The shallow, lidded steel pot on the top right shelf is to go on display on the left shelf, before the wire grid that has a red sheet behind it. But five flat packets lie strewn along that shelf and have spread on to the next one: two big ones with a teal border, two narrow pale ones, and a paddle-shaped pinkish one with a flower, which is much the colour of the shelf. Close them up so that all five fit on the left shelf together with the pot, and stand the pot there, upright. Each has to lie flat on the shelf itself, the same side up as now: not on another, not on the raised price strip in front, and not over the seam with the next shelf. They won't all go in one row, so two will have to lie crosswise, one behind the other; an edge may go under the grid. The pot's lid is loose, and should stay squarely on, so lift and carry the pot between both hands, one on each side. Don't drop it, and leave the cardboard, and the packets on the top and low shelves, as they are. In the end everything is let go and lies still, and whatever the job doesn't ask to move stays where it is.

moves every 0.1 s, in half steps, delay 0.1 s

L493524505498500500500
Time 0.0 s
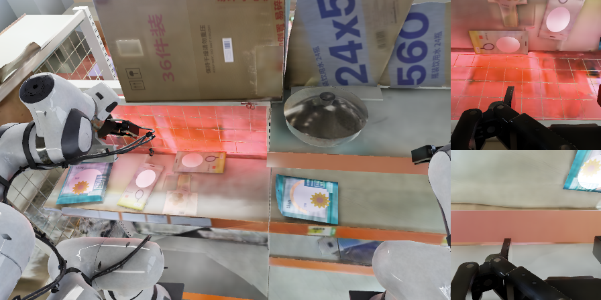C547 R607653371504587549400499509088e572643232 L407655411505587549400501508088e407612261

L486548513494498501500
L472588526490496500500
L466606535488496500500
L460620538488496502500
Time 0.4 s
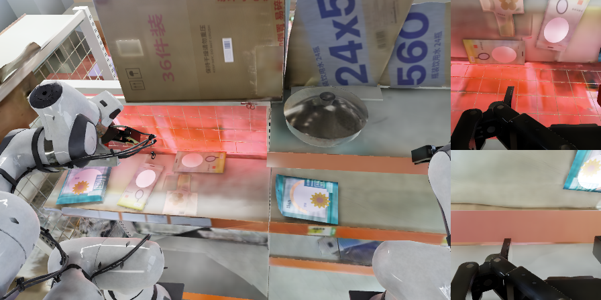C547 R607653371504587549400499509088e572643232 L402671414504591542400502505088e407604269

L462618538488496502500
L462618536486496503500
L460618536486496501500
L462618538486496501500
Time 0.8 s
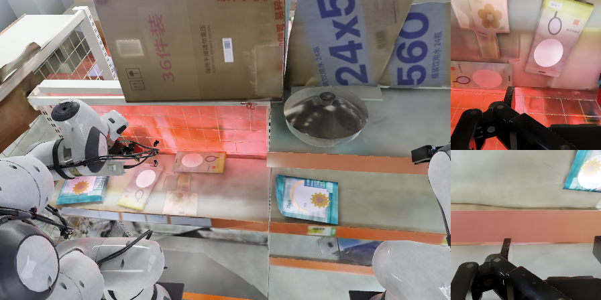C547 R607653371504587549400499509088e572643232 L395696421501595533400501501088e407591293

L463616540488496500500
L463616540488502502500
L458616538486508503500
L452610539488526502500
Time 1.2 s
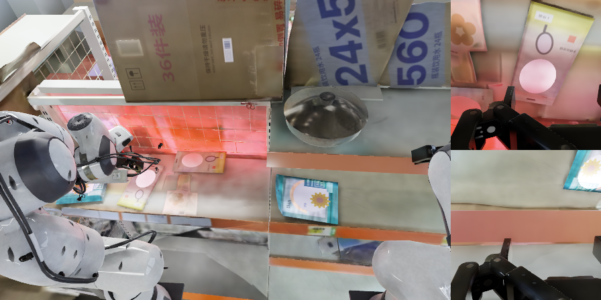C547 R607653371504587549400499509088e572643232 L387721427500598522400500502088e407585325

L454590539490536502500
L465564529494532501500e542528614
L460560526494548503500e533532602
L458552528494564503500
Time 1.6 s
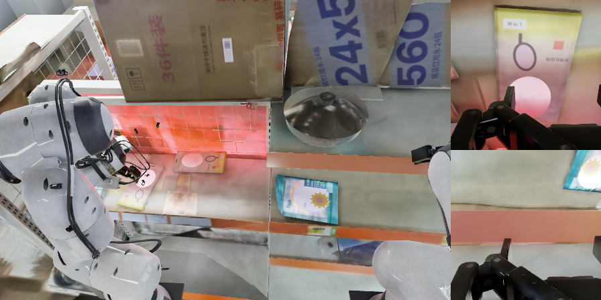C547 R607653371504587549400499509088e572643232 L379736432503599516404498529088e412589350

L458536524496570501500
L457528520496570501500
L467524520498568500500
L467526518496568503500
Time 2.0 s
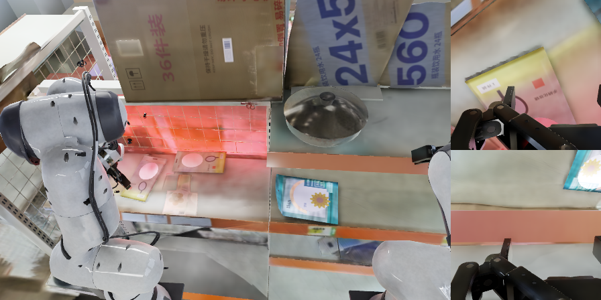C547 R607653371504587549400499509088e572643232 L371742436508599510432498574088e411595363

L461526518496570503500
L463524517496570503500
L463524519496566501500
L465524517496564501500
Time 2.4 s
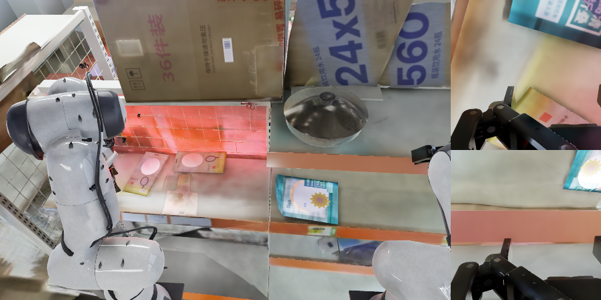C547 R607653371504587549400499509088e572643232 L364748439509600503478499598088e407600371

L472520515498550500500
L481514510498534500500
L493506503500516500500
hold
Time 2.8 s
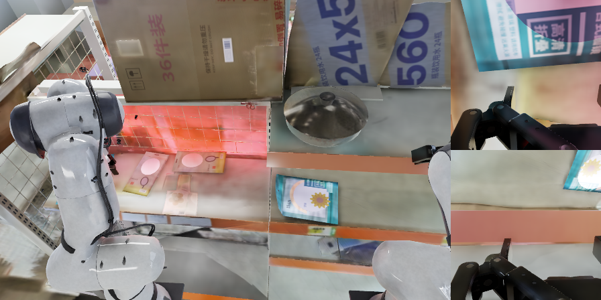C547 R607653371504587549400499509088e572643232 L359751441509600499505500600088e404604375

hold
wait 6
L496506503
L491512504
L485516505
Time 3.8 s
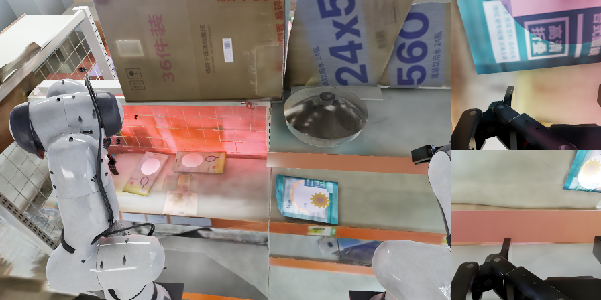C547 R607653371504587549400499509088e572643232 L359751442510600500505500600088e404604375

L484516503498502502500
L484508501500504500500
L483504495500506500500
L478500494500508500500
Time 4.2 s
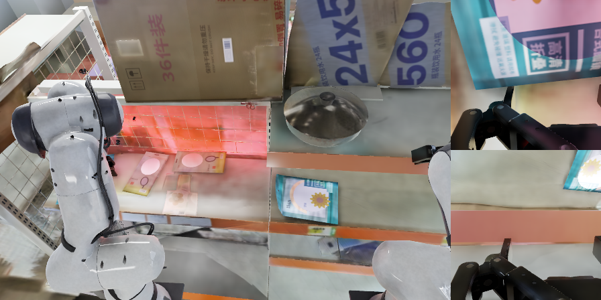C547 R607653371504587549400499509088e572643232 L356753442509600499507500600088e402606377

L480500492498508500500
L487502496
L485502495498504500500
L480502493500506502500
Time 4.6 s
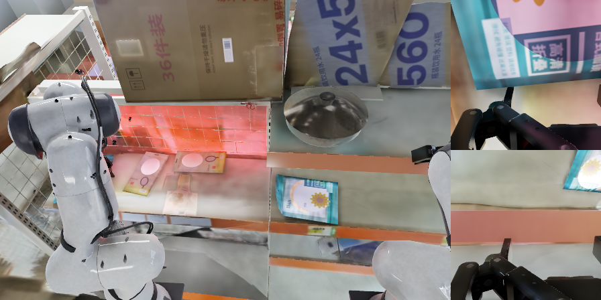C547 R607653371504587549400499509088e572643232 L354753441510600499511500599088e401606376

L474502491
L472502491
L485502497
L486502499
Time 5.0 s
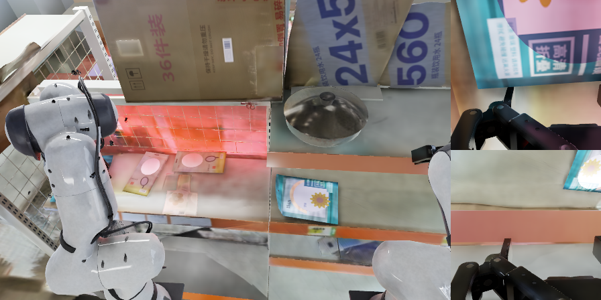C547 R607653371504587549400499509088e572643232 L350753439509600499513499599088e399606376

L485502497
L483502495
L480502493
L481502495e484504499
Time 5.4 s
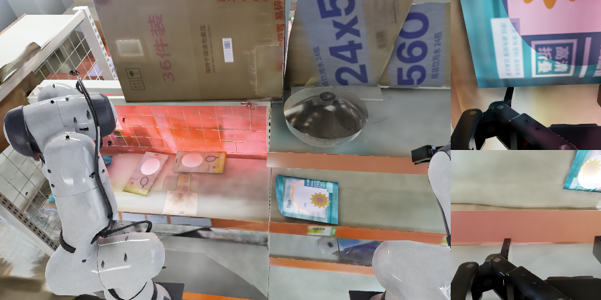C547 R607653371504587549400499509088e572643232 L348753438509600499513499599088e398606376

L483502495e481504497
L487502498
L494502499
hold
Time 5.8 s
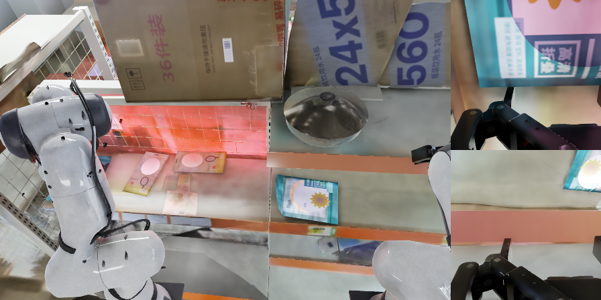C547 R607653371504587549400499509088e572643232 L346753438509600499513500599088e396606375

hold
L516492499498502498500
L536482497497502494500
L566470496496502489491
L579466495497504484491
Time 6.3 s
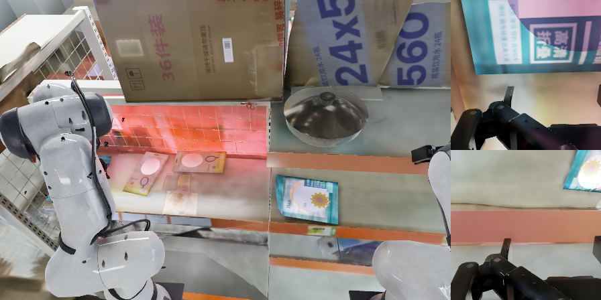C547 R607653371504587549400499509088e572643232 L353750438513599498515500599086e398604374

L594474505497504482487
L605482515497502482494
L614490523497502482490
L619490525497504482495
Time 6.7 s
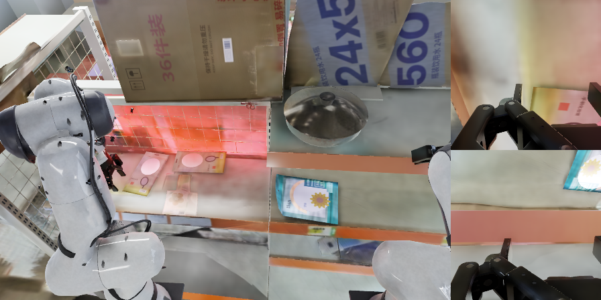C547 R607653371504587549400499509088e572643232 L374746441525597495517501598071e402601371

L617490525497504482491
L617488529497502482495
L612498524497502484492
L605508517497502486500
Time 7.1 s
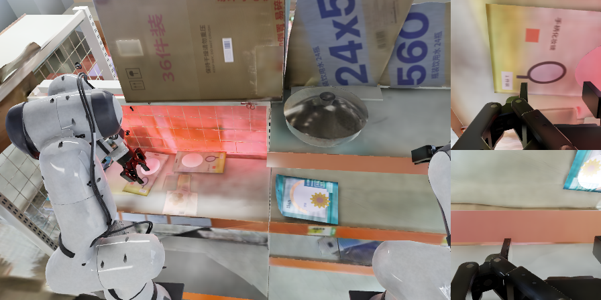C547 R607653371504587549400499509088e572643232 L399744446537593492520500598061e406601372

L572522505499502492500e502510512
L546526497e498510511
L515516495
L506504497
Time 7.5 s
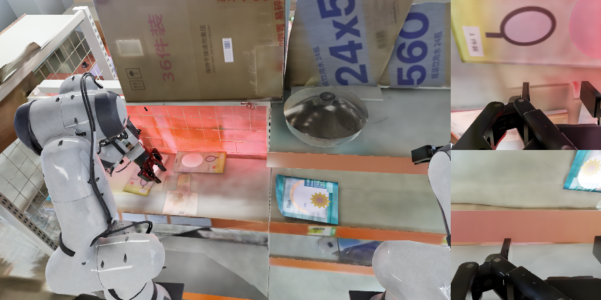C547 R607653371504587549400499509088e572643232 L410749446540591491521500598058e407602373

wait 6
L500502500
L498506500
L498510502
L498512502
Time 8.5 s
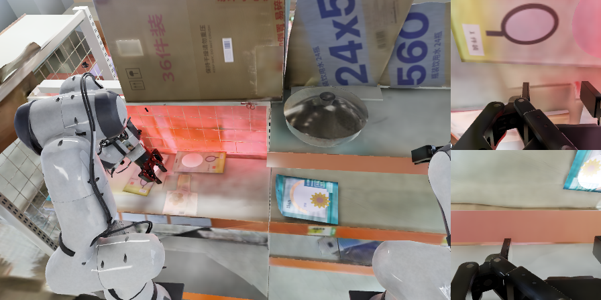C547 R607653371504587549400499509088e572643232 L410749446540591491521500598058e407603374

L499512504
L498510502
L499510504
L499510504
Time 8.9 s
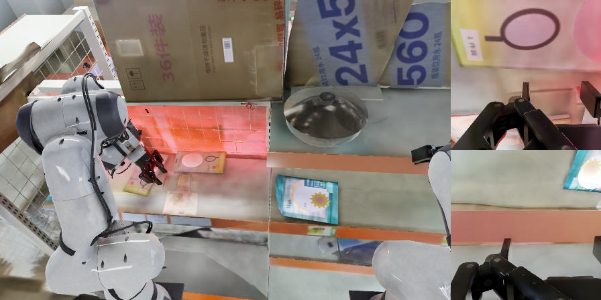C547 R607653371504587549400499509088e572643232 L410751446540591491521500598058e407603375

L499512504
L498512502
L498514502
L500500500
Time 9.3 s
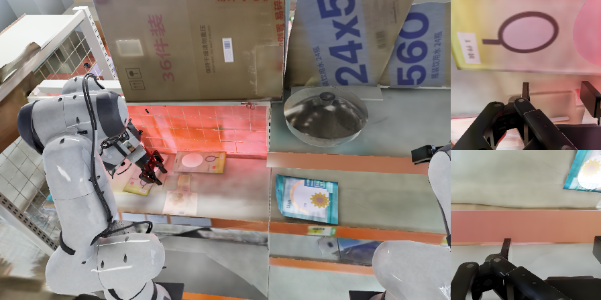C547 R607653371504587549400499509088e572643232 L410751446540591491521500598058e406604375

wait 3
L493500503
L483500507
L475500509
L473502507
L475504507
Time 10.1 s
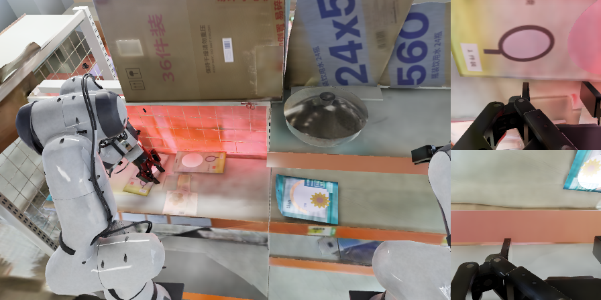C547 R607653371504587549400499509088e572643232 L406751448540591492521500598058e405604375

L475502507
L475502507500498500500
L473502507
L473502507
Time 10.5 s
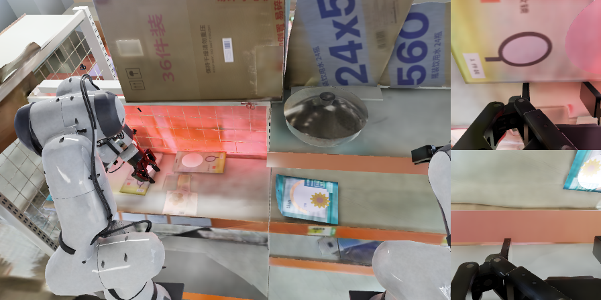C547 R607653371504587549400499509088e572643232 L401751449540591492519500598058e404605376

L473502507498500500500
L473502507
L474504505500498498500
L475504507
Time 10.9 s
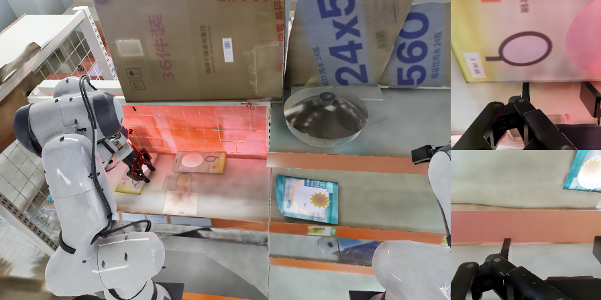C547 R607653371504587549400499509088e572643232 L396751450540591492519500598058e402607377

L473502507500498498500
L475502509
L475502507
L472504505500498500500
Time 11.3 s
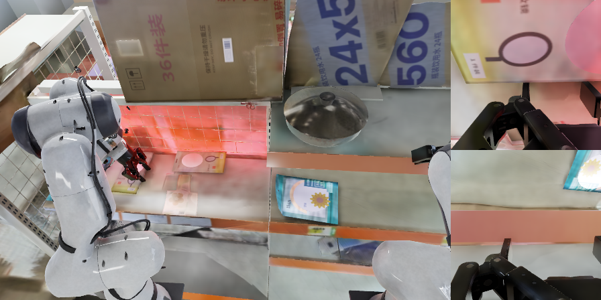C547 R607653371504587549400499509088e572643232 L391751451540591493517500598058e400608378

L473502507
L475502507
L475502507500500500500
L472502505
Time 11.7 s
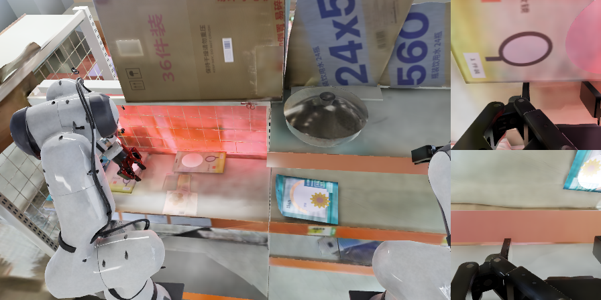C547 R607653371504587549400499509088e572643232 L386751453540591494516500599058e398609379

L472502505500498500500
L473502507
L475504507
L477504506498500498500
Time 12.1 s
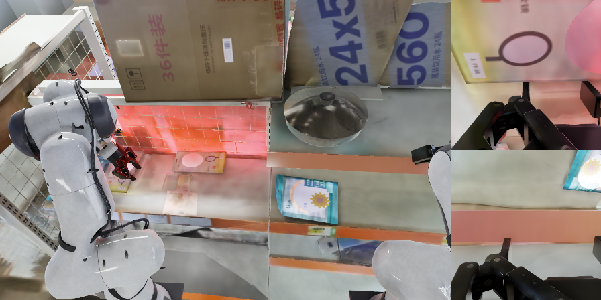C547 R607653371504587549400499509088e572643232 L380751454540591494515500599058e396610379

L477502506
L484502503
L494502501
hold
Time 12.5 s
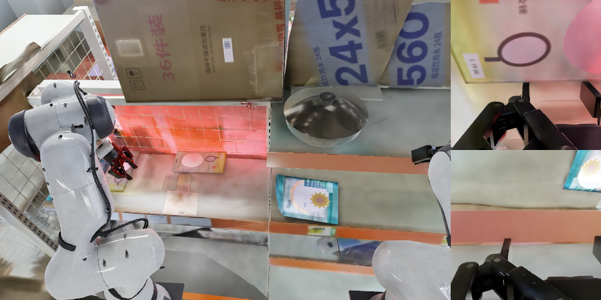C547 R607653371504587549400499509088e572643232 L377751455541591494514501599058e396611380

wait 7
L507488495
L514474489
L535470467501498508500
L547476448501496516500
L563494421504494530500
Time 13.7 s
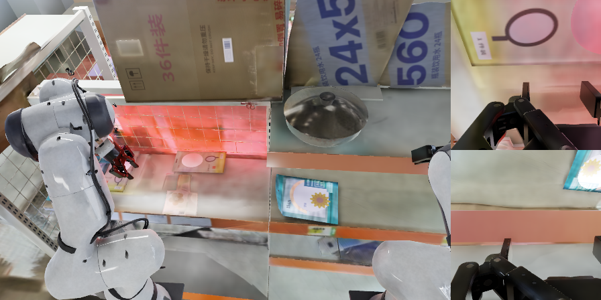C547 R607653371504587549400499509088e572643232 L383746449537593494514501599058e400605374

L566500406505492540500
L570502395506490544500
L570500397504490544500
L565504411503492540500
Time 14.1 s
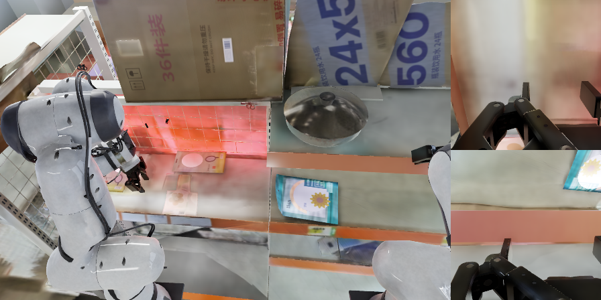C547 R607653371504587549400499509088e572643232 L397747430509600498507501600058e412594361

L564506419503494536500
L552512450502496522500
L540516476502498512500
L517512495
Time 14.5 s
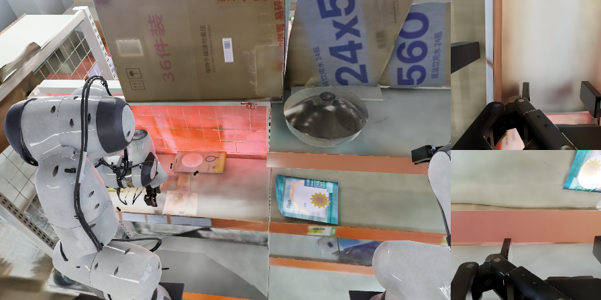C547 R607653371504587549400499509088e572643232 L409749419492600500505501600058e419590355

L504506497
L496498499
hold
hold
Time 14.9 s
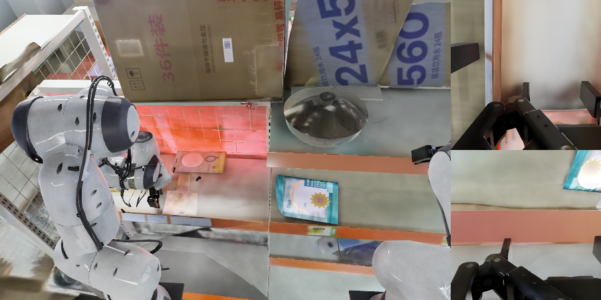C547 R607653371504587549400499509088e572643232 L409750419491600500505501600058e420591356

hold
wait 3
L502504500
L502506500
L502510502
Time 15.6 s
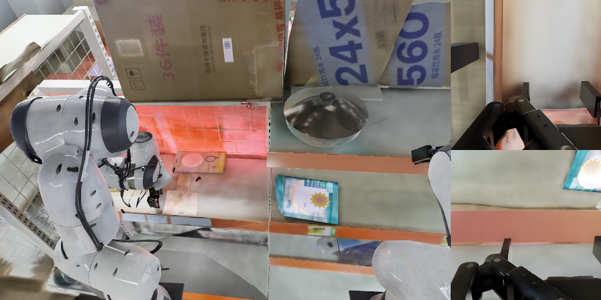C547 R607653371504587549400499509088e572643232 L410750418491600500505500600058e420591356

L502512502
L502512502
L500510502
L500510502
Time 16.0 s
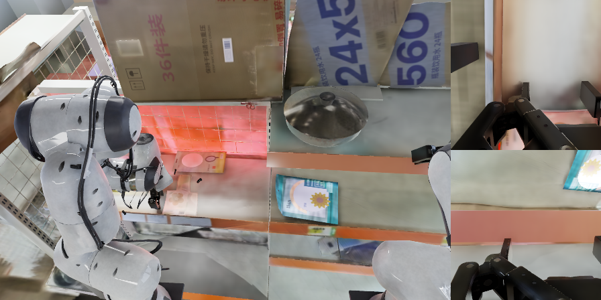C547 R607653371504587549400499509088e572643232 L410752418491600500505500600058e421592357

L500512502
L500514502
L500500500
hold
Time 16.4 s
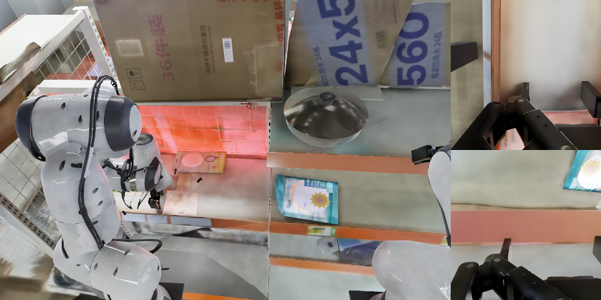C547 R607653371504587549400499509088e572643232 L410752419491600501505500600058e421592358

hold
hold
hold
L510500500
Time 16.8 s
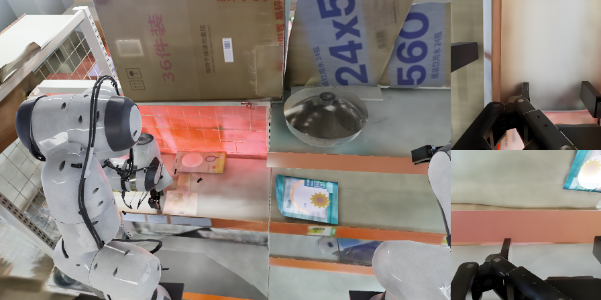C547 R607653371504587549400499509088e572643232 L410752419491600500505500600058e421592357

L518500501500498498500
L527500501
L526500499
L526500499
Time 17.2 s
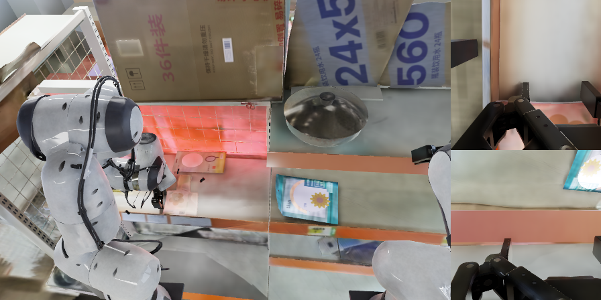C547 R607653371504587549400499509088e572643232 L414752419492600500504500600058e422592357

L526500499
L526500499
L526500499
L526500499
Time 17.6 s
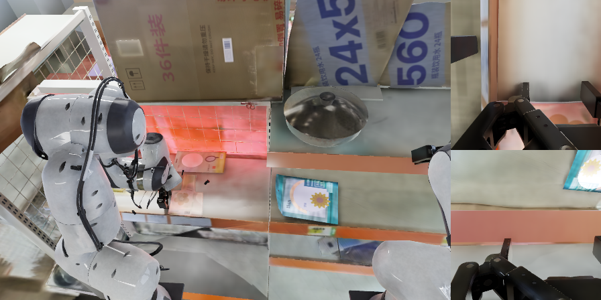C547 R607653371504587549400499509088e572643232 L419752418492600500504500600058e424592357

L522500500
L512500500
L504500499
hold
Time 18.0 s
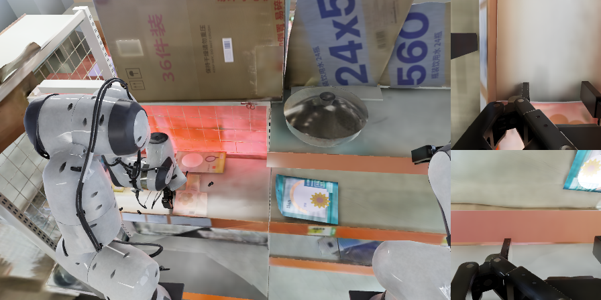C547 R607653371504587549400499509088e572643232 L422752418492600500504500600058e424591356

hold
L493484507
L484468513
L479466528506490499500
L478476537510478500500
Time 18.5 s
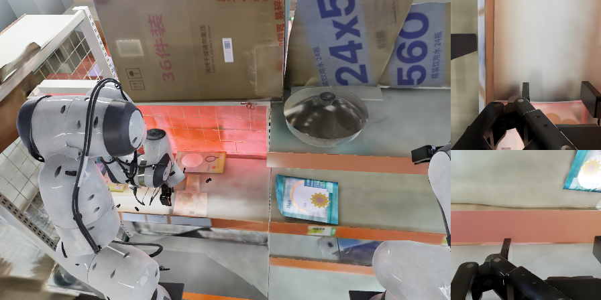C547 R607653371504587549400499509088e572643232 L420746421492600501501499600058e423590354

L485492548516462499500
L486496558522450498500
L487498563524444498500
L485500562524442499500
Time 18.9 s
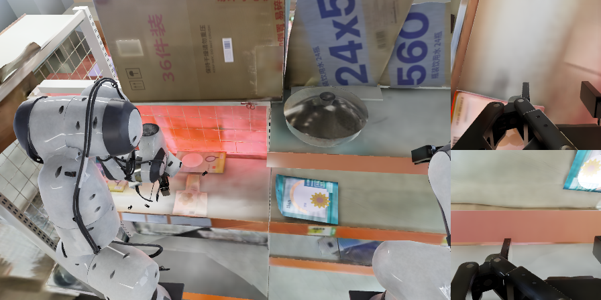C547 R607653371504587549400499509088e572643232 L416745432491599513466485593058e424591356

L486498568524444496500
L484500568525444493500
L481504573524444487500
L486508576523446483500
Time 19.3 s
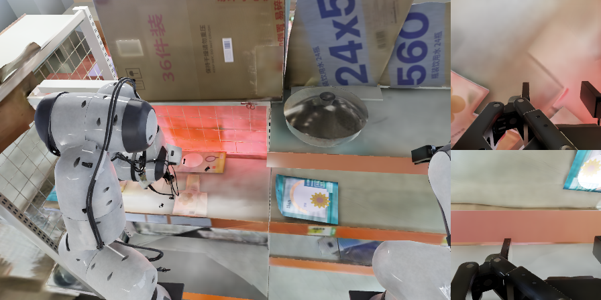C547 R607653371504587549400499509088e572643232 L412744446488596526430474566058e426595362

L485514582522448476500
L483516585523450471500
L485518584522454467500
L489520581522456467500
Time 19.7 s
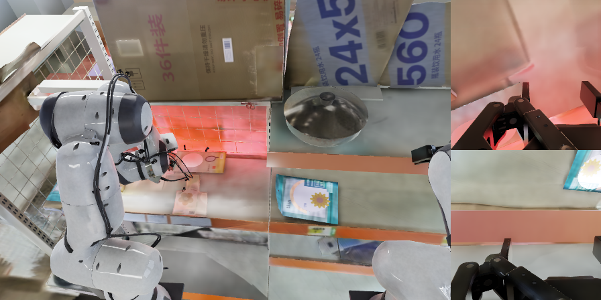C547 R607653371504587549400499509088e572643232 L409746463495592538406482530058e419601372

L494516564518468474500
L496512545513478483500
L504504520506490491500
L503502506
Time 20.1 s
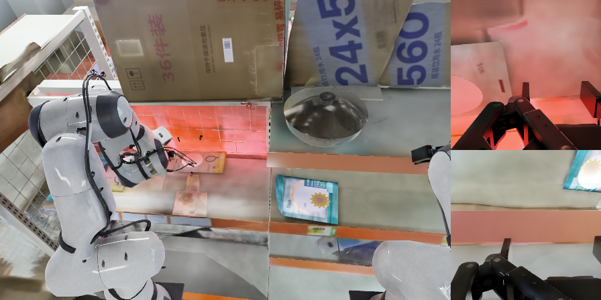C547 R607653371504587549400499509088e572643232 L408748473500589546401494512058e407607379

hold
hold
hold
hold
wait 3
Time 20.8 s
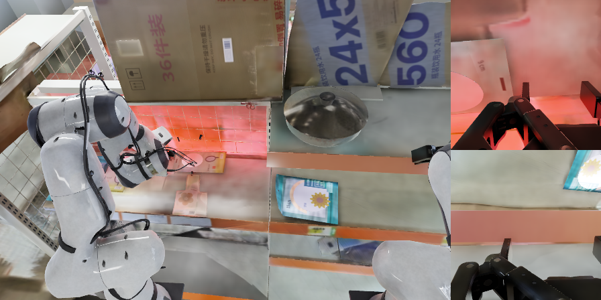C547 R607653371504587549400499509088e572643232 L408748472500589546401494512058e406608379

hold
L500502500
L500506502
L500508502
L503508504
L502506502
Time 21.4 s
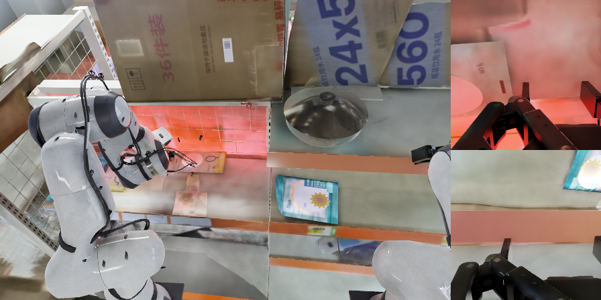C547 R607653371504587549400499509088e572643232 L408750473500589546401494512058e406609380

L502506502
L502506502
L502506502
L500500500
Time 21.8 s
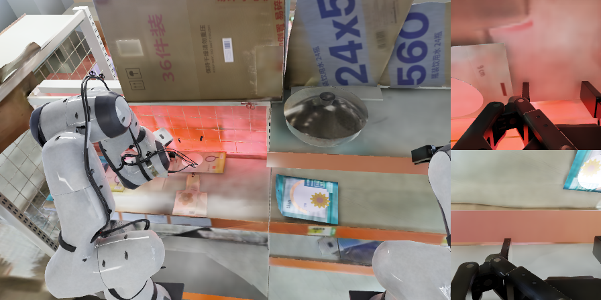C547 R607653371504587549400499509088e572643232 L408750473500589546401494512058e406609381

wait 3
L508500499
L518498497
L526498497
L526498495
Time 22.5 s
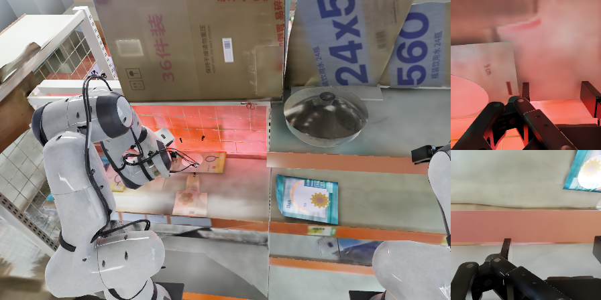C547 R607653371504587549400499509088e572643232 L411750473501589546401494512058e408609381

L524498496e532496498
L526498495e532496498
L527498493
L525500493
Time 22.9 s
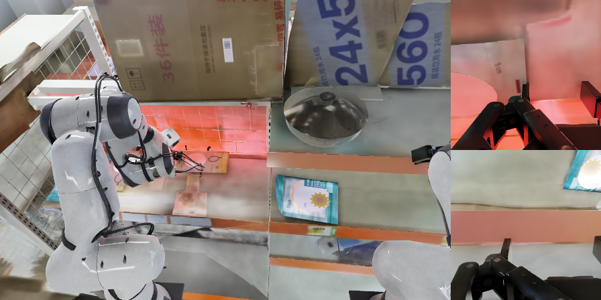C547 R607653371504587549400499509088e572643232 L417750472501589546401494512058e414609381

L528500495
L528500495
L528500495
L528500495
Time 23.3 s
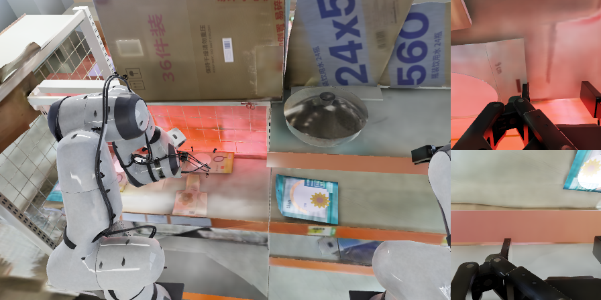C547 R607653371504587549400499509088e572643232 L422750471501589546401494512058e418609381

L528500495
L528500495
L526500495
L526500495
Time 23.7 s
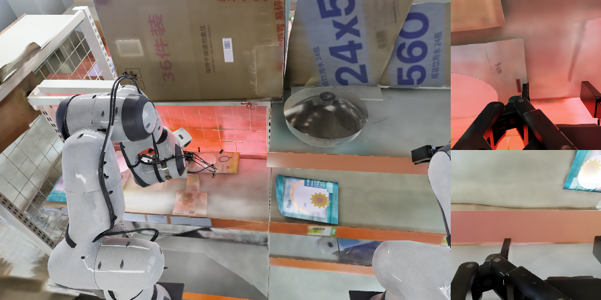C547 R607653371504587549400499509088e572643232 L428750471500589546401494512058e422609380

L528500495
L528500495
L528500495
L526500497
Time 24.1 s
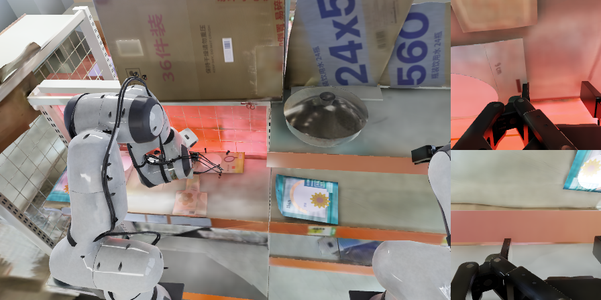C547 R607653371504587549400499509088e572643232 L433750470500589546401494512058e427608380

L528500497
L528500497
L526500497
L526500497
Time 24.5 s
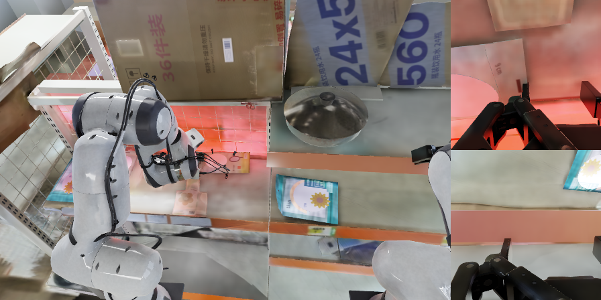C547 R607653371504587549400499509088e572643232 L439750469500589546401494513058e431609379

L526502499
L528502499
L526500499
L526500497
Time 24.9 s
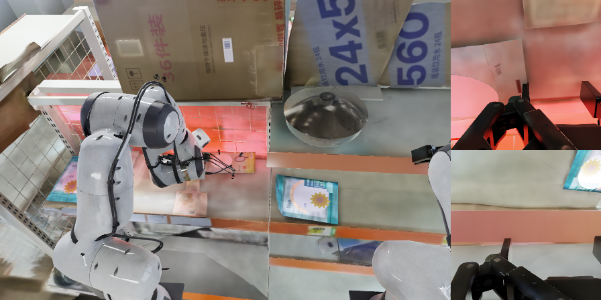C547 R607653371504587549400499509088e572643232 L445750468500589546401494513058e436609377

L524500498
L524502498
L512502500
L504500501
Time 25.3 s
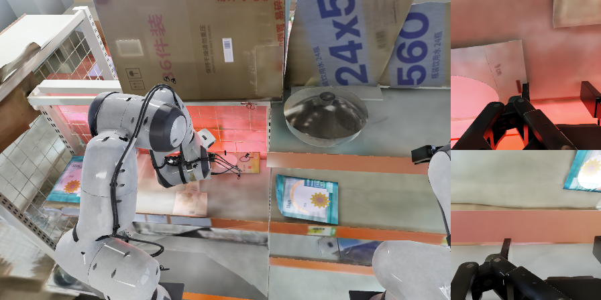C547 R607653371504587549400499509088e572643232 L449750468500589546401494513058e439609376

hold
hold
hold
hold
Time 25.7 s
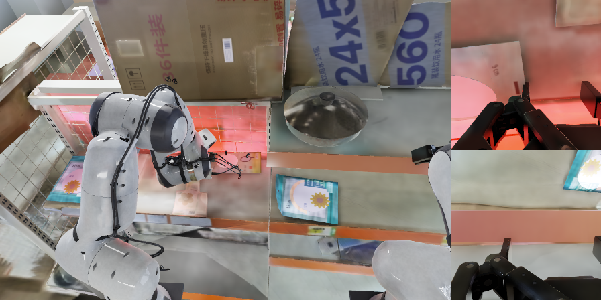C547 R607653371504587549400499509088e572643232 L449750468500589546401494512058e440608375

L497488493498494500500e513490483
L491476483498490500500e516478468
L495476454493472495500
L496486434488454490500
L500494423486446490509
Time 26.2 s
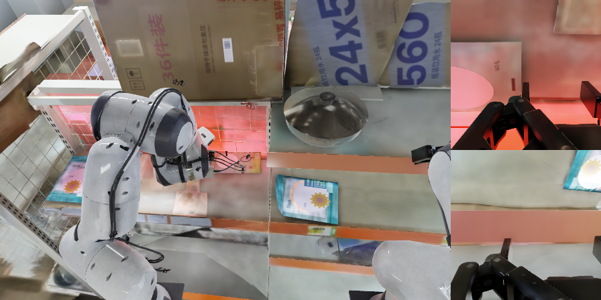C547 R607653371504587549400499509088e572643232 L447747460495591541400498492058e447606368

L505492448493462493509
L492492438490452492507
L486492423483434483505
L500486404478426480505
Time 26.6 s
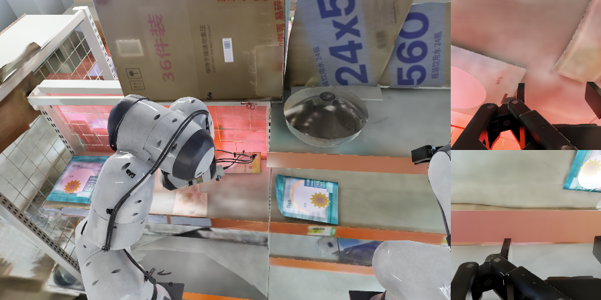C547 R607653371504587549400499509088e572643232 L446746447489595529412504453067e457603354

L505482407479428477510e512476422
L490484416479430477505
L495480420481430473508
L499480419481430473500
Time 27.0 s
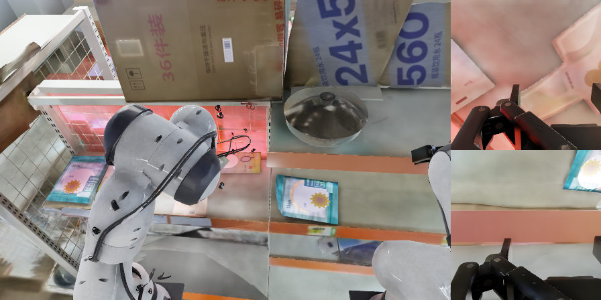C547 R607653371504587549400499509088e572643232 L447743429496599510450507413078e457598341

L499482419480432471508
L500482423480436471500e407452483
L499486441486452478505e417462489
L500492455489466486500
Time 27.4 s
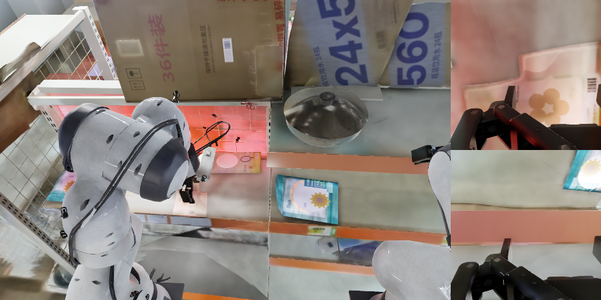C547 R607653371504587549400499509088e572643232 L447739414514599499495499400087e445590337

L501496482497484494500
L502500491
hold
hold
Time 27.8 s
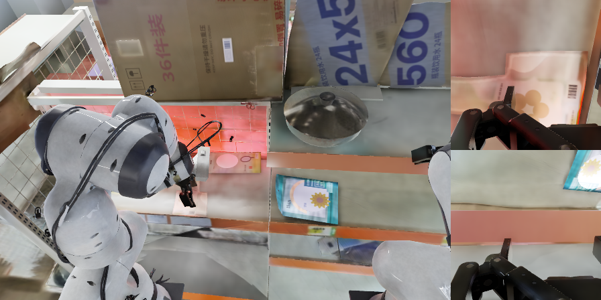C547 R607653371504587549400499509088e572643232 L447739412516599499502498400088e439588336

hold
hold
hold
hold
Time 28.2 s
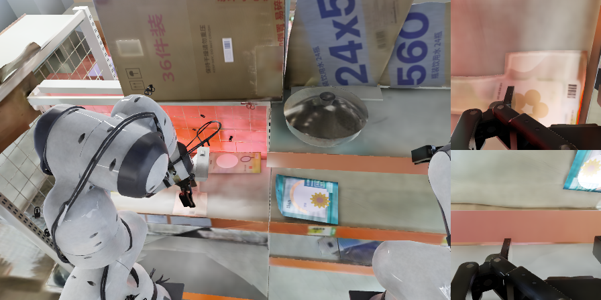C547 R607653371504587549400499509088e572643232 L447739412516599498502498400088e439588336

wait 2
L502500500e507502497
L506498501498496500500e515504493
L513496504498492500500e530508488
L522494506498490498500e547514481
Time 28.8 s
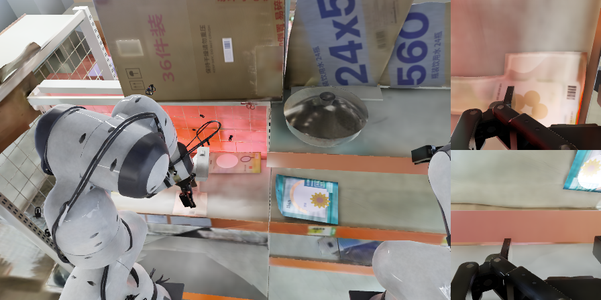C547 R607653371504587549400499509088e572643232 L448738412517599498505497400088e441589335

L532494506497490496500e558518475
L540492509499488494500e568524471
L554490514500488492500e573530466
L568492514500488490500e580540461
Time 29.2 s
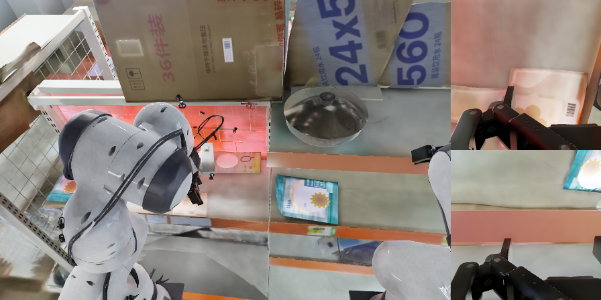C547 R607653371504587549400499509088e572643232 L456737414522598499513496401088e453593330

L582492515502488487500e586548457
L597492518503488483500e585556455
L609492518504492479500e583564452
L621494516504496477500e583574452
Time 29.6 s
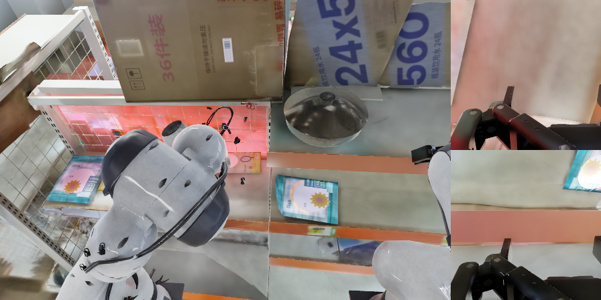C547 R607653371504587549400499509088e572643232 L476735417534594503521495402088e468604321

L631496514505500475500e578582449
L640498508507504472500e572588448
L643498504507506472500e564594449
L644496497507510470500e556598451
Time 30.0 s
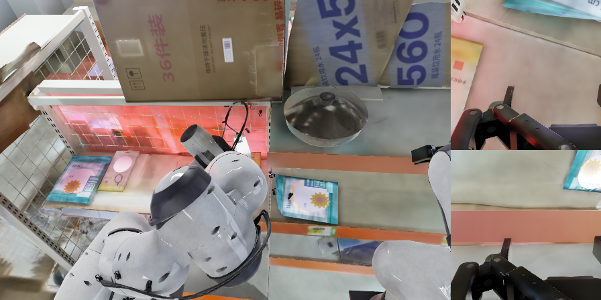C547 R607653371504587549400499509088e572643232 L505735419552585506518496402088e482620312

L642498488507514470500e548600452
L636502478505516471500e539602456
L629504470505518473500e531600460
L619502463503520475500e522594465
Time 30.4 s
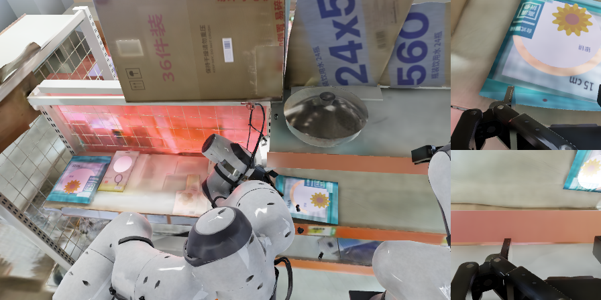C547 R607653371504587549400499509088e572643232 L533735415570572502506497400088e490639304

L604504458504522477500e516590468
L590504457502522479500e510582476
L575506457501520482500e507576480
L562506460499518484500e503564483
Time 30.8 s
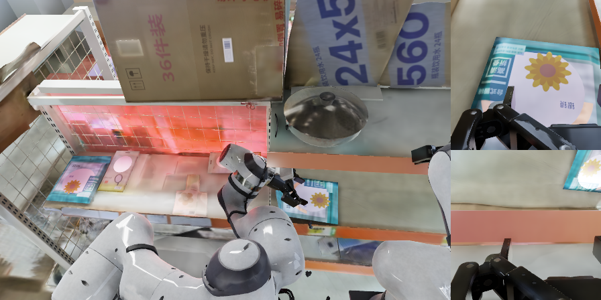C547 R607653371504587549400499509088e572643232 L552736406579560491490499401088e493655299

L546506465500514488500e499552486
L532504474500510492500e498538488
L521500482501506496500e498522490
L510498490e499510494
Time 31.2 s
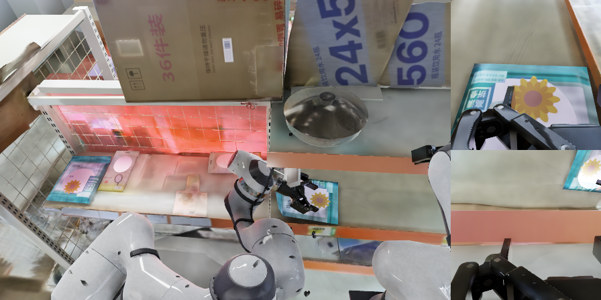C547 R607653371504587549400499509088e572643232 L559737401583555486483500401088e493662297

L503498495
L501498496
L503498495
L503498495
L503498495
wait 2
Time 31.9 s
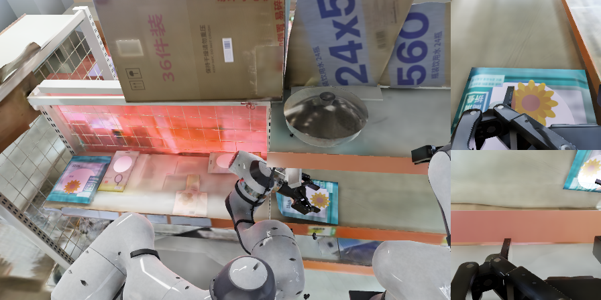C547 R607653371504587549400499509088e572643232 L560737400583554485482500402088e493663296

hold
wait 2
L527504503500502502500
L552510506501502504500
L594518515501502508500e512478543
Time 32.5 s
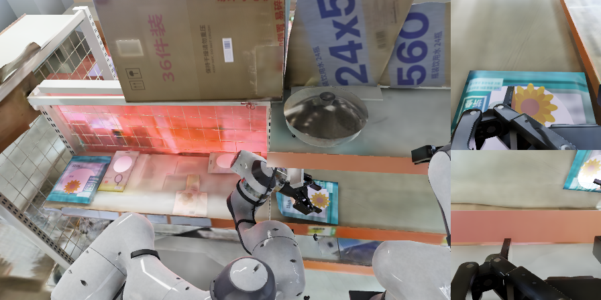C547 R607653371504587549400499509088e572643232 L565737400582555484481500402088e493663298

L615522519502502510500e515474558
L608522520502502512500
L575534522503500514500
L525554516503498518500e506510529
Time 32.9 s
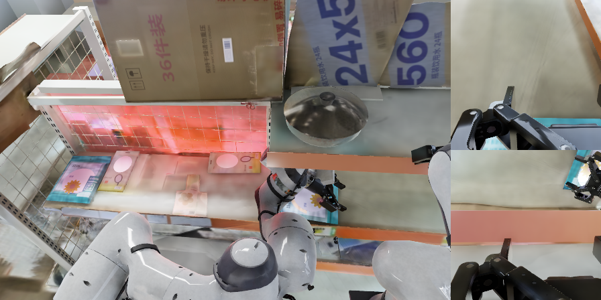C547 R607653371504587549400499509088e572643232 L584743403576563484480500402088e495662306

L506552511504496520500e504494522
L481524510503496514500
L471506509501496508500
L447502510501494504500
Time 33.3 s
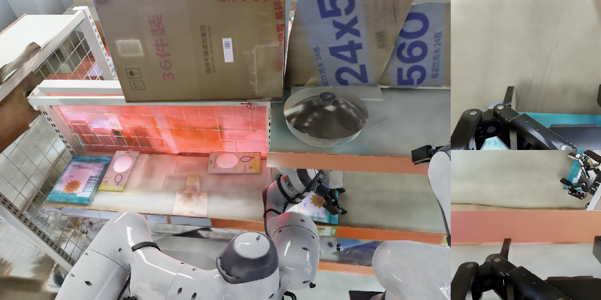C547 R607653371504587549400499509088e572643232 L583749406570570488483500401088e496662308

L429504511501492504500e496462491
L413504514501492504500e497456493
L409506515499492506500
L409508515501494508500
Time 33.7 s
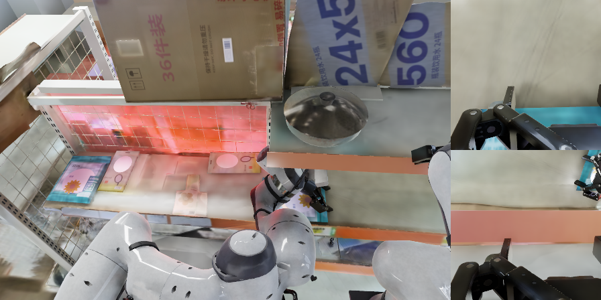C547 R607653371504587549400499509088e572643232 L568749409569572492489500401088e495658306

L410508509501496508500
L407508505502500510500
L405508504500502512500
L405508506501502514500
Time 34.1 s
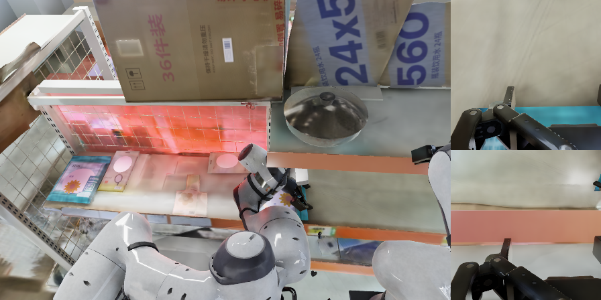C547 R607653371504587549400499509088e572643232 L550750412564576494491500400088e494655304

L409506505501502514500
L411504502501502514500
L411504504500502512500
L414504506500504512500
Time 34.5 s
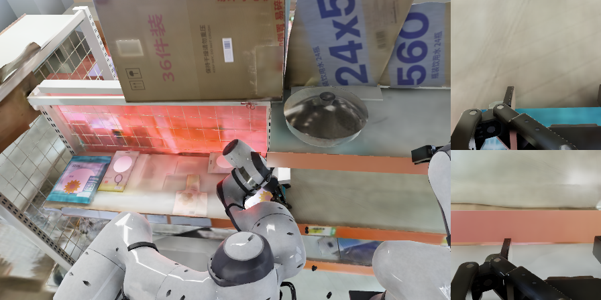C547 R607653371504587549400499509088e572643232 L532750413557582494490500400088e494655305

L418504505500506512500
L442504505502506510500
L464504503501504506500
L486506499
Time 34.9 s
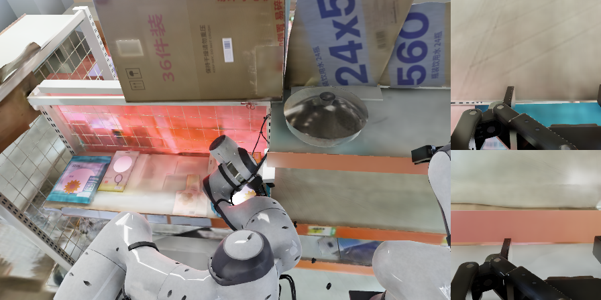C547 R607653371504587549400499509088e572643232 L520750415552585494488500401088e495655306

L489506498
L492506500
L492506500
L494506499
L494506499
L494506499
L494506499
L496508499
L498510498
L494510499
L488510500
L484508501
L484508501
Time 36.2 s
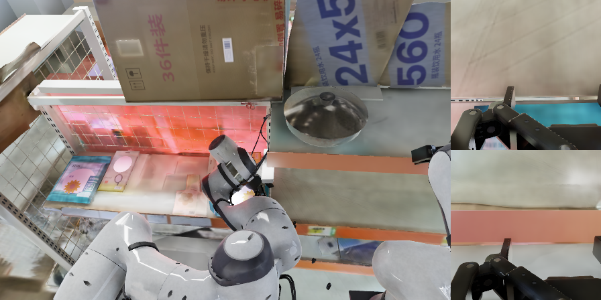C547 R607653371504587549400499509088e572643232 L519750415551586493487500401088e495655306

L497498496
L509486494e497480494
L513468492499500496500e495470493
L515450491499500492500
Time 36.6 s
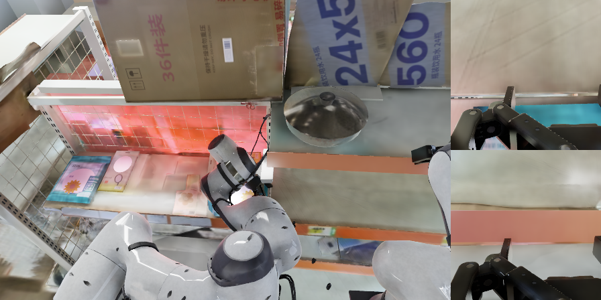C547 R607653371504587549400499509088e572643232 L520748414552585493487500401088e494654305

L503468495
L501490496
L504504497
hold
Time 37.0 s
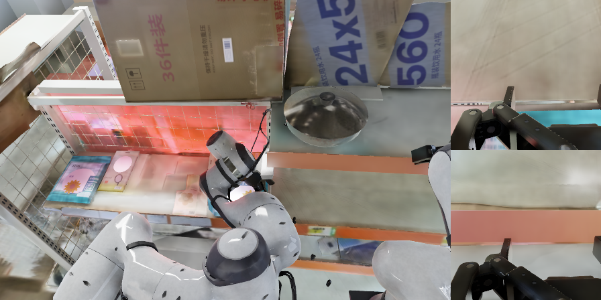C547 R607653371504587549400499509088e572643232 L520744413553584492487499401088e493650304

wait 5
R498494500500492500500 L489476498
R498488500500486500500 L479454496
R496476503500474502500 L447424488
R496470503500466500500 L424412484
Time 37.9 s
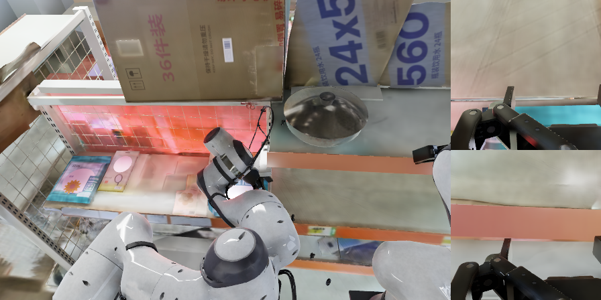C547 R607651371499586550400500498088e576641232 L516736413553584493487500401088e492646303

R496464503498460500500 L409404482
R494462501498458500500e563460509 L412404484
R495460505498458500500e564456514 L419400483
R495462507500458500500 L426396483
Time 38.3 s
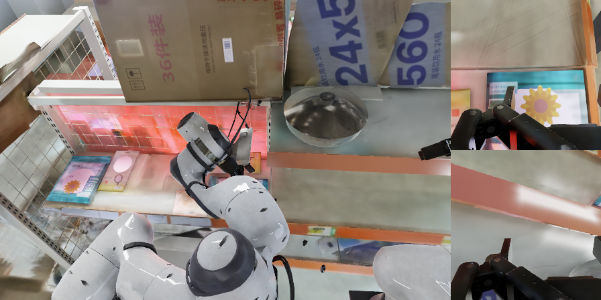C547 R605643372485587548405501468088e589634233 L498716411554584493487500401088e489638301

R491470516500456500500 L444386482500496498500
R486474523498454500500 L454380484500494498500
R484484536496456499500 L474376482498492500500
R484488544495458497500 L487372486496492501500
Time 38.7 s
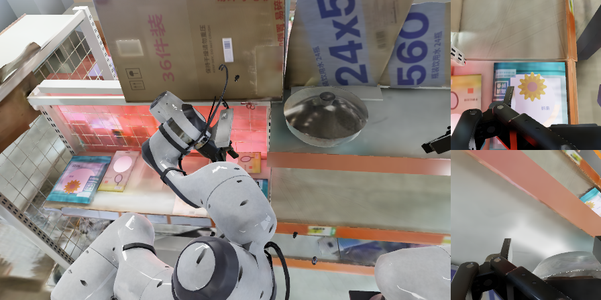C547 R602638377471587540421501439088e603624240 L488692409555583496492501400088e486632298

R480496555497458496500 L500370490498490498500
R477498561497456496500 L502372489498490498500e493490493
R474502568497456496500 L504374487498490498500e493490495
R476502570497458496500 L504374489498488500500
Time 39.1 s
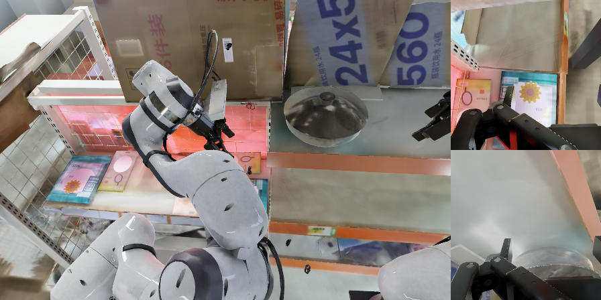C547 R597638388462589527445502417088e616611254 L489665407557582500499500400088e483628296

R476502568497458496500 L516380489498486500500
R478502565497456496500 L532386486498484500500
R476502568495456497500 L564416484498478500500
R474500568495458497500 L585440484500474500500
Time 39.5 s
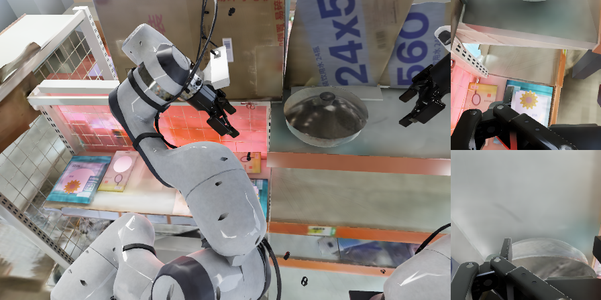C547 R591639402459590513474502403088e624600274 L496642406557582506512500401088e482629293

R477500559497462496500 L607478484500472500500
R481500552497466496500 L613496485500470500500
R491500536498474498500 L590506491500478500500
R493498528498482500500 L562506494500484500500
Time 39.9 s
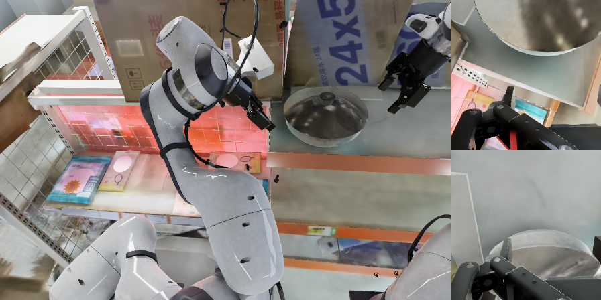C547 R587640413459591501499501400088e624593291 L518639403554582518530501405088e484637287

R496498511498492500500 L524500498498492498500
L506498499e495496495
Le495494495
hold
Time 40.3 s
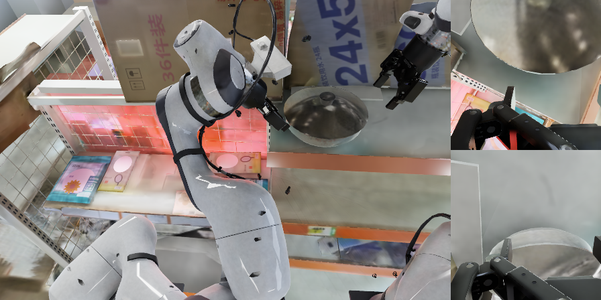C547 R586640414459591499502500400088e623591296 L521639403554582519533500406088e484640285

hold
hold
hold
R492522501 L509524502
R482546501 L516546507
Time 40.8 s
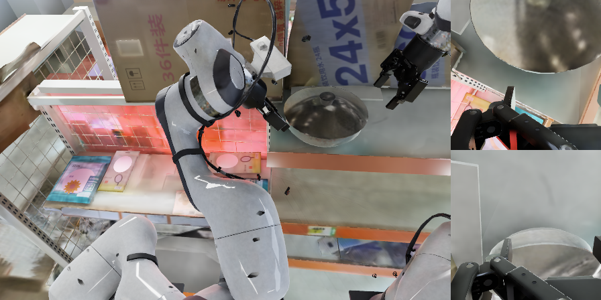C547 R586641414459591499502500400088e623591296 L521641402554582518533499406088e484641285

R472566503 L525564512
R470568504 L527566513e494516481
R468542502 L531542513e489494486
R464520501 L535518512
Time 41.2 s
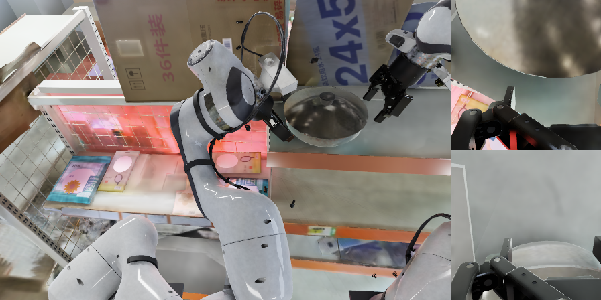C547 R580653415459591499502500400088e623591296 L526654405553582519534500406088e484644283

R469502500 L526498507
R478502500 L520500508502502500500
R477502498500498502500 L521496504e493484497
R471498495499498504500 L524494499501502496500e488482492
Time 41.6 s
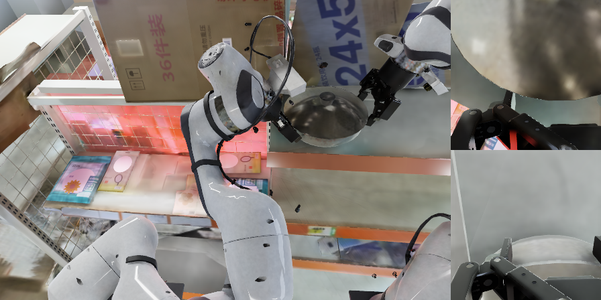C547 R575653415459591499502500400088e622591296 L530653406554582519533501406088e483642282

R473498495 L522494496
R475498495 L522494496
R477500496 L522494496
R477500496 L522494496
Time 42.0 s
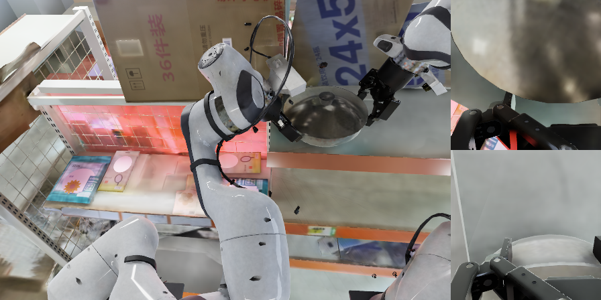C547 R575653414459591498502499400088e622591296 L530653406554582519533500406088e482639282

R477500496 L522494496
R477500496 L522494496
R477498496 L522494496
R477498496 L522494496
R470480493 L524476496
R466462492 L523456494503504495500
R454448484 L512442488503504495500
R443450478 L502444479
R441464477 L498458478
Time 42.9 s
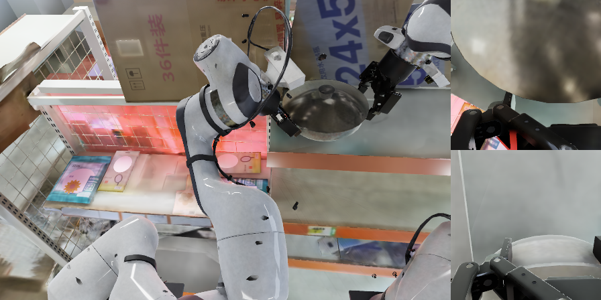C547 R572645413459591499502500400088e622591296 L527645405555581520533501406088e481638282

R443472478 L503466481
R456486484 L514480487
R464492491 L523488492
R470496491499498506500 L529492494
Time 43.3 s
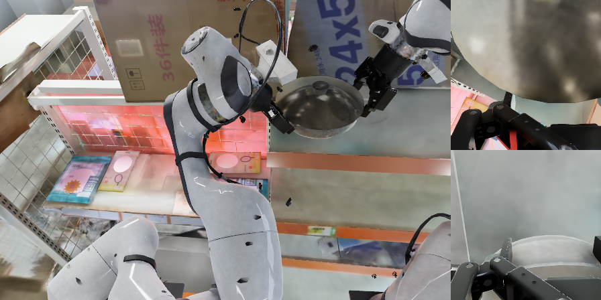C547 R569642411459591499502500400088e622591295 L524642403555581520533501406088e480636281

R470496493499498506500 L529492494
R470496493 L529492494
R470496493 L528492495
R470496493 L528492495
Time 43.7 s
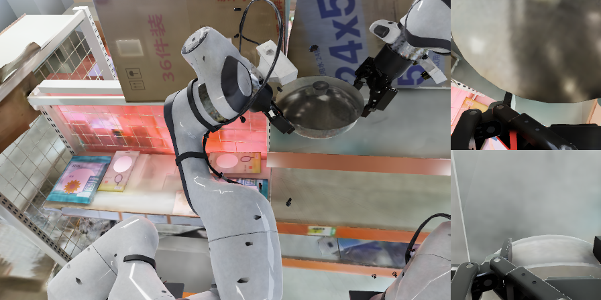C547 R569642411459591499502500400088e622591295 L524642403554581520533501406088e480636281

R470496493 L528492495
R451498489 L508492490
R432498484 L490492488
R398498476 L454492480
R381496474 L439490477
R367496472 L425490478
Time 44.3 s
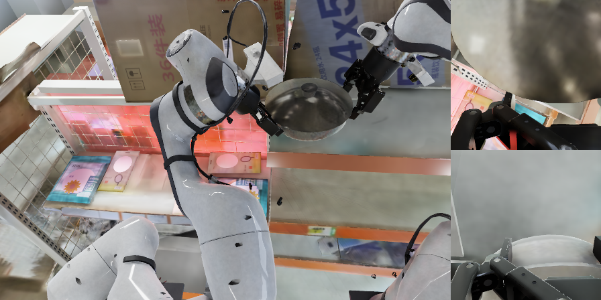C547 R556642409458591499502500400088e620590296 L512642401555581520533501406088e478635279

R367496476 L421490482500504498500
R358496480501498504500 L413490490500506498500
R351496485 L406490495499508496500
R347496488501500504500 L403490502501508496500
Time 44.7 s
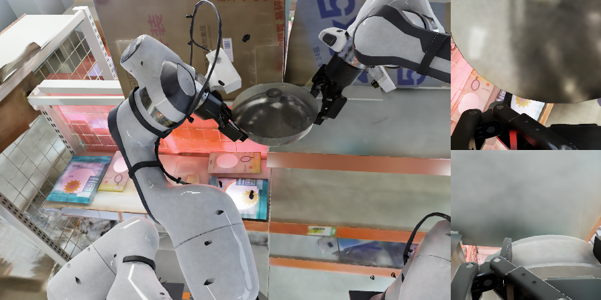C547 R533642407459591500501501400088e615588300 L488642399554582519533500405088e476631279

R348494492 L403488504501506496500
R348494492 L405488506499506496500
R348494490499500504500 L403490506499508494500
R348502492 L402498510499508496500e497448560
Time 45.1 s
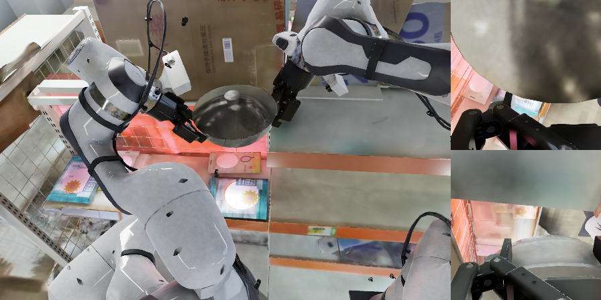C547 R507643408459591500500500400088e603585308 L462642400555582518531500405088e474621287

R350508492501502504500 L404504510501508496500e498452567
R353522495501504504500 L407518515499510496500
R355530495501504504500 L410528519499512494500
R365544499501506506500 L419540525499514494500
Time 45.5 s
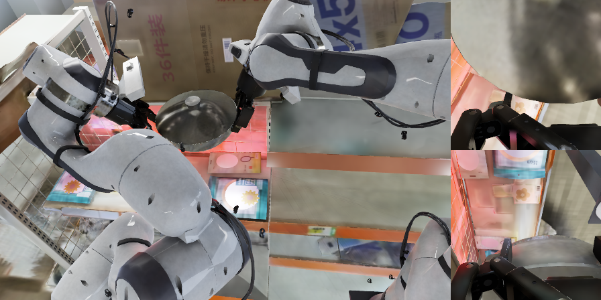C547 R482648409459591502496500400088e588584316 L437648403556582515527499404088e471610301

R372550500501506506500 L428546526501514496500e470452579
R384560499501508506500 L438558528499514496500e473460584
R386564501501508506500 L440564530499514494500
R395572503503508506500 L449574534499516494500
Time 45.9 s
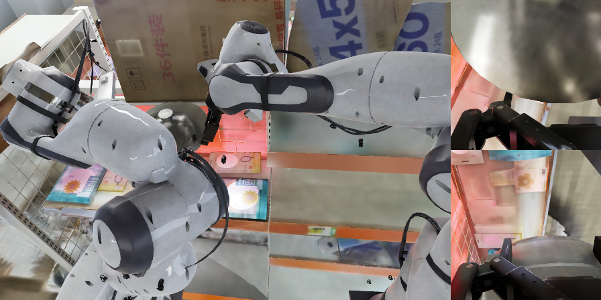C547 R463662411459591505488500401088e573587323 L417662409556582511521500402088e461598316

R399574505503510506500 L454578535499516492500
R403576504501510506500 L458580534499516494500
R401576506503510506500 L456582535499516494500e409464566
R401576506503510506500 L456582535499516494500e396470562
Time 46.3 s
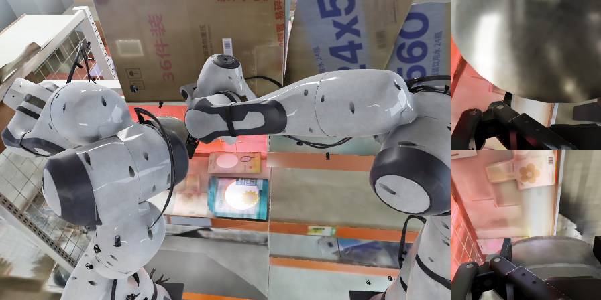C547 R448680414460591509480500402088e559593330 L402680415557582506512499401088e442589329

R401576506503510506500 L458584534499516494500
R408576511503510506500 L464586537499516494500
R413578514503512506500 L471590538499518492500
R425572514503512506500 L483584538497518493500
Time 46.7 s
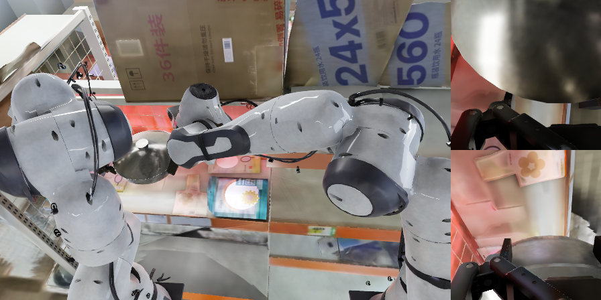C547 R435700416461591513470501405088e545602335 L390699423558582501502500400088e415586338

R432564515503510506500 L490576534497516493500
R442560517503510507500 L498572535497516494500
R446562518503510507500 L504574534497516496500
R449566520503510506500 L506578533495516495500
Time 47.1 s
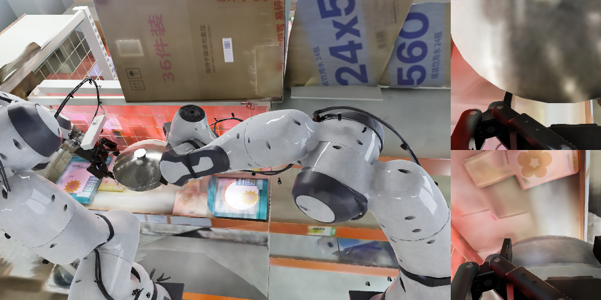C547 R428716420462591517461501408088e535613340 L384716431558581496492500400088e384594343

R447564522503510506500 L506578533495516495500
R449558522503510506500 L508572531495516495500
R453554521505510507500 L511568526495514495500
R458542516505506507500 L515556517495510495500
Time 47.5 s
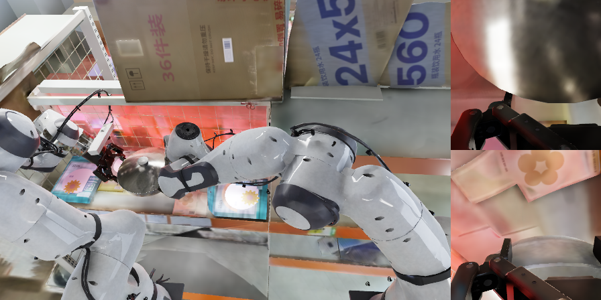C547 R424733424464591519453500412088e528625343 L380732439557581490483500401088e367606351

R462534515505504507500 L518548511495508495500
R468528512503502506500 L522542506497508494500
R468528512503502506500 L522542506497508494500
R469518510503500507500 L522534500497504494500
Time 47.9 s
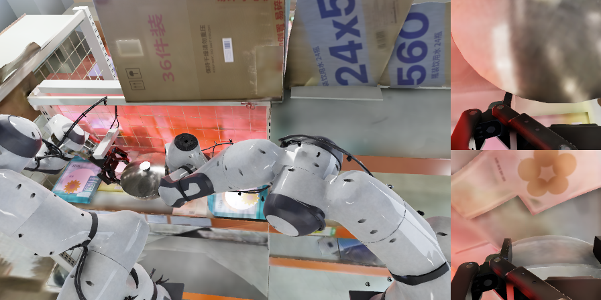C547 R422743426465591521450501413088e524633345 L379743442557581488479500402088e362614357

R471510506503498507500 L523524494495504495500
R474504501503498506500 L524516487495502495500
R476506501503498506500 L526518489495502495500
R476500502503498506500 L526514489497502494500
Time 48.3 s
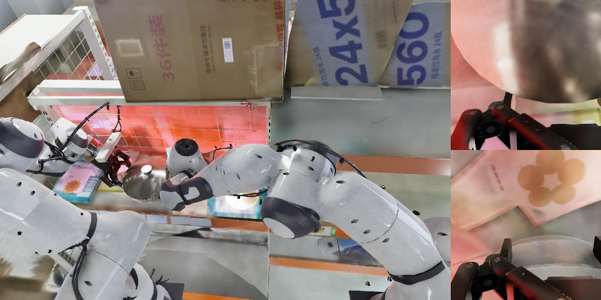C547 R422748426465591521449500414088e523636346 L379748443557581487479499402088e361618360

R474490503503498507500 L524502489497502494500
R500500500500500500500 L500500500500500500500
R500500500 L500500500
R496494499 L492500500
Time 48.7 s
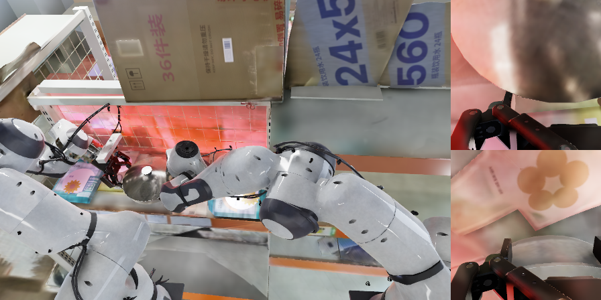C547 R421748427465591521450501414088e522638346 L378748443556582488479500402088e360618360

R496496499 L493500497
L496498499
hold
hold
R511494494498500500500 L482494499
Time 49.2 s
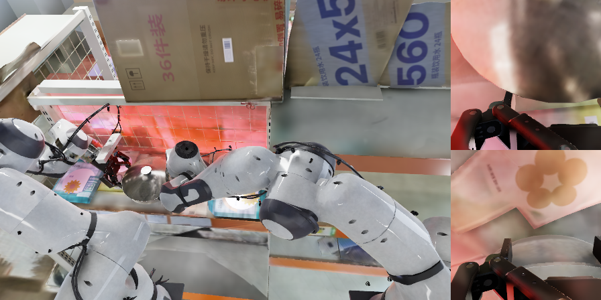C547 R420748427464591522450501414088e523637346 L378748443556582488479500402088e360618360

R524492487 L467490500
R529476470495504497500 L457472490500494500500
R527466458495506493500 L459460477500490498500
R521448437494510489500 L455436456500484500500
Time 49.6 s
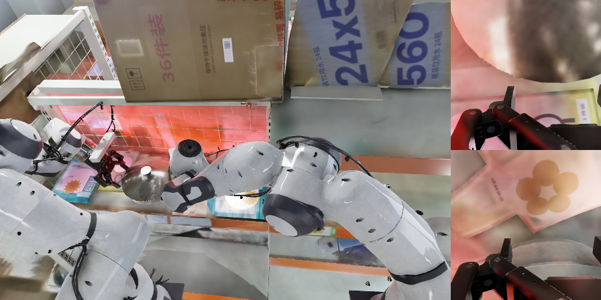C547 R425744422466592520448499415088e524630342 L370744442556582489483499401088e361615356

R525440428493516487500 L449420444502482500500
R523450441494514489500 L458432451502486500500
R519466460497508493500 L471452463500490500500
R512490490 L492484489
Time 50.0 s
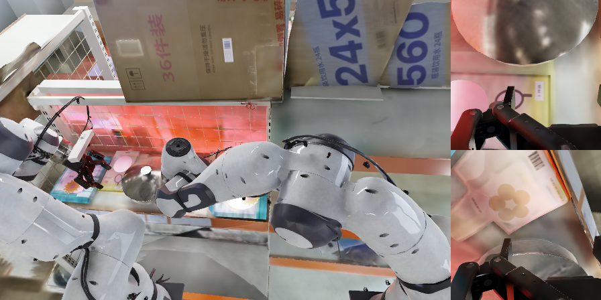C547 R428733410474595519441500420088e526620333 L361731433557582496493499400088e365606348

R508500499 L499494496
hold
hold
hold
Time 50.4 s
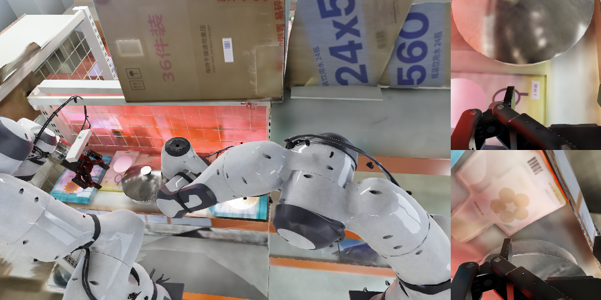C547 R428733410475595519440500420088e527619332 L362730432557582496493499400088e366605347

hold
hold
hold
hold
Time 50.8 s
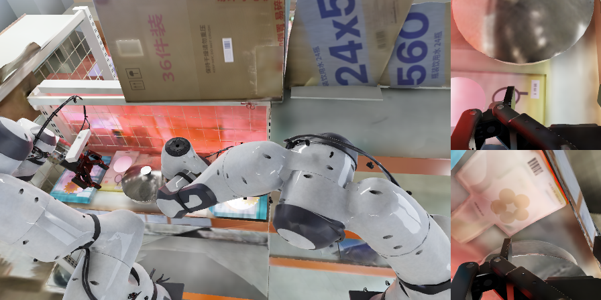C547 R429733409475595519440500420088e527619332 L361730432557582496494499400088e366605347

hold
hold
hold
hold
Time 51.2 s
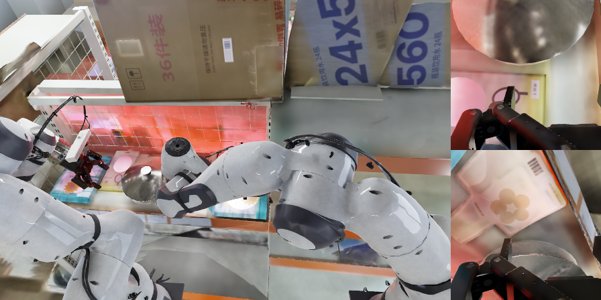C547 R429733409475595519440500420088e527619332 L361730432557582496494499400088e366605347

hold
hold
hold
hold
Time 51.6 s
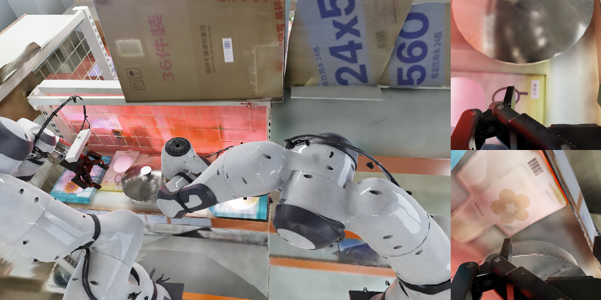C547 R429733409475595519440500420088e527619332 L361730432557582496494499400088e366605347

done
